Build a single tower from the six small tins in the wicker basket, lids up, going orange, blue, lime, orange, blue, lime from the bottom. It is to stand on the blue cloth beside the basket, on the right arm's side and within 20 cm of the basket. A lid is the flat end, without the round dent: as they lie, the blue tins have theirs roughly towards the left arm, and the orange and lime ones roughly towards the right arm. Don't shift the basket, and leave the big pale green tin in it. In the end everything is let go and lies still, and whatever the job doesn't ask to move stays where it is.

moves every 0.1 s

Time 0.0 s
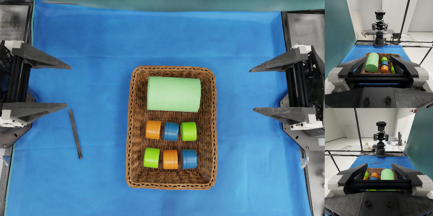C576 R548594282400503501501497600068 L463595284600506498498498400068

R498501499503500499494
R496503498506499497494
R492505496511498495500
R487505494516497493500
R485504492520495492500
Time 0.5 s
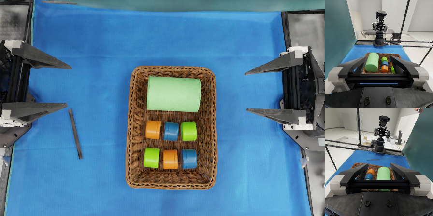C576 R546597281401511500498481598063 L463595284600506498498498400068

R484503491520494492500
R485503490520494493500
R485504490521493493500
R485504490520493493500
R485504490520493493500
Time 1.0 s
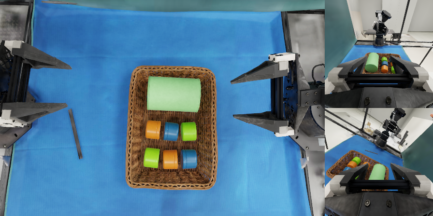C576 R540602278403525497485451586063 L463595284600506498498498400068

R486504490520492493500
R486504489520491493500
R486504489519491494500
R486504489519490494500
R487505489518489494500
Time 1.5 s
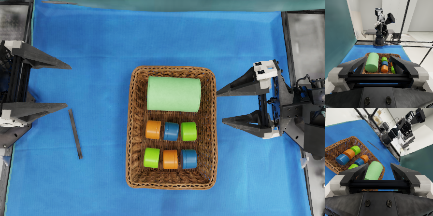C576 R535607275408539495467429562063 L463595284600506498498498400068

R488505489517489494500
R488505489516489494500
R488505489515489494500
R488505488515489494500
R489505487515489495500
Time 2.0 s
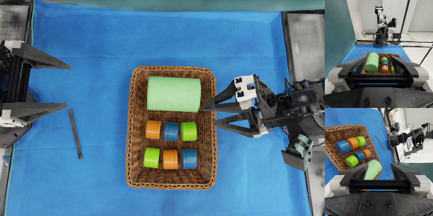C576 R531612272415552492449420533063 L463595284600506498498498400068

R489505487516488495500
R490504487516487495500
R490505488516486495500
R490506488515486495500
R490505487515486496500
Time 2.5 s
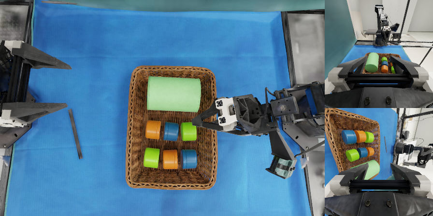C576 R527618269423563491437422498063 L463595284600506498498498400068

R491505486514486496500
R492505486515485496500
R493505486515485496500
R493506486514485495500
R494506485514484495500
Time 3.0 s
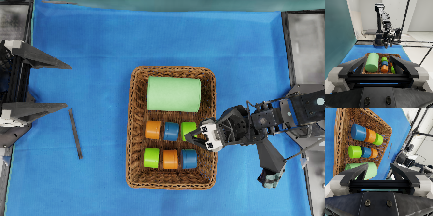C576 R525624264432573490434434464063 L463595284600506498498498400068

R495506485514484496500
R495506485513484496500
R496506485513483496500
R496506485513483496500
R496506485512482496500
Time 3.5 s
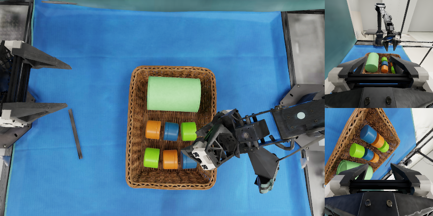C576 R523631260443581491442451435063 L463595284600506498498498400068

R496506484512482495500
R497506485512482495500
R498506485511482495500
R497506486511481496500
R497507487511481496500
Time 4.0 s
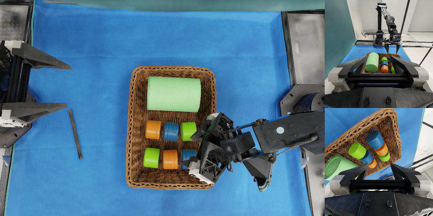C576 R523637256454589492460472413063 L463595284600506498498498400068

R497507488510481495500
R497506488510481495500
R497507489509481495500
R496507490509481495500
R497502492505487497500
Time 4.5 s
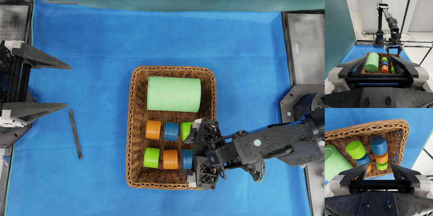C576 R522644253466594495485489402063 L463595284600506498498498400068

R497500493504489498500
R497499494504489498500
R497500494504489498500
R498498494503491499500
R497498495501495500500
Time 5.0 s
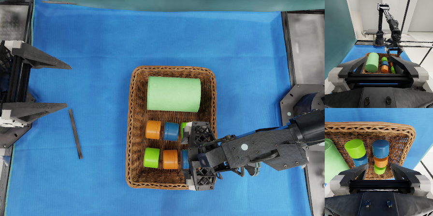C576 R521647253472596496499496400063 L463595284600506498498498400068

R496498495
R496499495
R497496495
R497493495
R498491496
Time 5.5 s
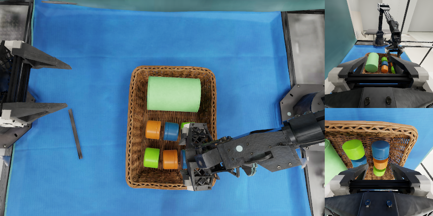C576 R520650252472596496500496400063 L463595284600506498498498400068

R498491496
R498491496
R498491496
R499492497
R499493497
R500494498
R500496499
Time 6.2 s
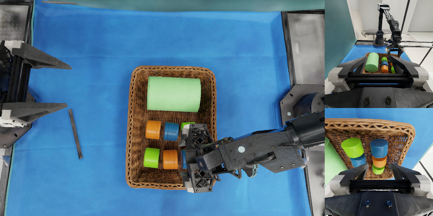C576 R520648251471596496501496400063 L463595284600506498498498400068

hold
hold
hold
R492505500
R484509500
R482521499500501500500
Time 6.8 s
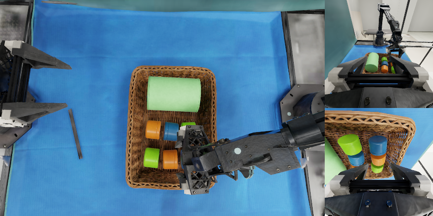C576 R517648250470595495502495400063 L463595284600506498498498400068

R485529500
R488530502
R490528503
R492523504
R494520504
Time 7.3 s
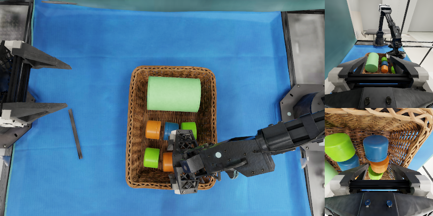C576 R513658249470595495502495400063 L463595284600506498498498400068

R496513504
R498508505
R498505505
R499504505
R500503504
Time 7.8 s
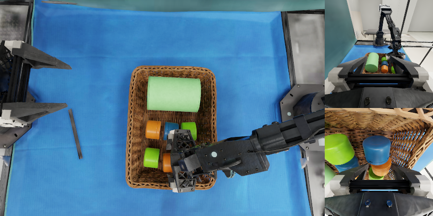C576 R512661250470595495501495400063 L463595284600506498498498400068

R500502502
R500501501500501499474
R500501501500501499474
R500500500500500500484
R500500500500500500488
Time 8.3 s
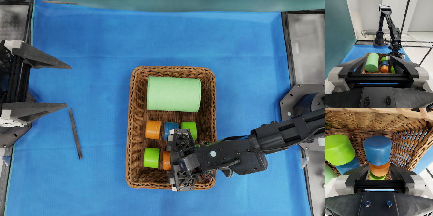C576 R512661250471595495500495400049 L463595284600506498498498400068

R500500500500500500488
R500500500500500500488
R500491500
R501483500
R499471501
R498462500
R500459501498502499490
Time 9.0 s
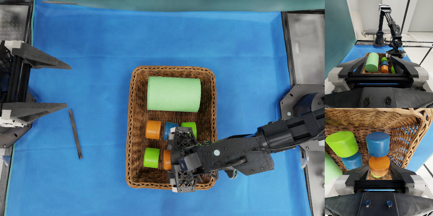C576 R512653251472596496499496400049 L463595284600506498498498400068

R502459501496504497490
R509461503492507492490
R514463504489510489490
R522470506488511487490
R526475505488512486490
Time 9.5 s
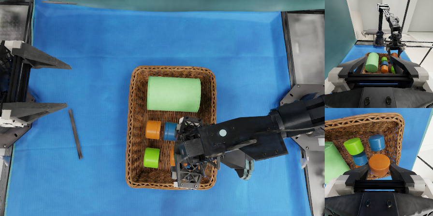C576 R518641253486598487484485402049 L463595284600506498498498400068

R531482505487512486490
R533487506487512486490
R536494506487513485490
R538500506487513484490
R538503506487513484490
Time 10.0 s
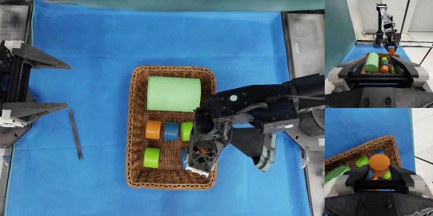C576 R531637256502595470461473412049 L463595284600506498498498400068

R538505505487513484490
R537508505487513484490
R537509504486513484490
R537510504486513483490
R537511504486513483490
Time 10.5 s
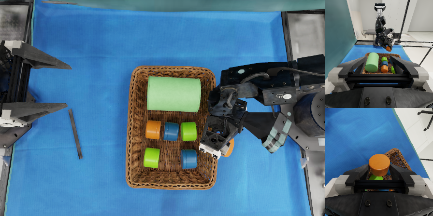C576 R546640259515586451438470428049 L463595284600506498498498400068

R536512504486512483490
R536513504486512484490
R535514503486512484490
R536515503486513483490
R535516502486513482490
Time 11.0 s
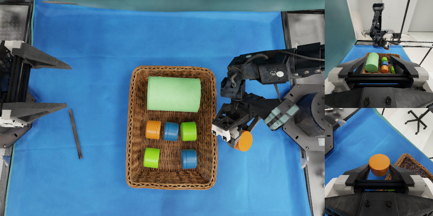C576 R559645262520571433419473447049 L463595284600506498498498400068

R535516502486513482490
R532515501485512482490
R529514500485512482490
R526513499485513482490
R523511499485513483490
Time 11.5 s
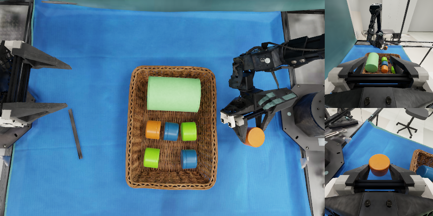C576 R570652264520552417406486468049 L463595284600506498498498400068

R516506497490508488490
R514505496489508488490
R515505495488509487490
R513503497490508489490
R511503497492506491490
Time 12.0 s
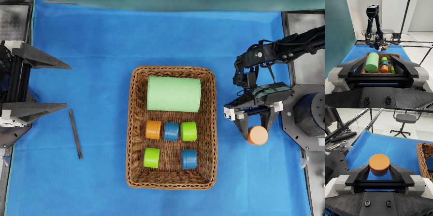C576 R574654265515539409402496482049 L463595284600506498498498400068

R511503495492504492490
R510502495493503493490
R508503495495502496490
R507504495496501497490
R507504494497500497490
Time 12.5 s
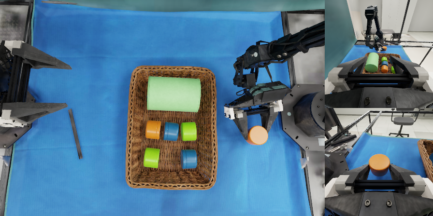C576 R575656265514535407401500485049 L463595284600506498498498400068

R507504495497500498490
R506502495497500498490
R506500495498500498490
R506499495498500498490
R506499495497500498490
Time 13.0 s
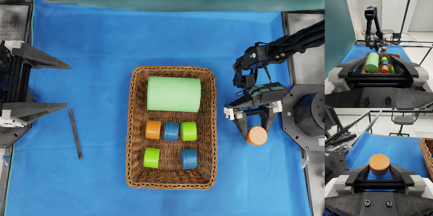C576 R575658265514535407401500485049 L463595284600506498498498400068

R506498495497500498490
R506498495497500498490
R505498496
R504499497
R503499498
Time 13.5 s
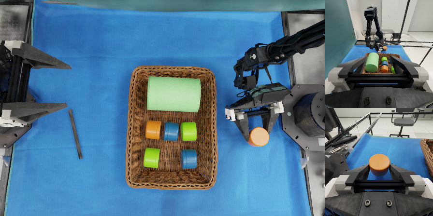C576 R576657264514533407401501485049 L463595284600506498498498400068

hold
hold
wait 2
R499503500
R499506500
R499507500
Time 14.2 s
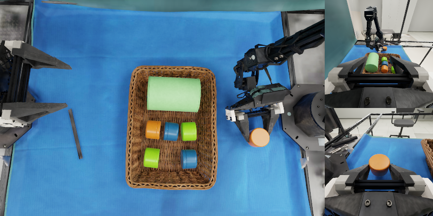C576 R576658263515531406401502485049 L463595284600506498498498400068

R499508501
R499509501
R498508501
R498508501
R497509502
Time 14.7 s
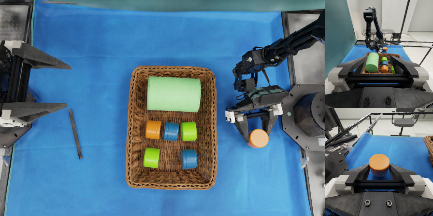C576 R577661263515531406401502485049 L463595284600506498498498400068

R497509502
R497507502
R497506502
R497506502
R497506502
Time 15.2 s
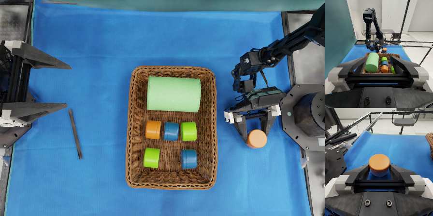C576 R577663263515531406401502485049 L463595284600506498498498400068

R497506502
R497506502
R497506502
R497506502
R497506502
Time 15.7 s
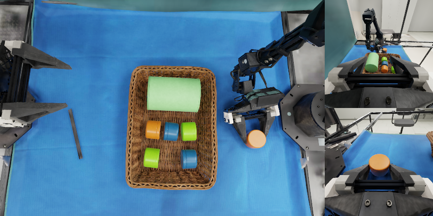C576 R577665263515530406401502485049 L463595284600506498498498400068

R500500500500500500490
hold
hold
hold
R500501500501500500514
hold
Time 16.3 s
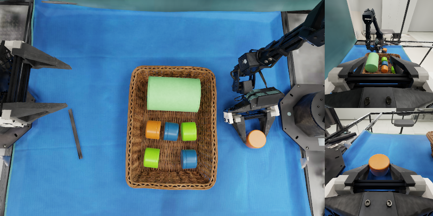C576 R577665263515530406401502485055 L463595284600506498498498400068

hold
R500500500500500501493
R500499500500500501491
R500499500500500500494
hold
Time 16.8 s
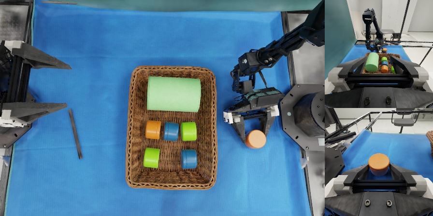C576 R577665263514531406401501485053 L463595284600506498498498400068

hold
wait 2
R500500500499500500515
R500500500499500500515
R500500500500500500509
hold
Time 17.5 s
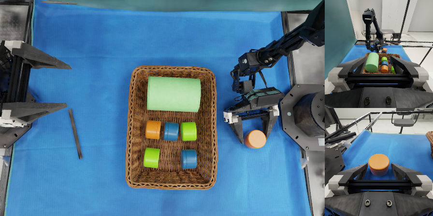C576 R577665263514530406401501485067 L463595284600506498498498400068

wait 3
R499494506
R498488512
R496481518501501499500
R495478522502502499500
R491475519506506496500
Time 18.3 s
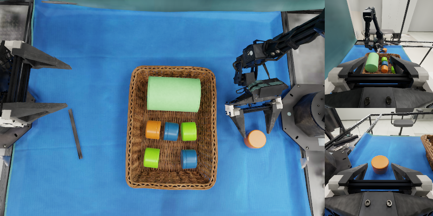C576 R577658268513531406401504487067 L463595284600506498498498400068

R489474515510509492500
R485474509513512490500
R482475505514513489500
R479477501515513489500
R476479498515513489500
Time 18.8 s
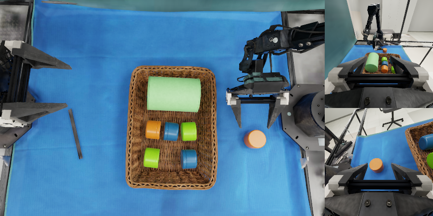C576 R570648271504548412403524509067 L463595284600506498498498400068

R472482495515513490500
R469483495516513491500
R467484494516513491500
R465485493516513491500
R465486492515513491495
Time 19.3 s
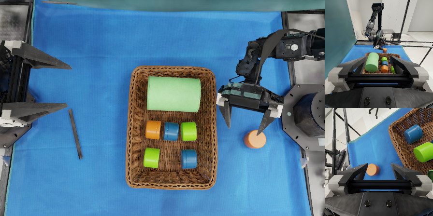C576 R560643268499567425415539535066 L463595284600506498498498400068

R465487491516513492495
R465487491516513492500
R464488490516513492500
R463488490516512492500
R463489488515512492500
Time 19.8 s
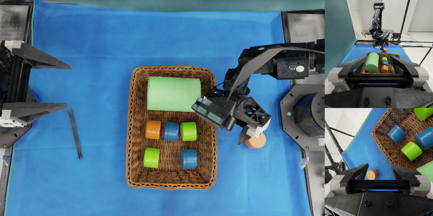C576 R548640264501583444434543561063 L463595284600506498498498400068

R463491487515512492500
R462491487515512492500
R462492487516512492500
R463493486515512492500
R463494485515512492500
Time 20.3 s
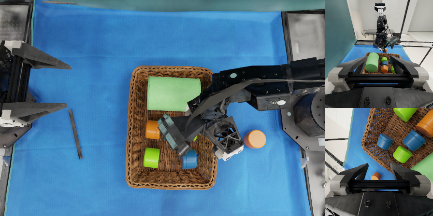C576 R535639259509593464457537582063 L463595284600506498498498400068

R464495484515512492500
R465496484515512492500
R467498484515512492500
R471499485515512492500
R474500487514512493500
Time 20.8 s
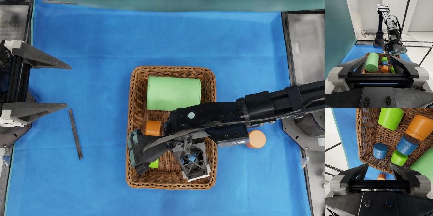C576 R525642254523596483481521596063 L463595284600506498498498400068

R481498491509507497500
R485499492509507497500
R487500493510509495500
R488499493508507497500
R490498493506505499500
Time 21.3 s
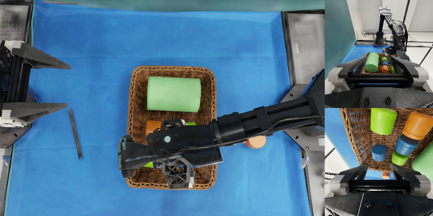C576 R522645253534594494495508600063 L463595284600506498498498400068

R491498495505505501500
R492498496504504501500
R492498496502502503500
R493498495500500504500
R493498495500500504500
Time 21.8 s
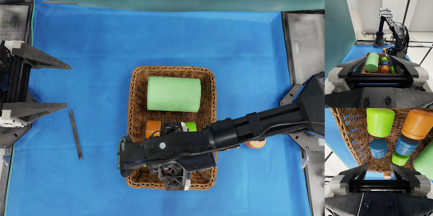C576 R522648252536593497499503600063 L463595284600506498498498400068

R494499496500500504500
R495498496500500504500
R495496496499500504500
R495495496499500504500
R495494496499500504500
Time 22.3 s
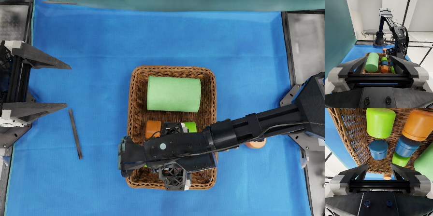C576 R522649252536593497499503600063 L463595284600506498498498400068

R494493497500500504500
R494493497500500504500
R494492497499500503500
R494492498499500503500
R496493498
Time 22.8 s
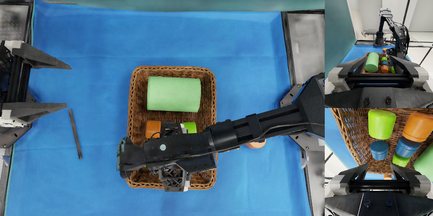C576 R521648252535594497499503600063 L463595284600506498498498400068

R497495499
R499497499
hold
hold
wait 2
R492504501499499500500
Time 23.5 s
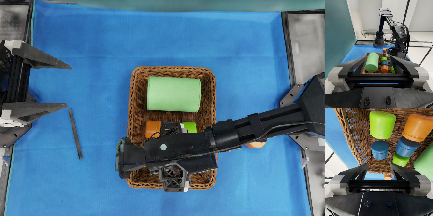C576 R521647251533594496499504600063 L463595284600506498498498400068

R482509501498497500500
R483519501497497499500
R489529503496497498500
R497532504497498498500
R502533503
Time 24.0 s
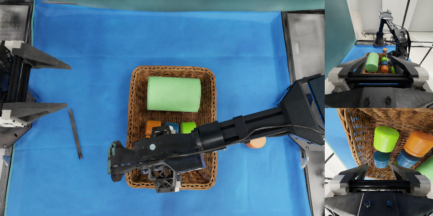C576 R515653250531595493495509599063 L463595284600506498498498400068

R507530503
R509528503
R508521503
R507515503
R505512503
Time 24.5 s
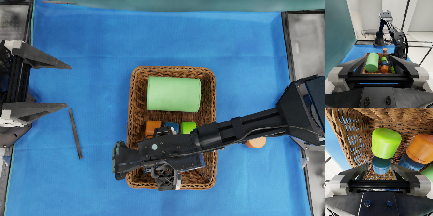C576 R516658250531595493495509599063 L463595284600506498498498400068

R505511503
R505511504
R505511503
R503508503500500498474
R503505502500500499474
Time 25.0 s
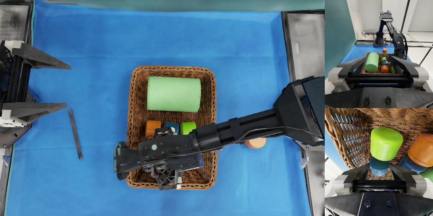C576 R517660250533594493495509599051 L463595284600506498498498400068

R501502501500500499484
R501502501501500499488
R501502501501500500488
R501502501500500500488
R501493502
R501484502
R501471504
R498458504
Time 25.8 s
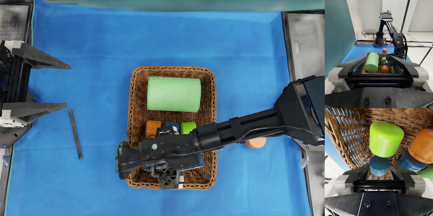C576 R519657251536593494494509599050 L463595284600506498498498400068

R496449504497498506490
R498447504494495509490
R503449505489492513490
R510452506486489514490
R516457507485488515490
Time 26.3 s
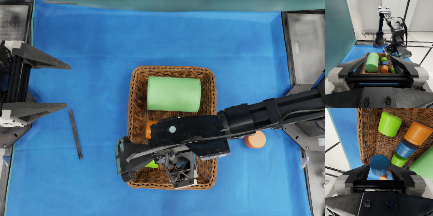C576 R522639253526596486480520596050 L463595284600506498498498400068

R520460507485488515490
R525466506484488514490
R528469507484488514490
R531475508484488514490
R532478508484488514490
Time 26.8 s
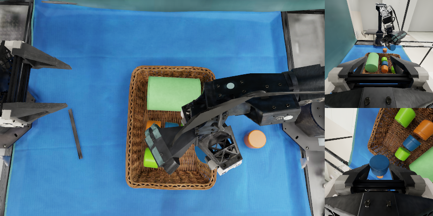C576 R534627256512594467455534583050 L463595284600506498498498400068

R534484507484488514490
R535487506484488514490
R536492506484488513490
R536495506484488513490
R536500507484489512490
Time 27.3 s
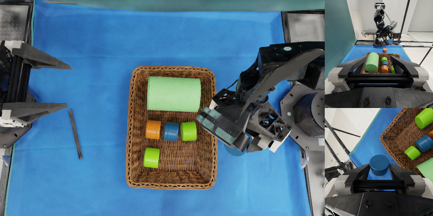C576 R551623259502585448431539561050 L463595284600506498498498400068

R535503506484489512490
R535509505484488511490
R534513505483488511490
R532517504483488511490
R530520504483489511490
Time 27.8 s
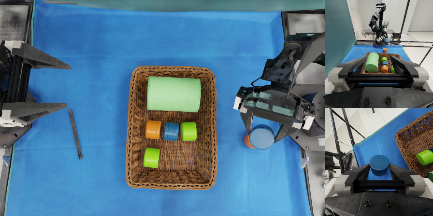C576 R566628262499572430413533536050 L463595284600506498498498400068

R525524502483489510490
R522527502483488509490
R517527500483488509490
R514526500483488509490
R509523499482488509490
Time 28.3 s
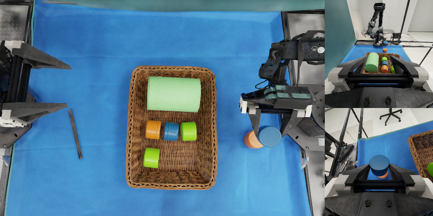C576 R575639264503555417402519509050 L463595284600506498498498400068

R506520498482488508490
R504512497488493504490
R503509498488492505490
R502509498487491507490
R501507499489493505490
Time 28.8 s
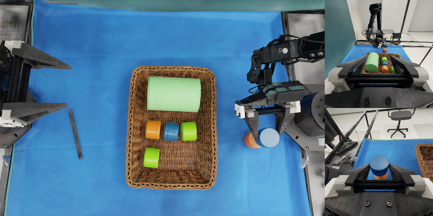C576 R577645263511540409401506491050 L463595284600506498498498400068

R500506500492495503490
R500506500493495502490
R500505500494496502490
R500505500496498500490
R500506500497499499490
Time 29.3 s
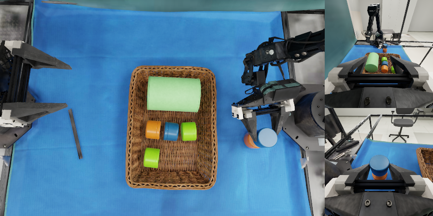C576 R577648263514534407401501485049 L463595284600506498498498400068

R500506499
R500506500
R500504499
hold
hold
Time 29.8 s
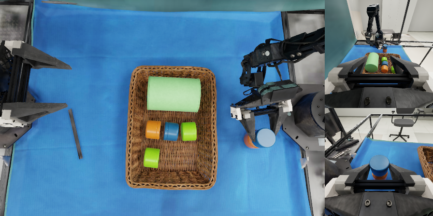C576 R577650263514534407401501485049 L463595284600506498498498400068

hold
hold
hold
hold
hold
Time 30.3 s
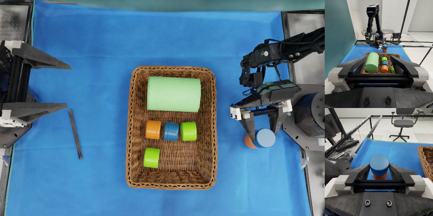C576 R577650263514533407401502485049 L463595284600506498498498400068

hold
hold
R500504502
R500508503499500500490
R499510503
R500510502
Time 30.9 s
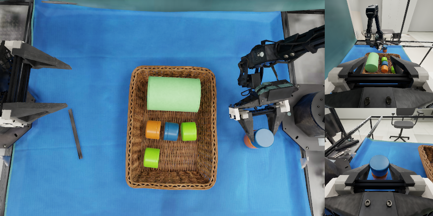C576 R577652263515531406401501485049 L463595284600506498498498400068

R500506502
R500503501
R500502501
hold
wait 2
R500501501500501500519
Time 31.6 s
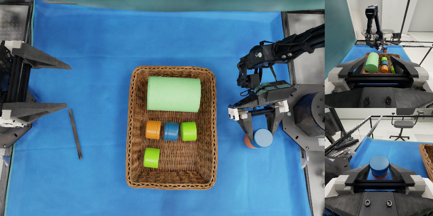C576 R577653263515531406401501485051 L463595284600506498498498400068

R500501501500501500519
R501500501500500500514
hold
hold
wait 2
R500493505
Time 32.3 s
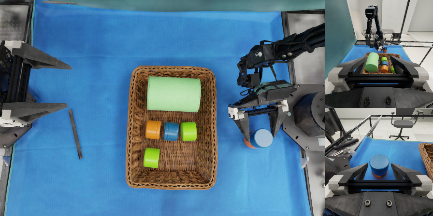C576 R577653264515531406401501485067 L463595284600506498498498400068

R498488511
R496482518501500500500
R495479520502499501500
R496475517506495505500
R496473512510491509500
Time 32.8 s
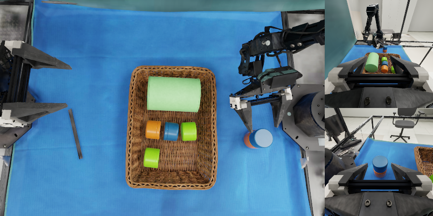C576 R576645270517535408402499482067 L463595284600506498498498400068

R495471509513488512500
R494471506514486513500
R491471504514485514500
R489471504514485514500
R485473503514485514500
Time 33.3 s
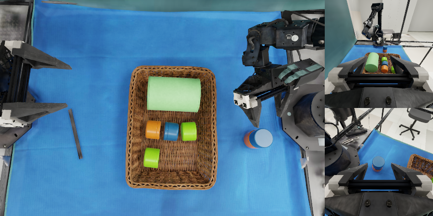C576 R574633273526557422409486460067 L463595284600506498498498400068

R483474501514485514500
R479476499515486514500
R477477497515486514500
R474481494514486514495
R471484493514486515495
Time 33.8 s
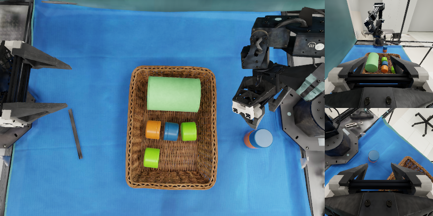C576 R565625273529576442425481437064 L463595284600506498498498400068

R468489491514486515500
R467493490514486516500
R466498489514486516500
R466501490514486515500
R466505490514486515500
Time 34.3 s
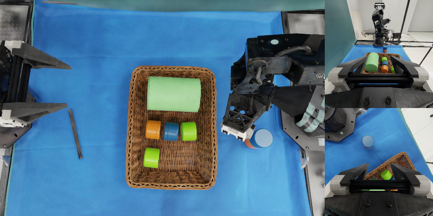C576 R553625270522591466445483418063 L463595284600506498498498400068

R467508490514486516500
R468511491514486516500
R469513491514485516500
R470515492513485516500
R470516493513485517500
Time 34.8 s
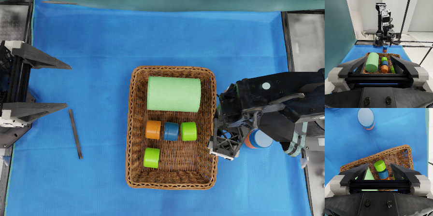C576 R542631267507599490467493406063 L463595284600506498498498400068

R474518495513485516500
R478521497514485515500
R482519498514484515500
R484518499514485515500
R489510498509490511500
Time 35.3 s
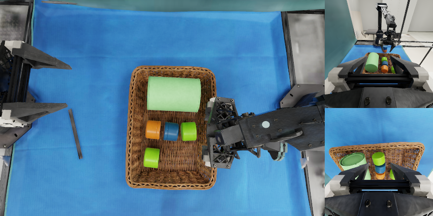C576 R535640267488599509489508401063 L463595284600506498498498400068

R491508498509490511500
R491508500510489512500
R492505499507490510500
R492502498505492508500
R493502499504494507500
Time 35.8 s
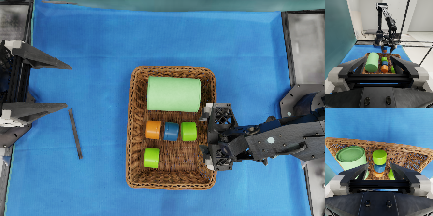C576 R533644268476595518500519402063 L463595284600506498498498400068

R494502498504495506500
R494502497502496505500
R494502497501497504500
R494503498
R495505498
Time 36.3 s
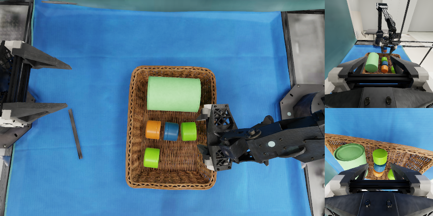C576 R532646268472594520503522402063 L463595284600506498498498400068

R496503498
R497501498
R496499498
R497499498
R496498498
R496498498
R497499498
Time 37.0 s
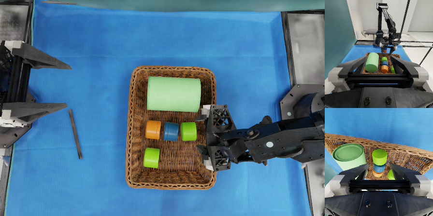C576 R531647268471594520503522402063 L463595284600506498498498400068

R498499498
R499499498
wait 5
R495511502
R492522505
R490528507
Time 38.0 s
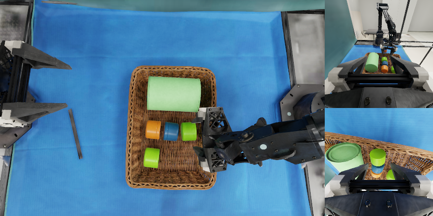C576 R529651267469593519504521402063 L463595284600506498498498400068

R491530510
R494527511
R497523510
R499514507
R502508505
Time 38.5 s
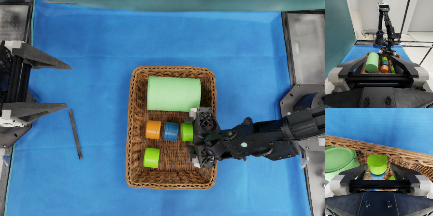C576 R526660269469593519504521402063 L463595284600506498498498400068

R503503505
R503502505
R503502505500501499474
R503501504500501499474
R502501502499501499484
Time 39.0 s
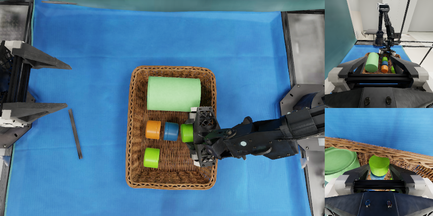C576 R526660270470593519504521402049 L463595284600506498498498400068

R502501502500501499488
R502501502500500500488
R502501501500500500488
R501493500
R501484499
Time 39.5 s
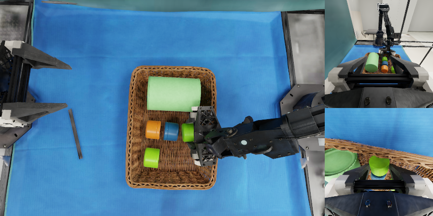C576 R527660270471594519503521402049 L463595284600506498498498400068

R500476496
R496469494
R494466491498500501490
R495466491497501501490
R500467490494505497490
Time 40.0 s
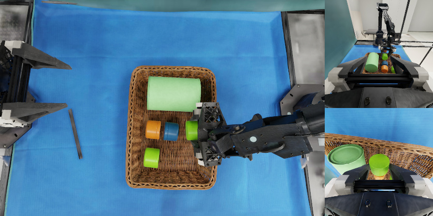C576 R529650270475595519501520402049 L463595284600506498498498400068

R504468491490509494490
R508469491487512491490
R510471494486514490490
R513472494486514489490
R514473494485514489490
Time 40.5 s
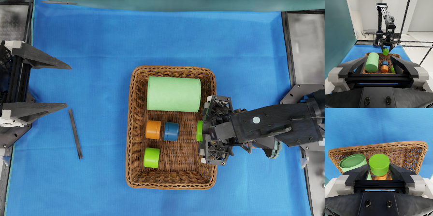C576 R535641268495600505483504402049 L463595284600506498498498400068

R515474493485514489490
R516476494485514490490
R517477494486514490490
R518478495486514489490
R519479494486515489490
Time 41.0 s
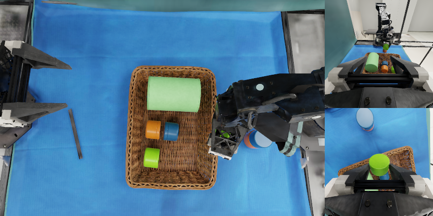C576 R545634267513598484461490408049 L463595284600506498498498400068

R519480494485515489490
R520482495485515489490
R523485495485515488490
R525487495486515487490
R525489495486515487490
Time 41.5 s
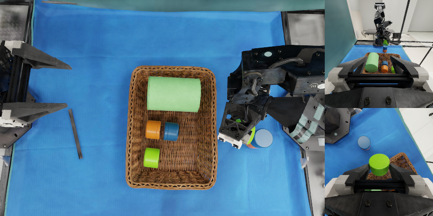C576 R555628266523589460439482423049 L463595284600506498498498400068

R525491495486514487490
R525492495485515487490
R526494495485515487490
R526497495485515486490
R525501496485515486490
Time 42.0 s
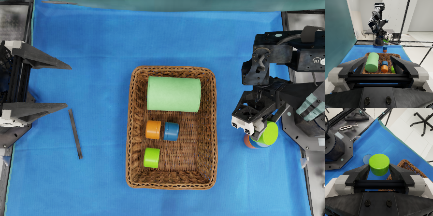C576 R567626265528573437420481443049 L463595284600506498498498400068

R524504496485515486490
R521508496486515486490
R518512496485515486490
R513515496485515486490
R509516496485514486490
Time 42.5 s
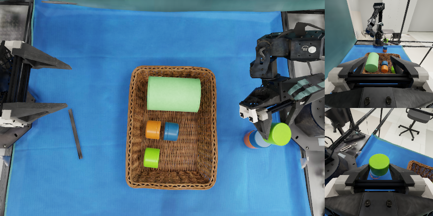C576 R576631264524552418406490466049 L463595284600506498498498400068

R504510496490509491490
R501508497490510491490
R500509497489511490490
R500507498490509492490
R499506498492507494490
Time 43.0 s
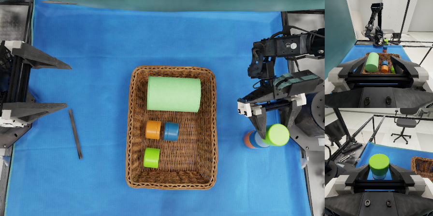C576 R577635264517538409402498481049 L463595284600506498498498400068

R500507497493505495490
R499506498495504495490
R499506498497503497490
R499506498
R499506498
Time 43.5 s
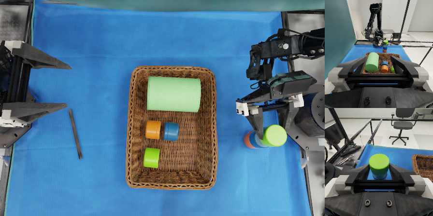C576 R577638263514533407401501485049 L463595284600506498498498400068

R499506498
R499503498
R500501498
hold
hold
R499504499
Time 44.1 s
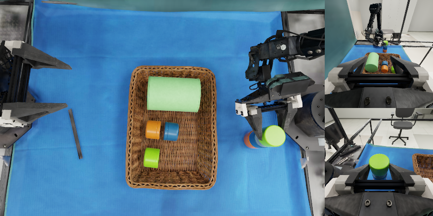C576 R577639263514533407401501486049 L463595284600506498498498400068

R500508500
R500511500
R500512500
R501511500
R501509500
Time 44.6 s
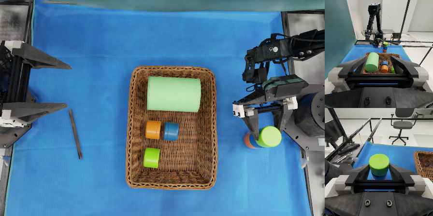C576 R577643263514532406401501486049 L463595284600506498498498400068

R501505500
R501502499
hold
hold
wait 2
R501501500499499499520
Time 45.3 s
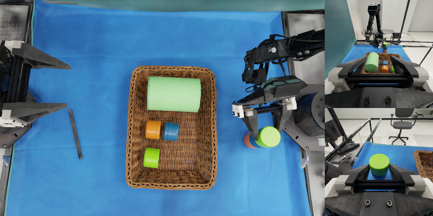C576 R577644263514532406401502486051 L463595284600506498498498400068

R501501500500499499520
R501500500500499500515
hold
hold
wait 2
R498497508
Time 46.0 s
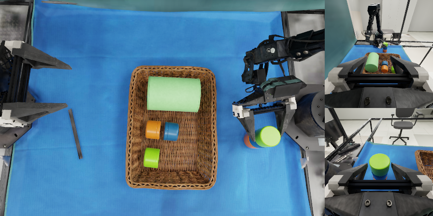C576 R577644263515532406401502485067 L463595284600506498498498400068

R496494516
R494491525
R493490530502500502500
R486490527506496505500
R479489523510492508500
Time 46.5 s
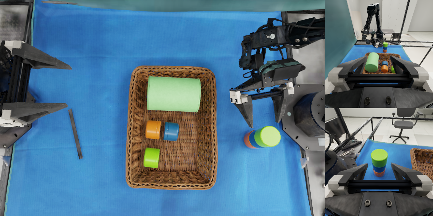C576 R574641273516535408402499482067 L463595284600506498498498400068

R473490514513488510500
R469491507515487512500
R467492502515486513500
R466493500515487514500
R465494499515487514500
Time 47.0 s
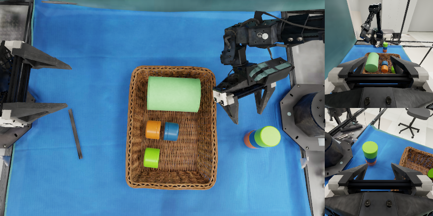C576 R562639276526556422409488461067 L463595284600506498498498400068

R464494498516487514500
R463494496516487514495
R463494495515487514495
R463495495515487515500
R463495495515488515500
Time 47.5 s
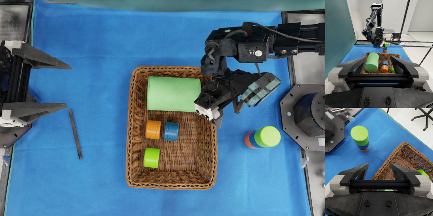C576 R548638275528577443422483440063 L463595284600506498498498400068

R463496494515488514500
R463496494515488514500
R462497493515487514500
R461496493515487515500
R461497492515487515500
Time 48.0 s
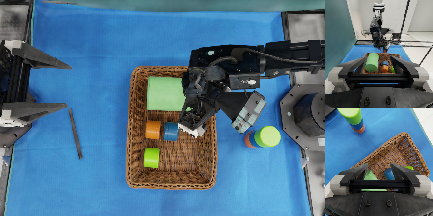C576 R534638273522592467440486421063 L463595284600506498498498400068

R461497492515488515500
R461497492515488515500
R461497492514487516500
R461498492514487516500
R461499493514487516500
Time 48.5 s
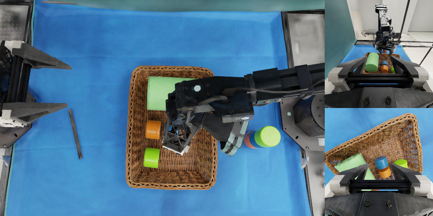C576 R520640270509599491459496409063 L463595284600506498498498400068

R463500493514486516500
R465499493514486516500
R469500495514486516500
R472500496514486516500
R480498497510490512500
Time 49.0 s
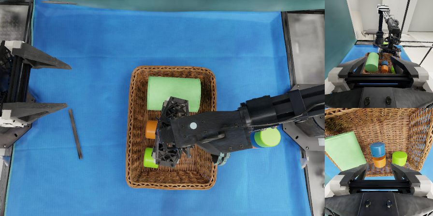C576 R509643268490599512478509403063 L463595284600507498498498400068

R485501498510490511500
R487503500510490511500
R489501499508492510500
R491499498506494508500
R492498499505495508500
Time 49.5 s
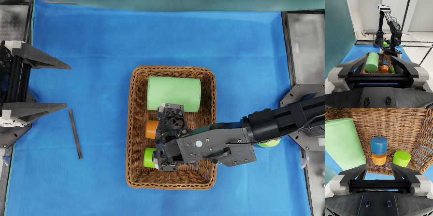C576 R506646269479595522488520403063 L463595284600507498498498400068

R493498499504495507500
R493497499502497505500
R493497499501498504500
R493498499500499503500
R494500500
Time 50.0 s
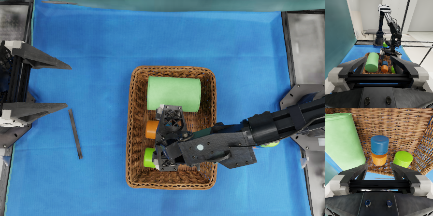C576 R505648269475594524491522403063 L463595284600507498498498400068

R495499500
R495497500
R495496500
R495495500
R495494500
R495494499
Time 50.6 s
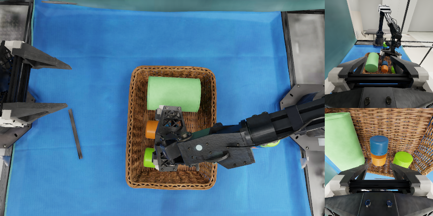C576 R504649269475594523491522403063 L463595284600507498498498400068

R496494499
R497494500
R498496500
R498496500
R498496500
R498496499
R498496500
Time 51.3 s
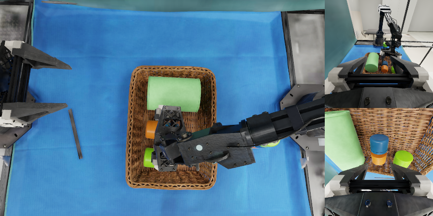C576 R504648269474594523491522403063 L463595284600507498498498400068

R499497500
hold
hold
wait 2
R499512503
R497523506500501501500
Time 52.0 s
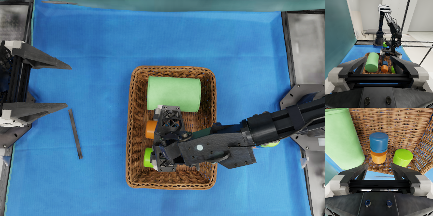C576 R503648269472593523491521403063 L463595284600507498498498400068

R496532509
R497539511
R498535510501501497500
R499530509501501497500
R502522506500501497500
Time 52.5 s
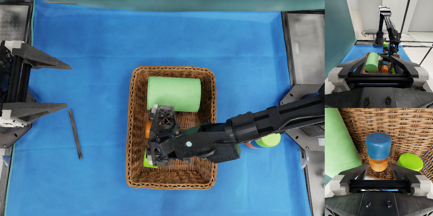C576 R500658272471593523490521403063 L463595284600507498498498400068

R503514504
R503510503
R504510503
R504509503501500498473
R504508502500500498473
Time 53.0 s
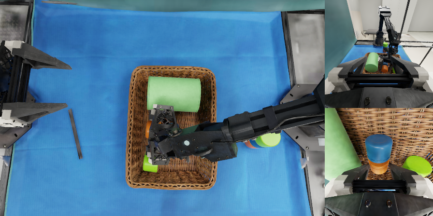C576 R500660272472593523490521403051 L463595284600507498498498400068

R503505501500500499484
R503505501500501499488
R503504501500500499488
R502503501500500499488
R502495500
R502486498
R502472496
R499459494
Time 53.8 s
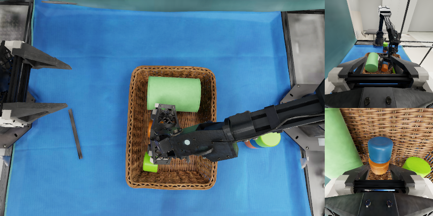C576 R502657273475594524489522403049 L463595284600507498498498400068

R498449491497502500490
R500448490494505497490
R506449488489508494490
R510450490486511491490
R517452492485513490490
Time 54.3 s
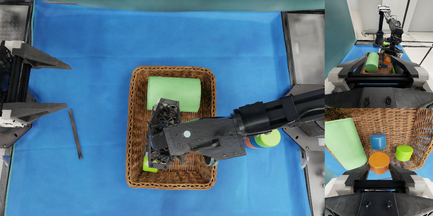C576 R504640269488598515479512403049 L463595284600507498498498400068

R522455494485513490490
R527459493485513490490
R531462492484514490490
R535468493484514490490
R537472494484514490490
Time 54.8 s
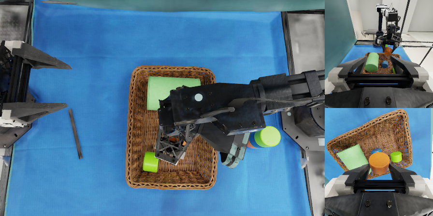C576 R517627267506600493459496409049 L463595284600507498498498400068

R541479495484514489490
R543484495484514488490
R544489495484513487490
R544491495484514487490
R545494495484514487490
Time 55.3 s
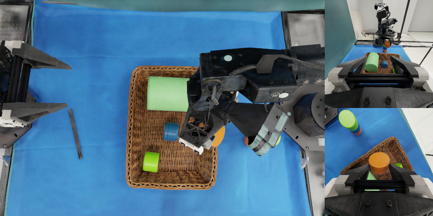C576 R535622266519593468439486422049 L463595284600507498498498400068

R544496496484514487490
R544499496484514487490
R544500495484514487490
R543501495484514487490
R543503495483514486490
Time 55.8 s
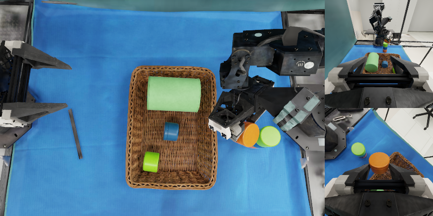C576 R554622265526579444421483440049 L463595284600507498498498400068

R541504495483514486490
R539505496483514486490
R534505496483514486490
R530505496483514486490
R525504496483514487490
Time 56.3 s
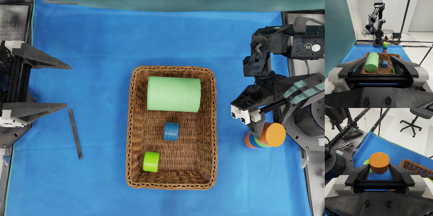C576 R569625264524559423408489463049 L463595284600507498498498400068

R521504496483513487490
R513502496488509491490
R511502496488509490490
R510502496486510489490
R508502497488508491490
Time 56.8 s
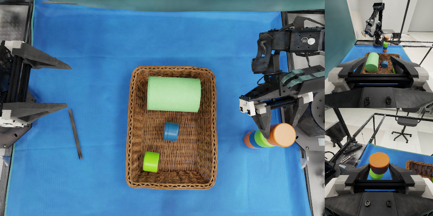C576 R574626264517542411402497479049 L463595284600507498498498400068

R507503498490506493490
R507503497492505494490
R506502497493504495490
R503503498495502497490
R502505497496501498490
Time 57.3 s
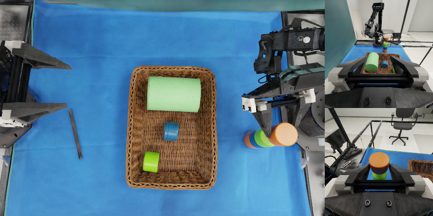C576 R576628263514535408401501485049 L463595284600507498498498400068

R501506497496501498490
R501506498497501498490
R500503498497500498490
R500501498497500498490
R501500497
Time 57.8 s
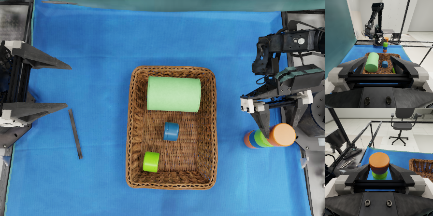C576 R576629263514534407401502485049 L463595284600507498498498400068

R501500497
R501500497
R501499498
R501499498
hold
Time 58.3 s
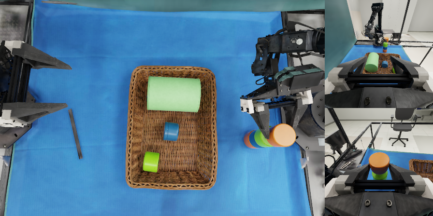C576 R577629263514532406401502486049 L463595284600507498498498400068

hold
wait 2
R500504502
R499508504
R499513504
R500515503
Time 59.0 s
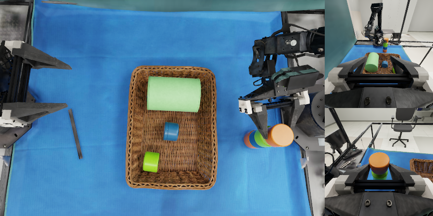C576 R577632263515531406401502485049 L463595284600507498498498400068

R500513502
R500511502
R500507502
R501504502
R501502502
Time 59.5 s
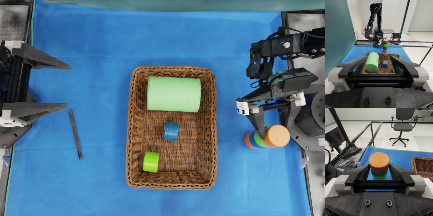C576 R576635263515531406401502485049 L463595284600507498498498400068

R501502502
R501502502
R500502502
R501502501502501500519
R501501501501500500519
R500500500501500500514
R500499500
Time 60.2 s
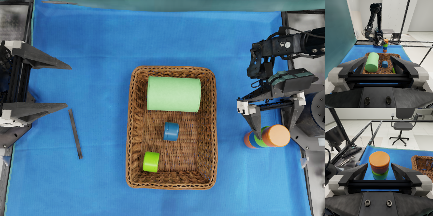C576 R577636264515532407401502485067 L463595284600507498498498400068

hold
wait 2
R498493506
R497487512
R496483518
R495481520502502500500
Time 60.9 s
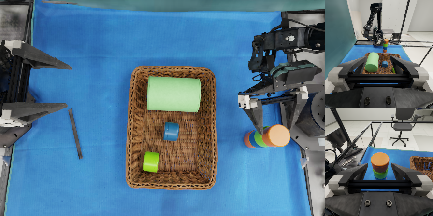C576 R577631267515532406401503485067 L463595284600507498498498400068

R492478518506506497500
R489476515510510494500
R484479512513513493500
R478482509514514492500
R472488507515515492500
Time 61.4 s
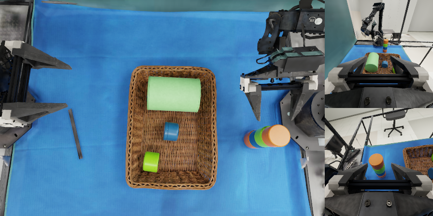C576 R571623273504546411402517504067 L463595284600507498498498400068

R468491504515516492500
R467495501515515493500
R466497500515515493500
R466499498515515493500
R466501498516514493500
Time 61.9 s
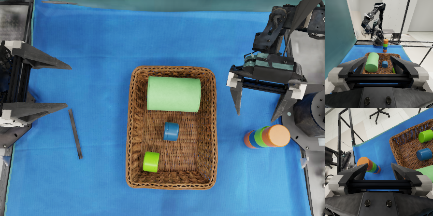C576 R559623273494565424410530533067 L463595284600507498498498400068

R466502498516514493495
R466503498516514493495
R466503498516514494500
R466504497515514493500
R466505496515514493500
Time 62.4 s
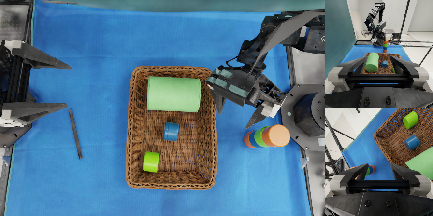C576 R547627273491582443427533559063 L463595284600507498498498400068

R466506496515514493500
R466506496516514494500
R466505496516514494500
R466505495516513494500
R466506495516513493500
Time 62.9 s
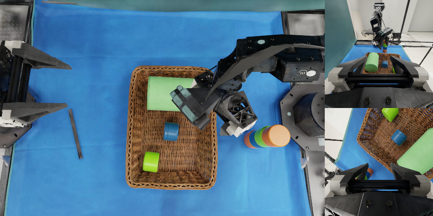C576 R536631272496594466449527582063 L463595284600507498498498400068

R466506495516513493500
R466505495515513494500
R467506494515513494500
R467505494515513494500
R467505493516513494500
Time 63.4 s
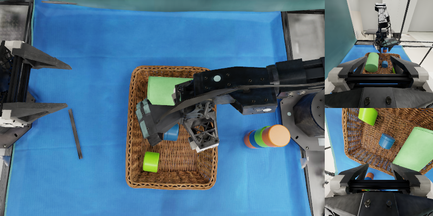C576 R525637271507599489473513595063 L463595284600507498498498400068

R468505494516513494500
R469505493515513494500
R469505493515513494500
R472505494515513493500
R475503494515513494500
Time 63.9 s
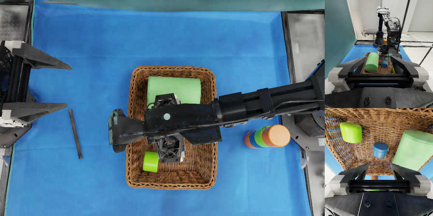C576 R515643269523597508496492600063 L463595284600507498498498400068

R482498495510508498500
R484497495510508498500
R484496496511510497500
R487496497509508498500
R489496497507505500500
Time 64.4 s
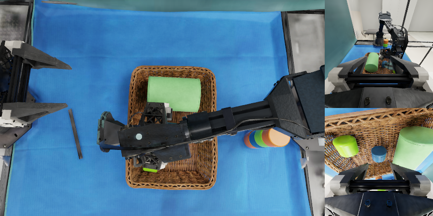C576 R511646269536592518509477597063 L463595284600507498498498400068

R489496497506505501500
R490496497504503501500
R492496497502501503500
R494496498501500505500
R495497498501500505500
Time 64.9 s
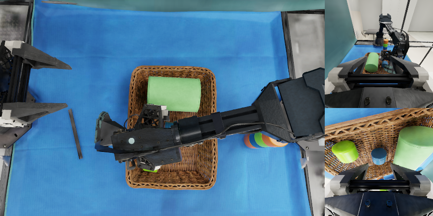C576 R510648269539590520512473596063 L463595284600507498498498400068

R497497499501500504500
R496494499501499504500
R496493498501499504500
R496491498501499504500
R495491498500499504500
R495491497500499504500
R495491497500499504500
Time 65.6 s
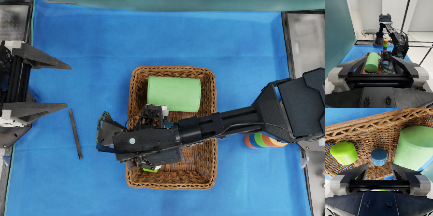C576 R510650269539590521512473595063 L463595284600507498498498400068

R495491498500499504500
R497492498500500504500
R497492499500500503500
R498494500
R500498500
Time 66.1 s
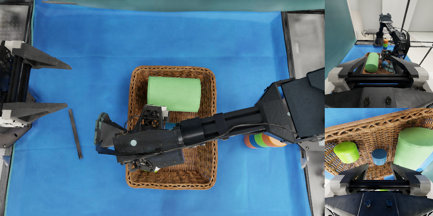C576 R509648268536591521512473595063 L463595284600507498498498400068

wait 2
R503506503499500500500
R505514505497500501500
R508520506495500500500
R509524506494500500500
R510524508496500499500
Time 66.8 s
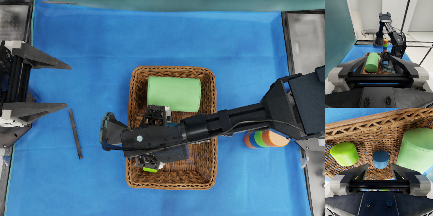C576 R511653269534592517512477597063 L463595284600507498498498400068

R510524508
R509521506
R508518505
R506512504
R504507503
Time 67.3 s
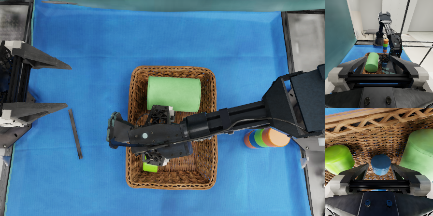C576 R513660270534593517512478597063 L463595284600507498498498400068

R503505503
R503504503
R504504503500501498474
R504504503500501498474
R503503503500500499484
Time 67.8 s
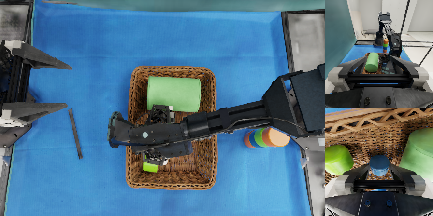C576 R513660270534593516512478597050 L463595284600507498498498400068

R502503502500500499487
R502502502500500499487
R501502502500500499487
R501495500
R501487499
R500479498
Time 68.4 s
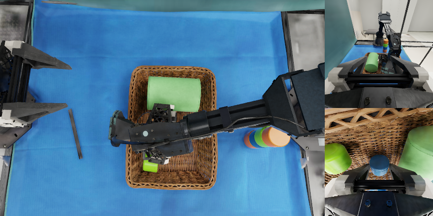C576 R515659271537592517512478597050 L463595284600507498498498400068

R496472495
R495468493498499504490
R497467492498498504490
R501468492494493507490
R505470492490489510490
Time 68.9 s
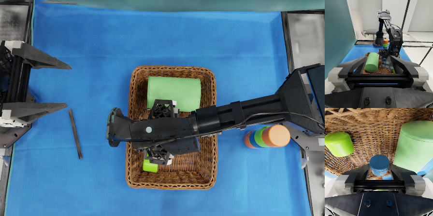C576 R515648270533593514509482598050 L463595284600507498498498400068

R510473492487486512490
R514478493486485512490
R516480495486485512490
R516482496486486512490
R518484495486486512490
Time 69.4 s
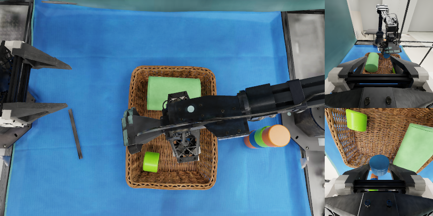C576 R523639268515599499487503599050 L463595284600507498498498400068

R518485495485486512490
R519487494485486511490
R519487495485486511490
R520489495485486511490
R520489495485486511490
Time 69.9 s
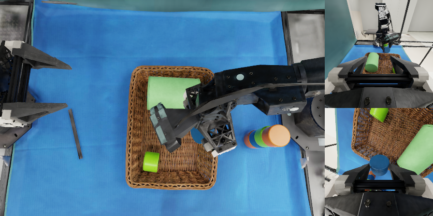C576 R532632267501598479462519590050 L463595284600507498498498400068

R520490494485486511490
R520490494485486511490
R520492494485486510490
R520492494485486510490
R521492494484486510490
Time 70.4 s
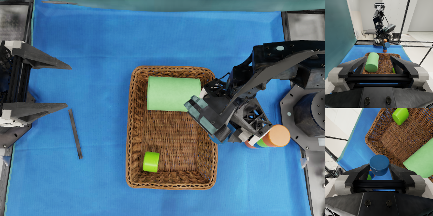C576 R542627266491591459438528573050 L463595284600507498498498400068

R522492494484486509490
R521493494484486509490
R521493494484486509490
R521493494483486508490
R522494495483486508490
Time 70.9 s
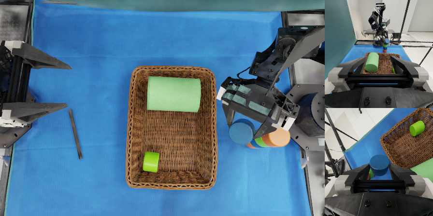C576 R553623265489578438418529550050 L463595284600507498498498400068

R522494494483486508490
R522494495483486508490
R522493494483485508490
R522493495483485508490
R523494496483485508490
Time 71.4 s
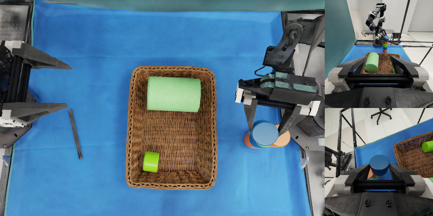C576 R564620264495562421405522523050 L463595284600507498498498400068

R523494496483485508490
R521495496483485507490
R518496497482485507490
R511498497487491503490
R508499498487491503490
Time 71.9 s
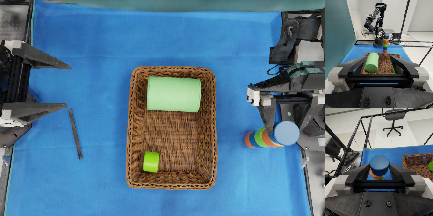C576 R573617263505546411400509500050 L463595284600507498498498400068

R509499498486489504490
R507500498488491502490
R506501498490494501490
R506502498492494501490
R504502499493495500490
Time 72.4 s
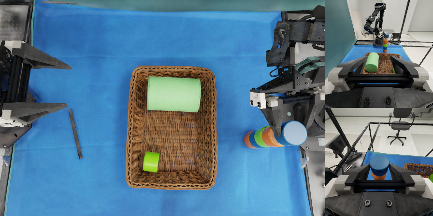C576 R576617263512537408401500487050 L463595284600507498498498400068

R502505499495497498490
R500507499496499497490
R499508499496500497490
R498508499497500497490
R498506499497500497490
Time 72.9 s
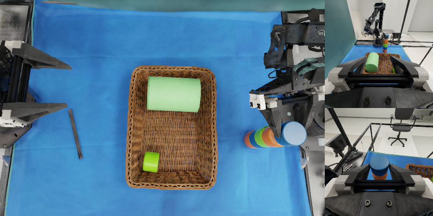C576 R577619263513535407401499486050 L463595284600507498498498400068

R499504499497500497490
R499503499497500497490
R499502499497500497490
R499502499497500497490
R499502499497500497490
R498501499497500498490
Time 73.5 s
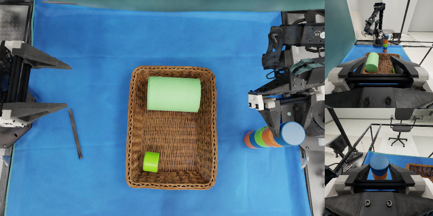C576 R577620263513534407401501486050 L463595284600507498498498400068

hold
hold
hold
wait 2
R501504501
R501509502
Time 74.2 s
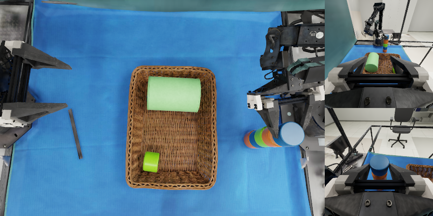C576 R577620263514532406401501486050 L463595284600507498498498400068

R501511502
R501511502
R501508502
R501504502
R500502501
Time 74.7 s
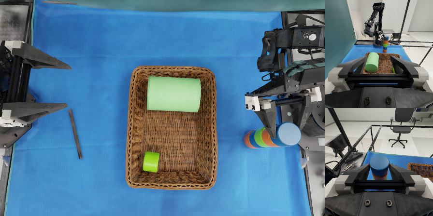C576 R577623263514531406401501486050 L463595284600507498498498400068

R501502501
R501502501
R501502501
R500502501501499499519
R501502501501499499519
R500501501501500499514
hold
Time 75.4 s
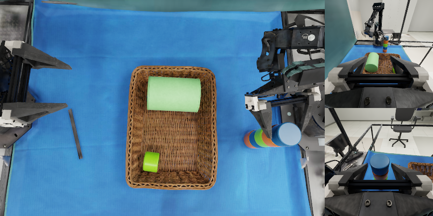C576 R577624263515532406401502485067 L463595284600507498498498400068

hold
hold
hold
R498496508
R497493516
R493490527501499502500
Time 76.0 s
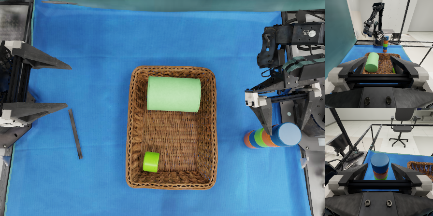C576 R577622266515533407401502485067 L463595284600507498498498400068

R489488534501498503500
R477492526505496508500
R467496516508493512500
R461501503511490516500
R459504495512489518500
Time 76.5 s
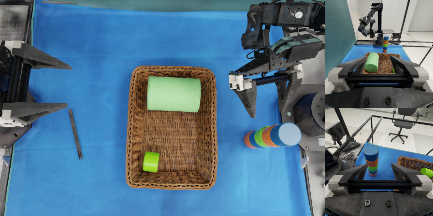C576 R565621275516544412403491478067 L463595284600507498498498400068

R458507490512489518500
R458507488512489518500
R458508486513489519495
R458509485513489519495
R459509485512489519500
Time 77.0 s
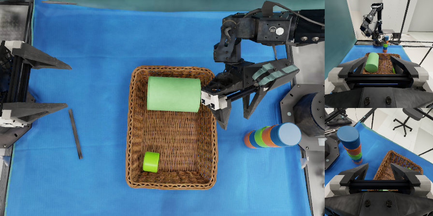C576 R548625270516564424413473460063 L463595284600507498498498400068

R459509484512489519500
R459509484512490519500
R460509482513490519500
R460510482513489519500
R460510481513489519500
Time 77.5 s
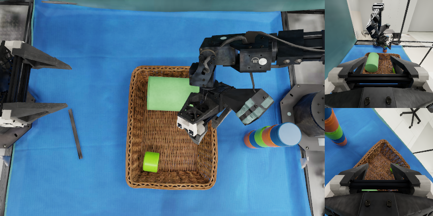C576 R532632264508580440428463441063 L463595284600507498498498400068

R460510481512489519500
R460510481512489520500
R462510482512489520500
R465510482512489520500
R469509484512489520500
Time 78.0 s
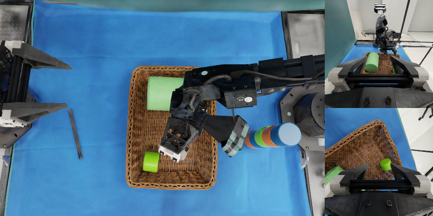C576 R517639258495590456449460424063 L463595284600507498498498400068

R472507487512489520500
R476505489513490520500
R479505490513489520500
R488502493508493514500
R491502494508492513500
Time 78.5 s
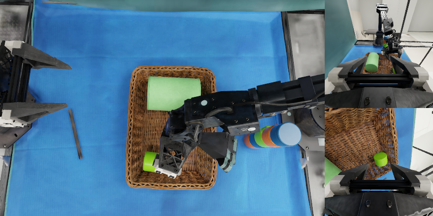C576 R509644254479593470470464412063 L463595284600507498498498400068

R491502495509492514500
R493499495507493513500
R495497493505494511500
R495496495505495509500
R495494496504496508500
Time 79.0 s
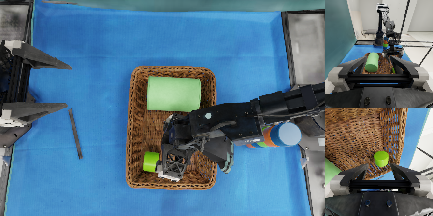C576 R507648254470592477481470407063 L463595284600507498498498400068

R496495496502497506500
R496496495501498504500
R496497496500498503500
R496499495500498503500
R496498495500499503500
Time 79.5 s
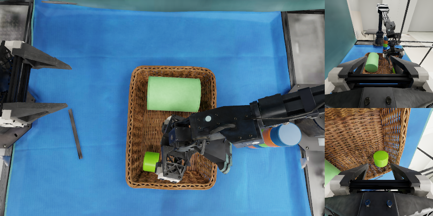C576 R506649253468592477482470406063 L463595284600507498498498400068

R497496496
R498495496
R499495496
R499495496
R499496498
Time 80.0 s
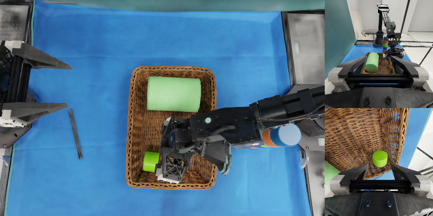C576 R506649252467592477483470406063 L463595284600507498498498400068

R499497499
R499497500
R500497500
R500497500
R500498499
hold
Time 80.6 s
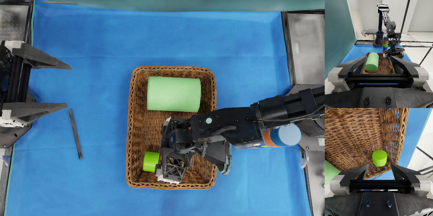C576 R505648252466591477484470406063 L463595284600507498498498400068

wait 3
R495510497
R490520496500498500500
R489530493
R487530492
R489525492
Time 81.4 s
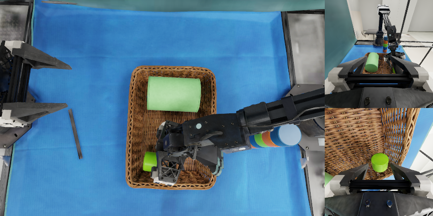C576 R503656250467591477485471406063 L463595284600507498498498400068

R490521493
R493512496
R495507498
R497503499
R497502499
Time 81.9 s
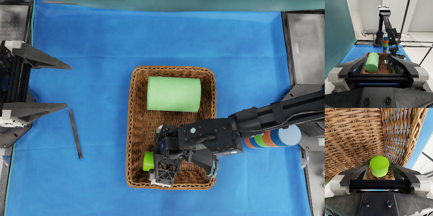C576 R501660249467591476486470406063 L463595284600507498498498400068

R497502499500500500474
R497502499500500500474
R498502499500500500484
R499502500500500500487
R500502500500500500487
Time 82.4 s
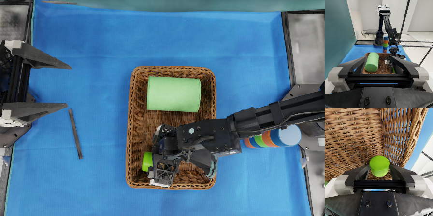C576 R500660249467591476486470406050 L463595284600507498498498400068

R500501500500500500487
R501493502
R501484504
R503469507
R503455511
R513451512496504497490
R523454515494507493490
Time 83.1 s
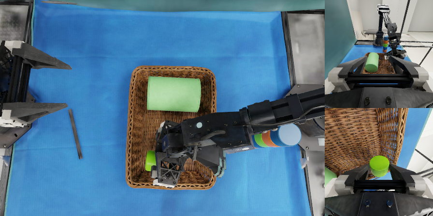C576 R504648250470592475485469406050 L463595284600507498498498400068

R533459515491510488490
R538463514489511485490
R543468512487511483490
R544470512487511482490
R545472512487512481490
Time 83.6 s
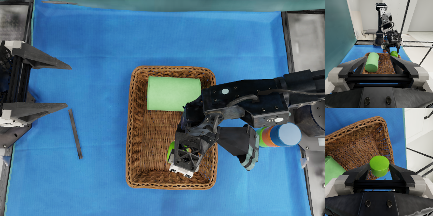C576 R519633254486592463464460416050 L463595284600507498498498400068

R545472511487512481490
R546474510487512481490
R546474509487512481490
R544476509487511481490
R543478509488511482490
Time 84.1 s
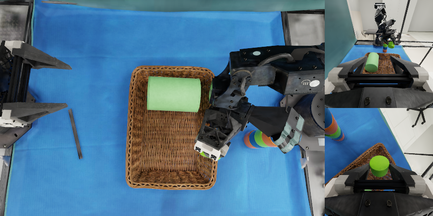C576 R537622257502585447440459431050 L463595284600507498498498400068

R533485506491508486490
R532485505491508487490
R536484505489509485490
R531487506491508487490
R532486506490508486490
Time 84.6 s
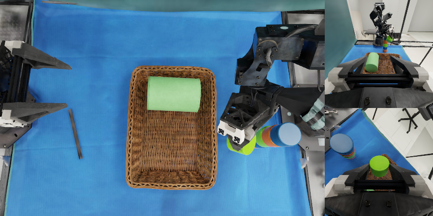C576 R550614259509577436426462444050 L463595284600507498498498400068

R536486505489509484490
R530488504491508486490
R530489504490508485490
R532488504488509483490
R533488505486511480490
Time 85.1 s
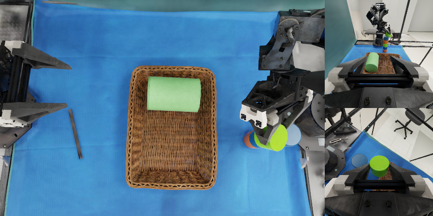C576 R563608261515564425414471458050 L463595284600507498498498400068

R531490505486512480490
R527493503486511480490
R524494503486511480490
R515497501489507486490
R513499501489508486490
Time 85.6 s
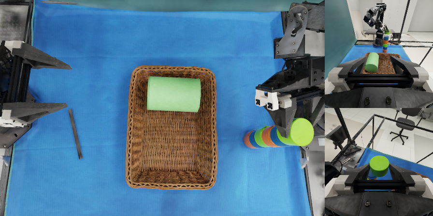C576 R573605262516547413404487475050 L463595284600507498498498400068

R513500500488508484490
R510500501490507486490
R508502501492506489490
R507504501492505490490
R506504501494504492490
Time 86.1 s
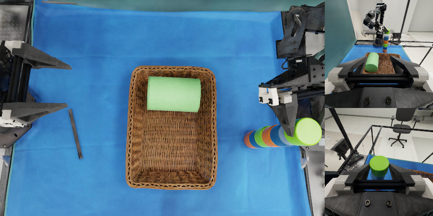C576 R576605262514537408401498484050 L463595284600507498498498400068

R503506501495503494490
R502507500496501496490
R501508500497501497490
R501508500497501497490
R502506500497501497490
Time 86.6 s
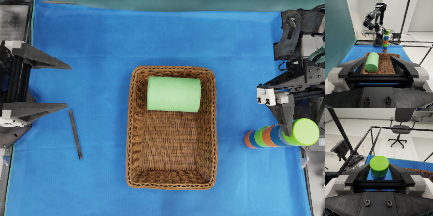C576 R576607262514535407401500485050 L463595284600507498498498400068

R502503500497501497490
R502502500498501497490
R502502500498501497490
R502502500498500497490
R501501500498500498490
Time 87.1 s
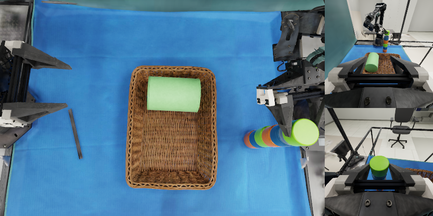C576 R576608262514534407401501485050 L463595284600507498498498400068

hold
hold
hold
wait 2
R500505501
R499510503
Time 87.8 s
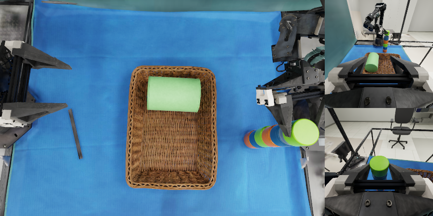C576 R577609262514532406401502485050 L463595284600507498498498400068

R499512503
R500512501
R500508500
R500505500
R501502501
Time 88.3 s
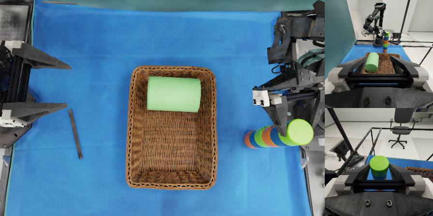C576 R576612263514532406401502486050 L463595284600507498498498400068

hold
hold
hold
R500501500500500499519
R500501500500500499519
R500501500500500500514
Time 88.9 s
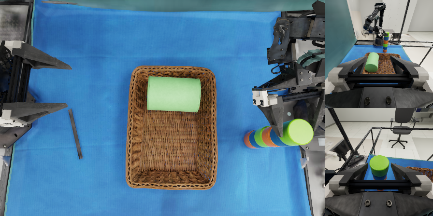C576 R577612263514532406401502486066 L463595284600507498498498400068

hold
hold
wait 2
R499494507
R498489514
R495481526503500501500
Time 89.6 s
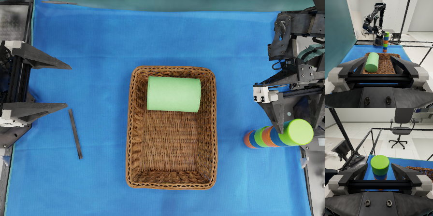C576 R577610266514532406401502486067 L463595284600507498498498400068

R493477534506500501500
R492473539511500502500
R492472541513500502500
R495480528510500502500
R497490514505500501500
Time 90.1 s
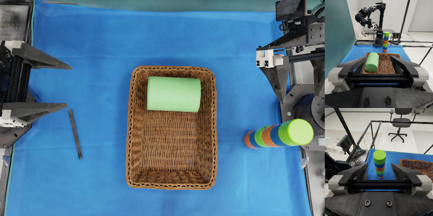C576 R574601279513543411401501486067 L463595284600507498498498400068

R498496505
R498497502
R499498502
R499498501
R499498501
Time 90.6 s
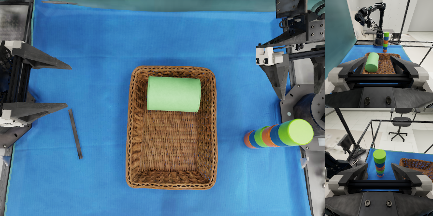C576 R574601280513544411401502486067 L463595284600507498498498400068

hold
hold
hold
hold
hold
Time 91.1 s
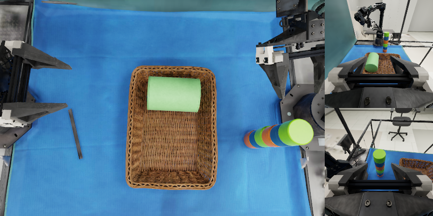C576 R574601280513544411401502486067 L463595284600507498498498400068

hold
hold
hold
hold
hold
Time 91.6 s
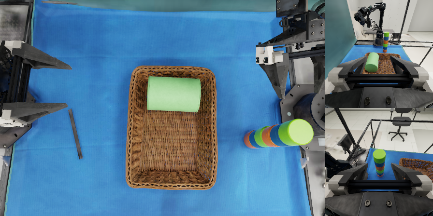C576 R574601280513544411401502486067 L463595284600507498498498400068

hold
hold
hold
hold
hold
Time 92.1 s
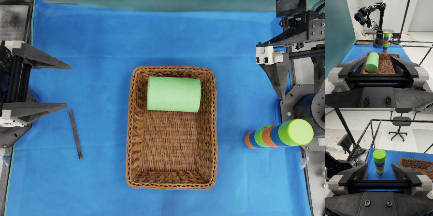C576 R574601280513544411401502486067 L463595284600507498498498400068

done
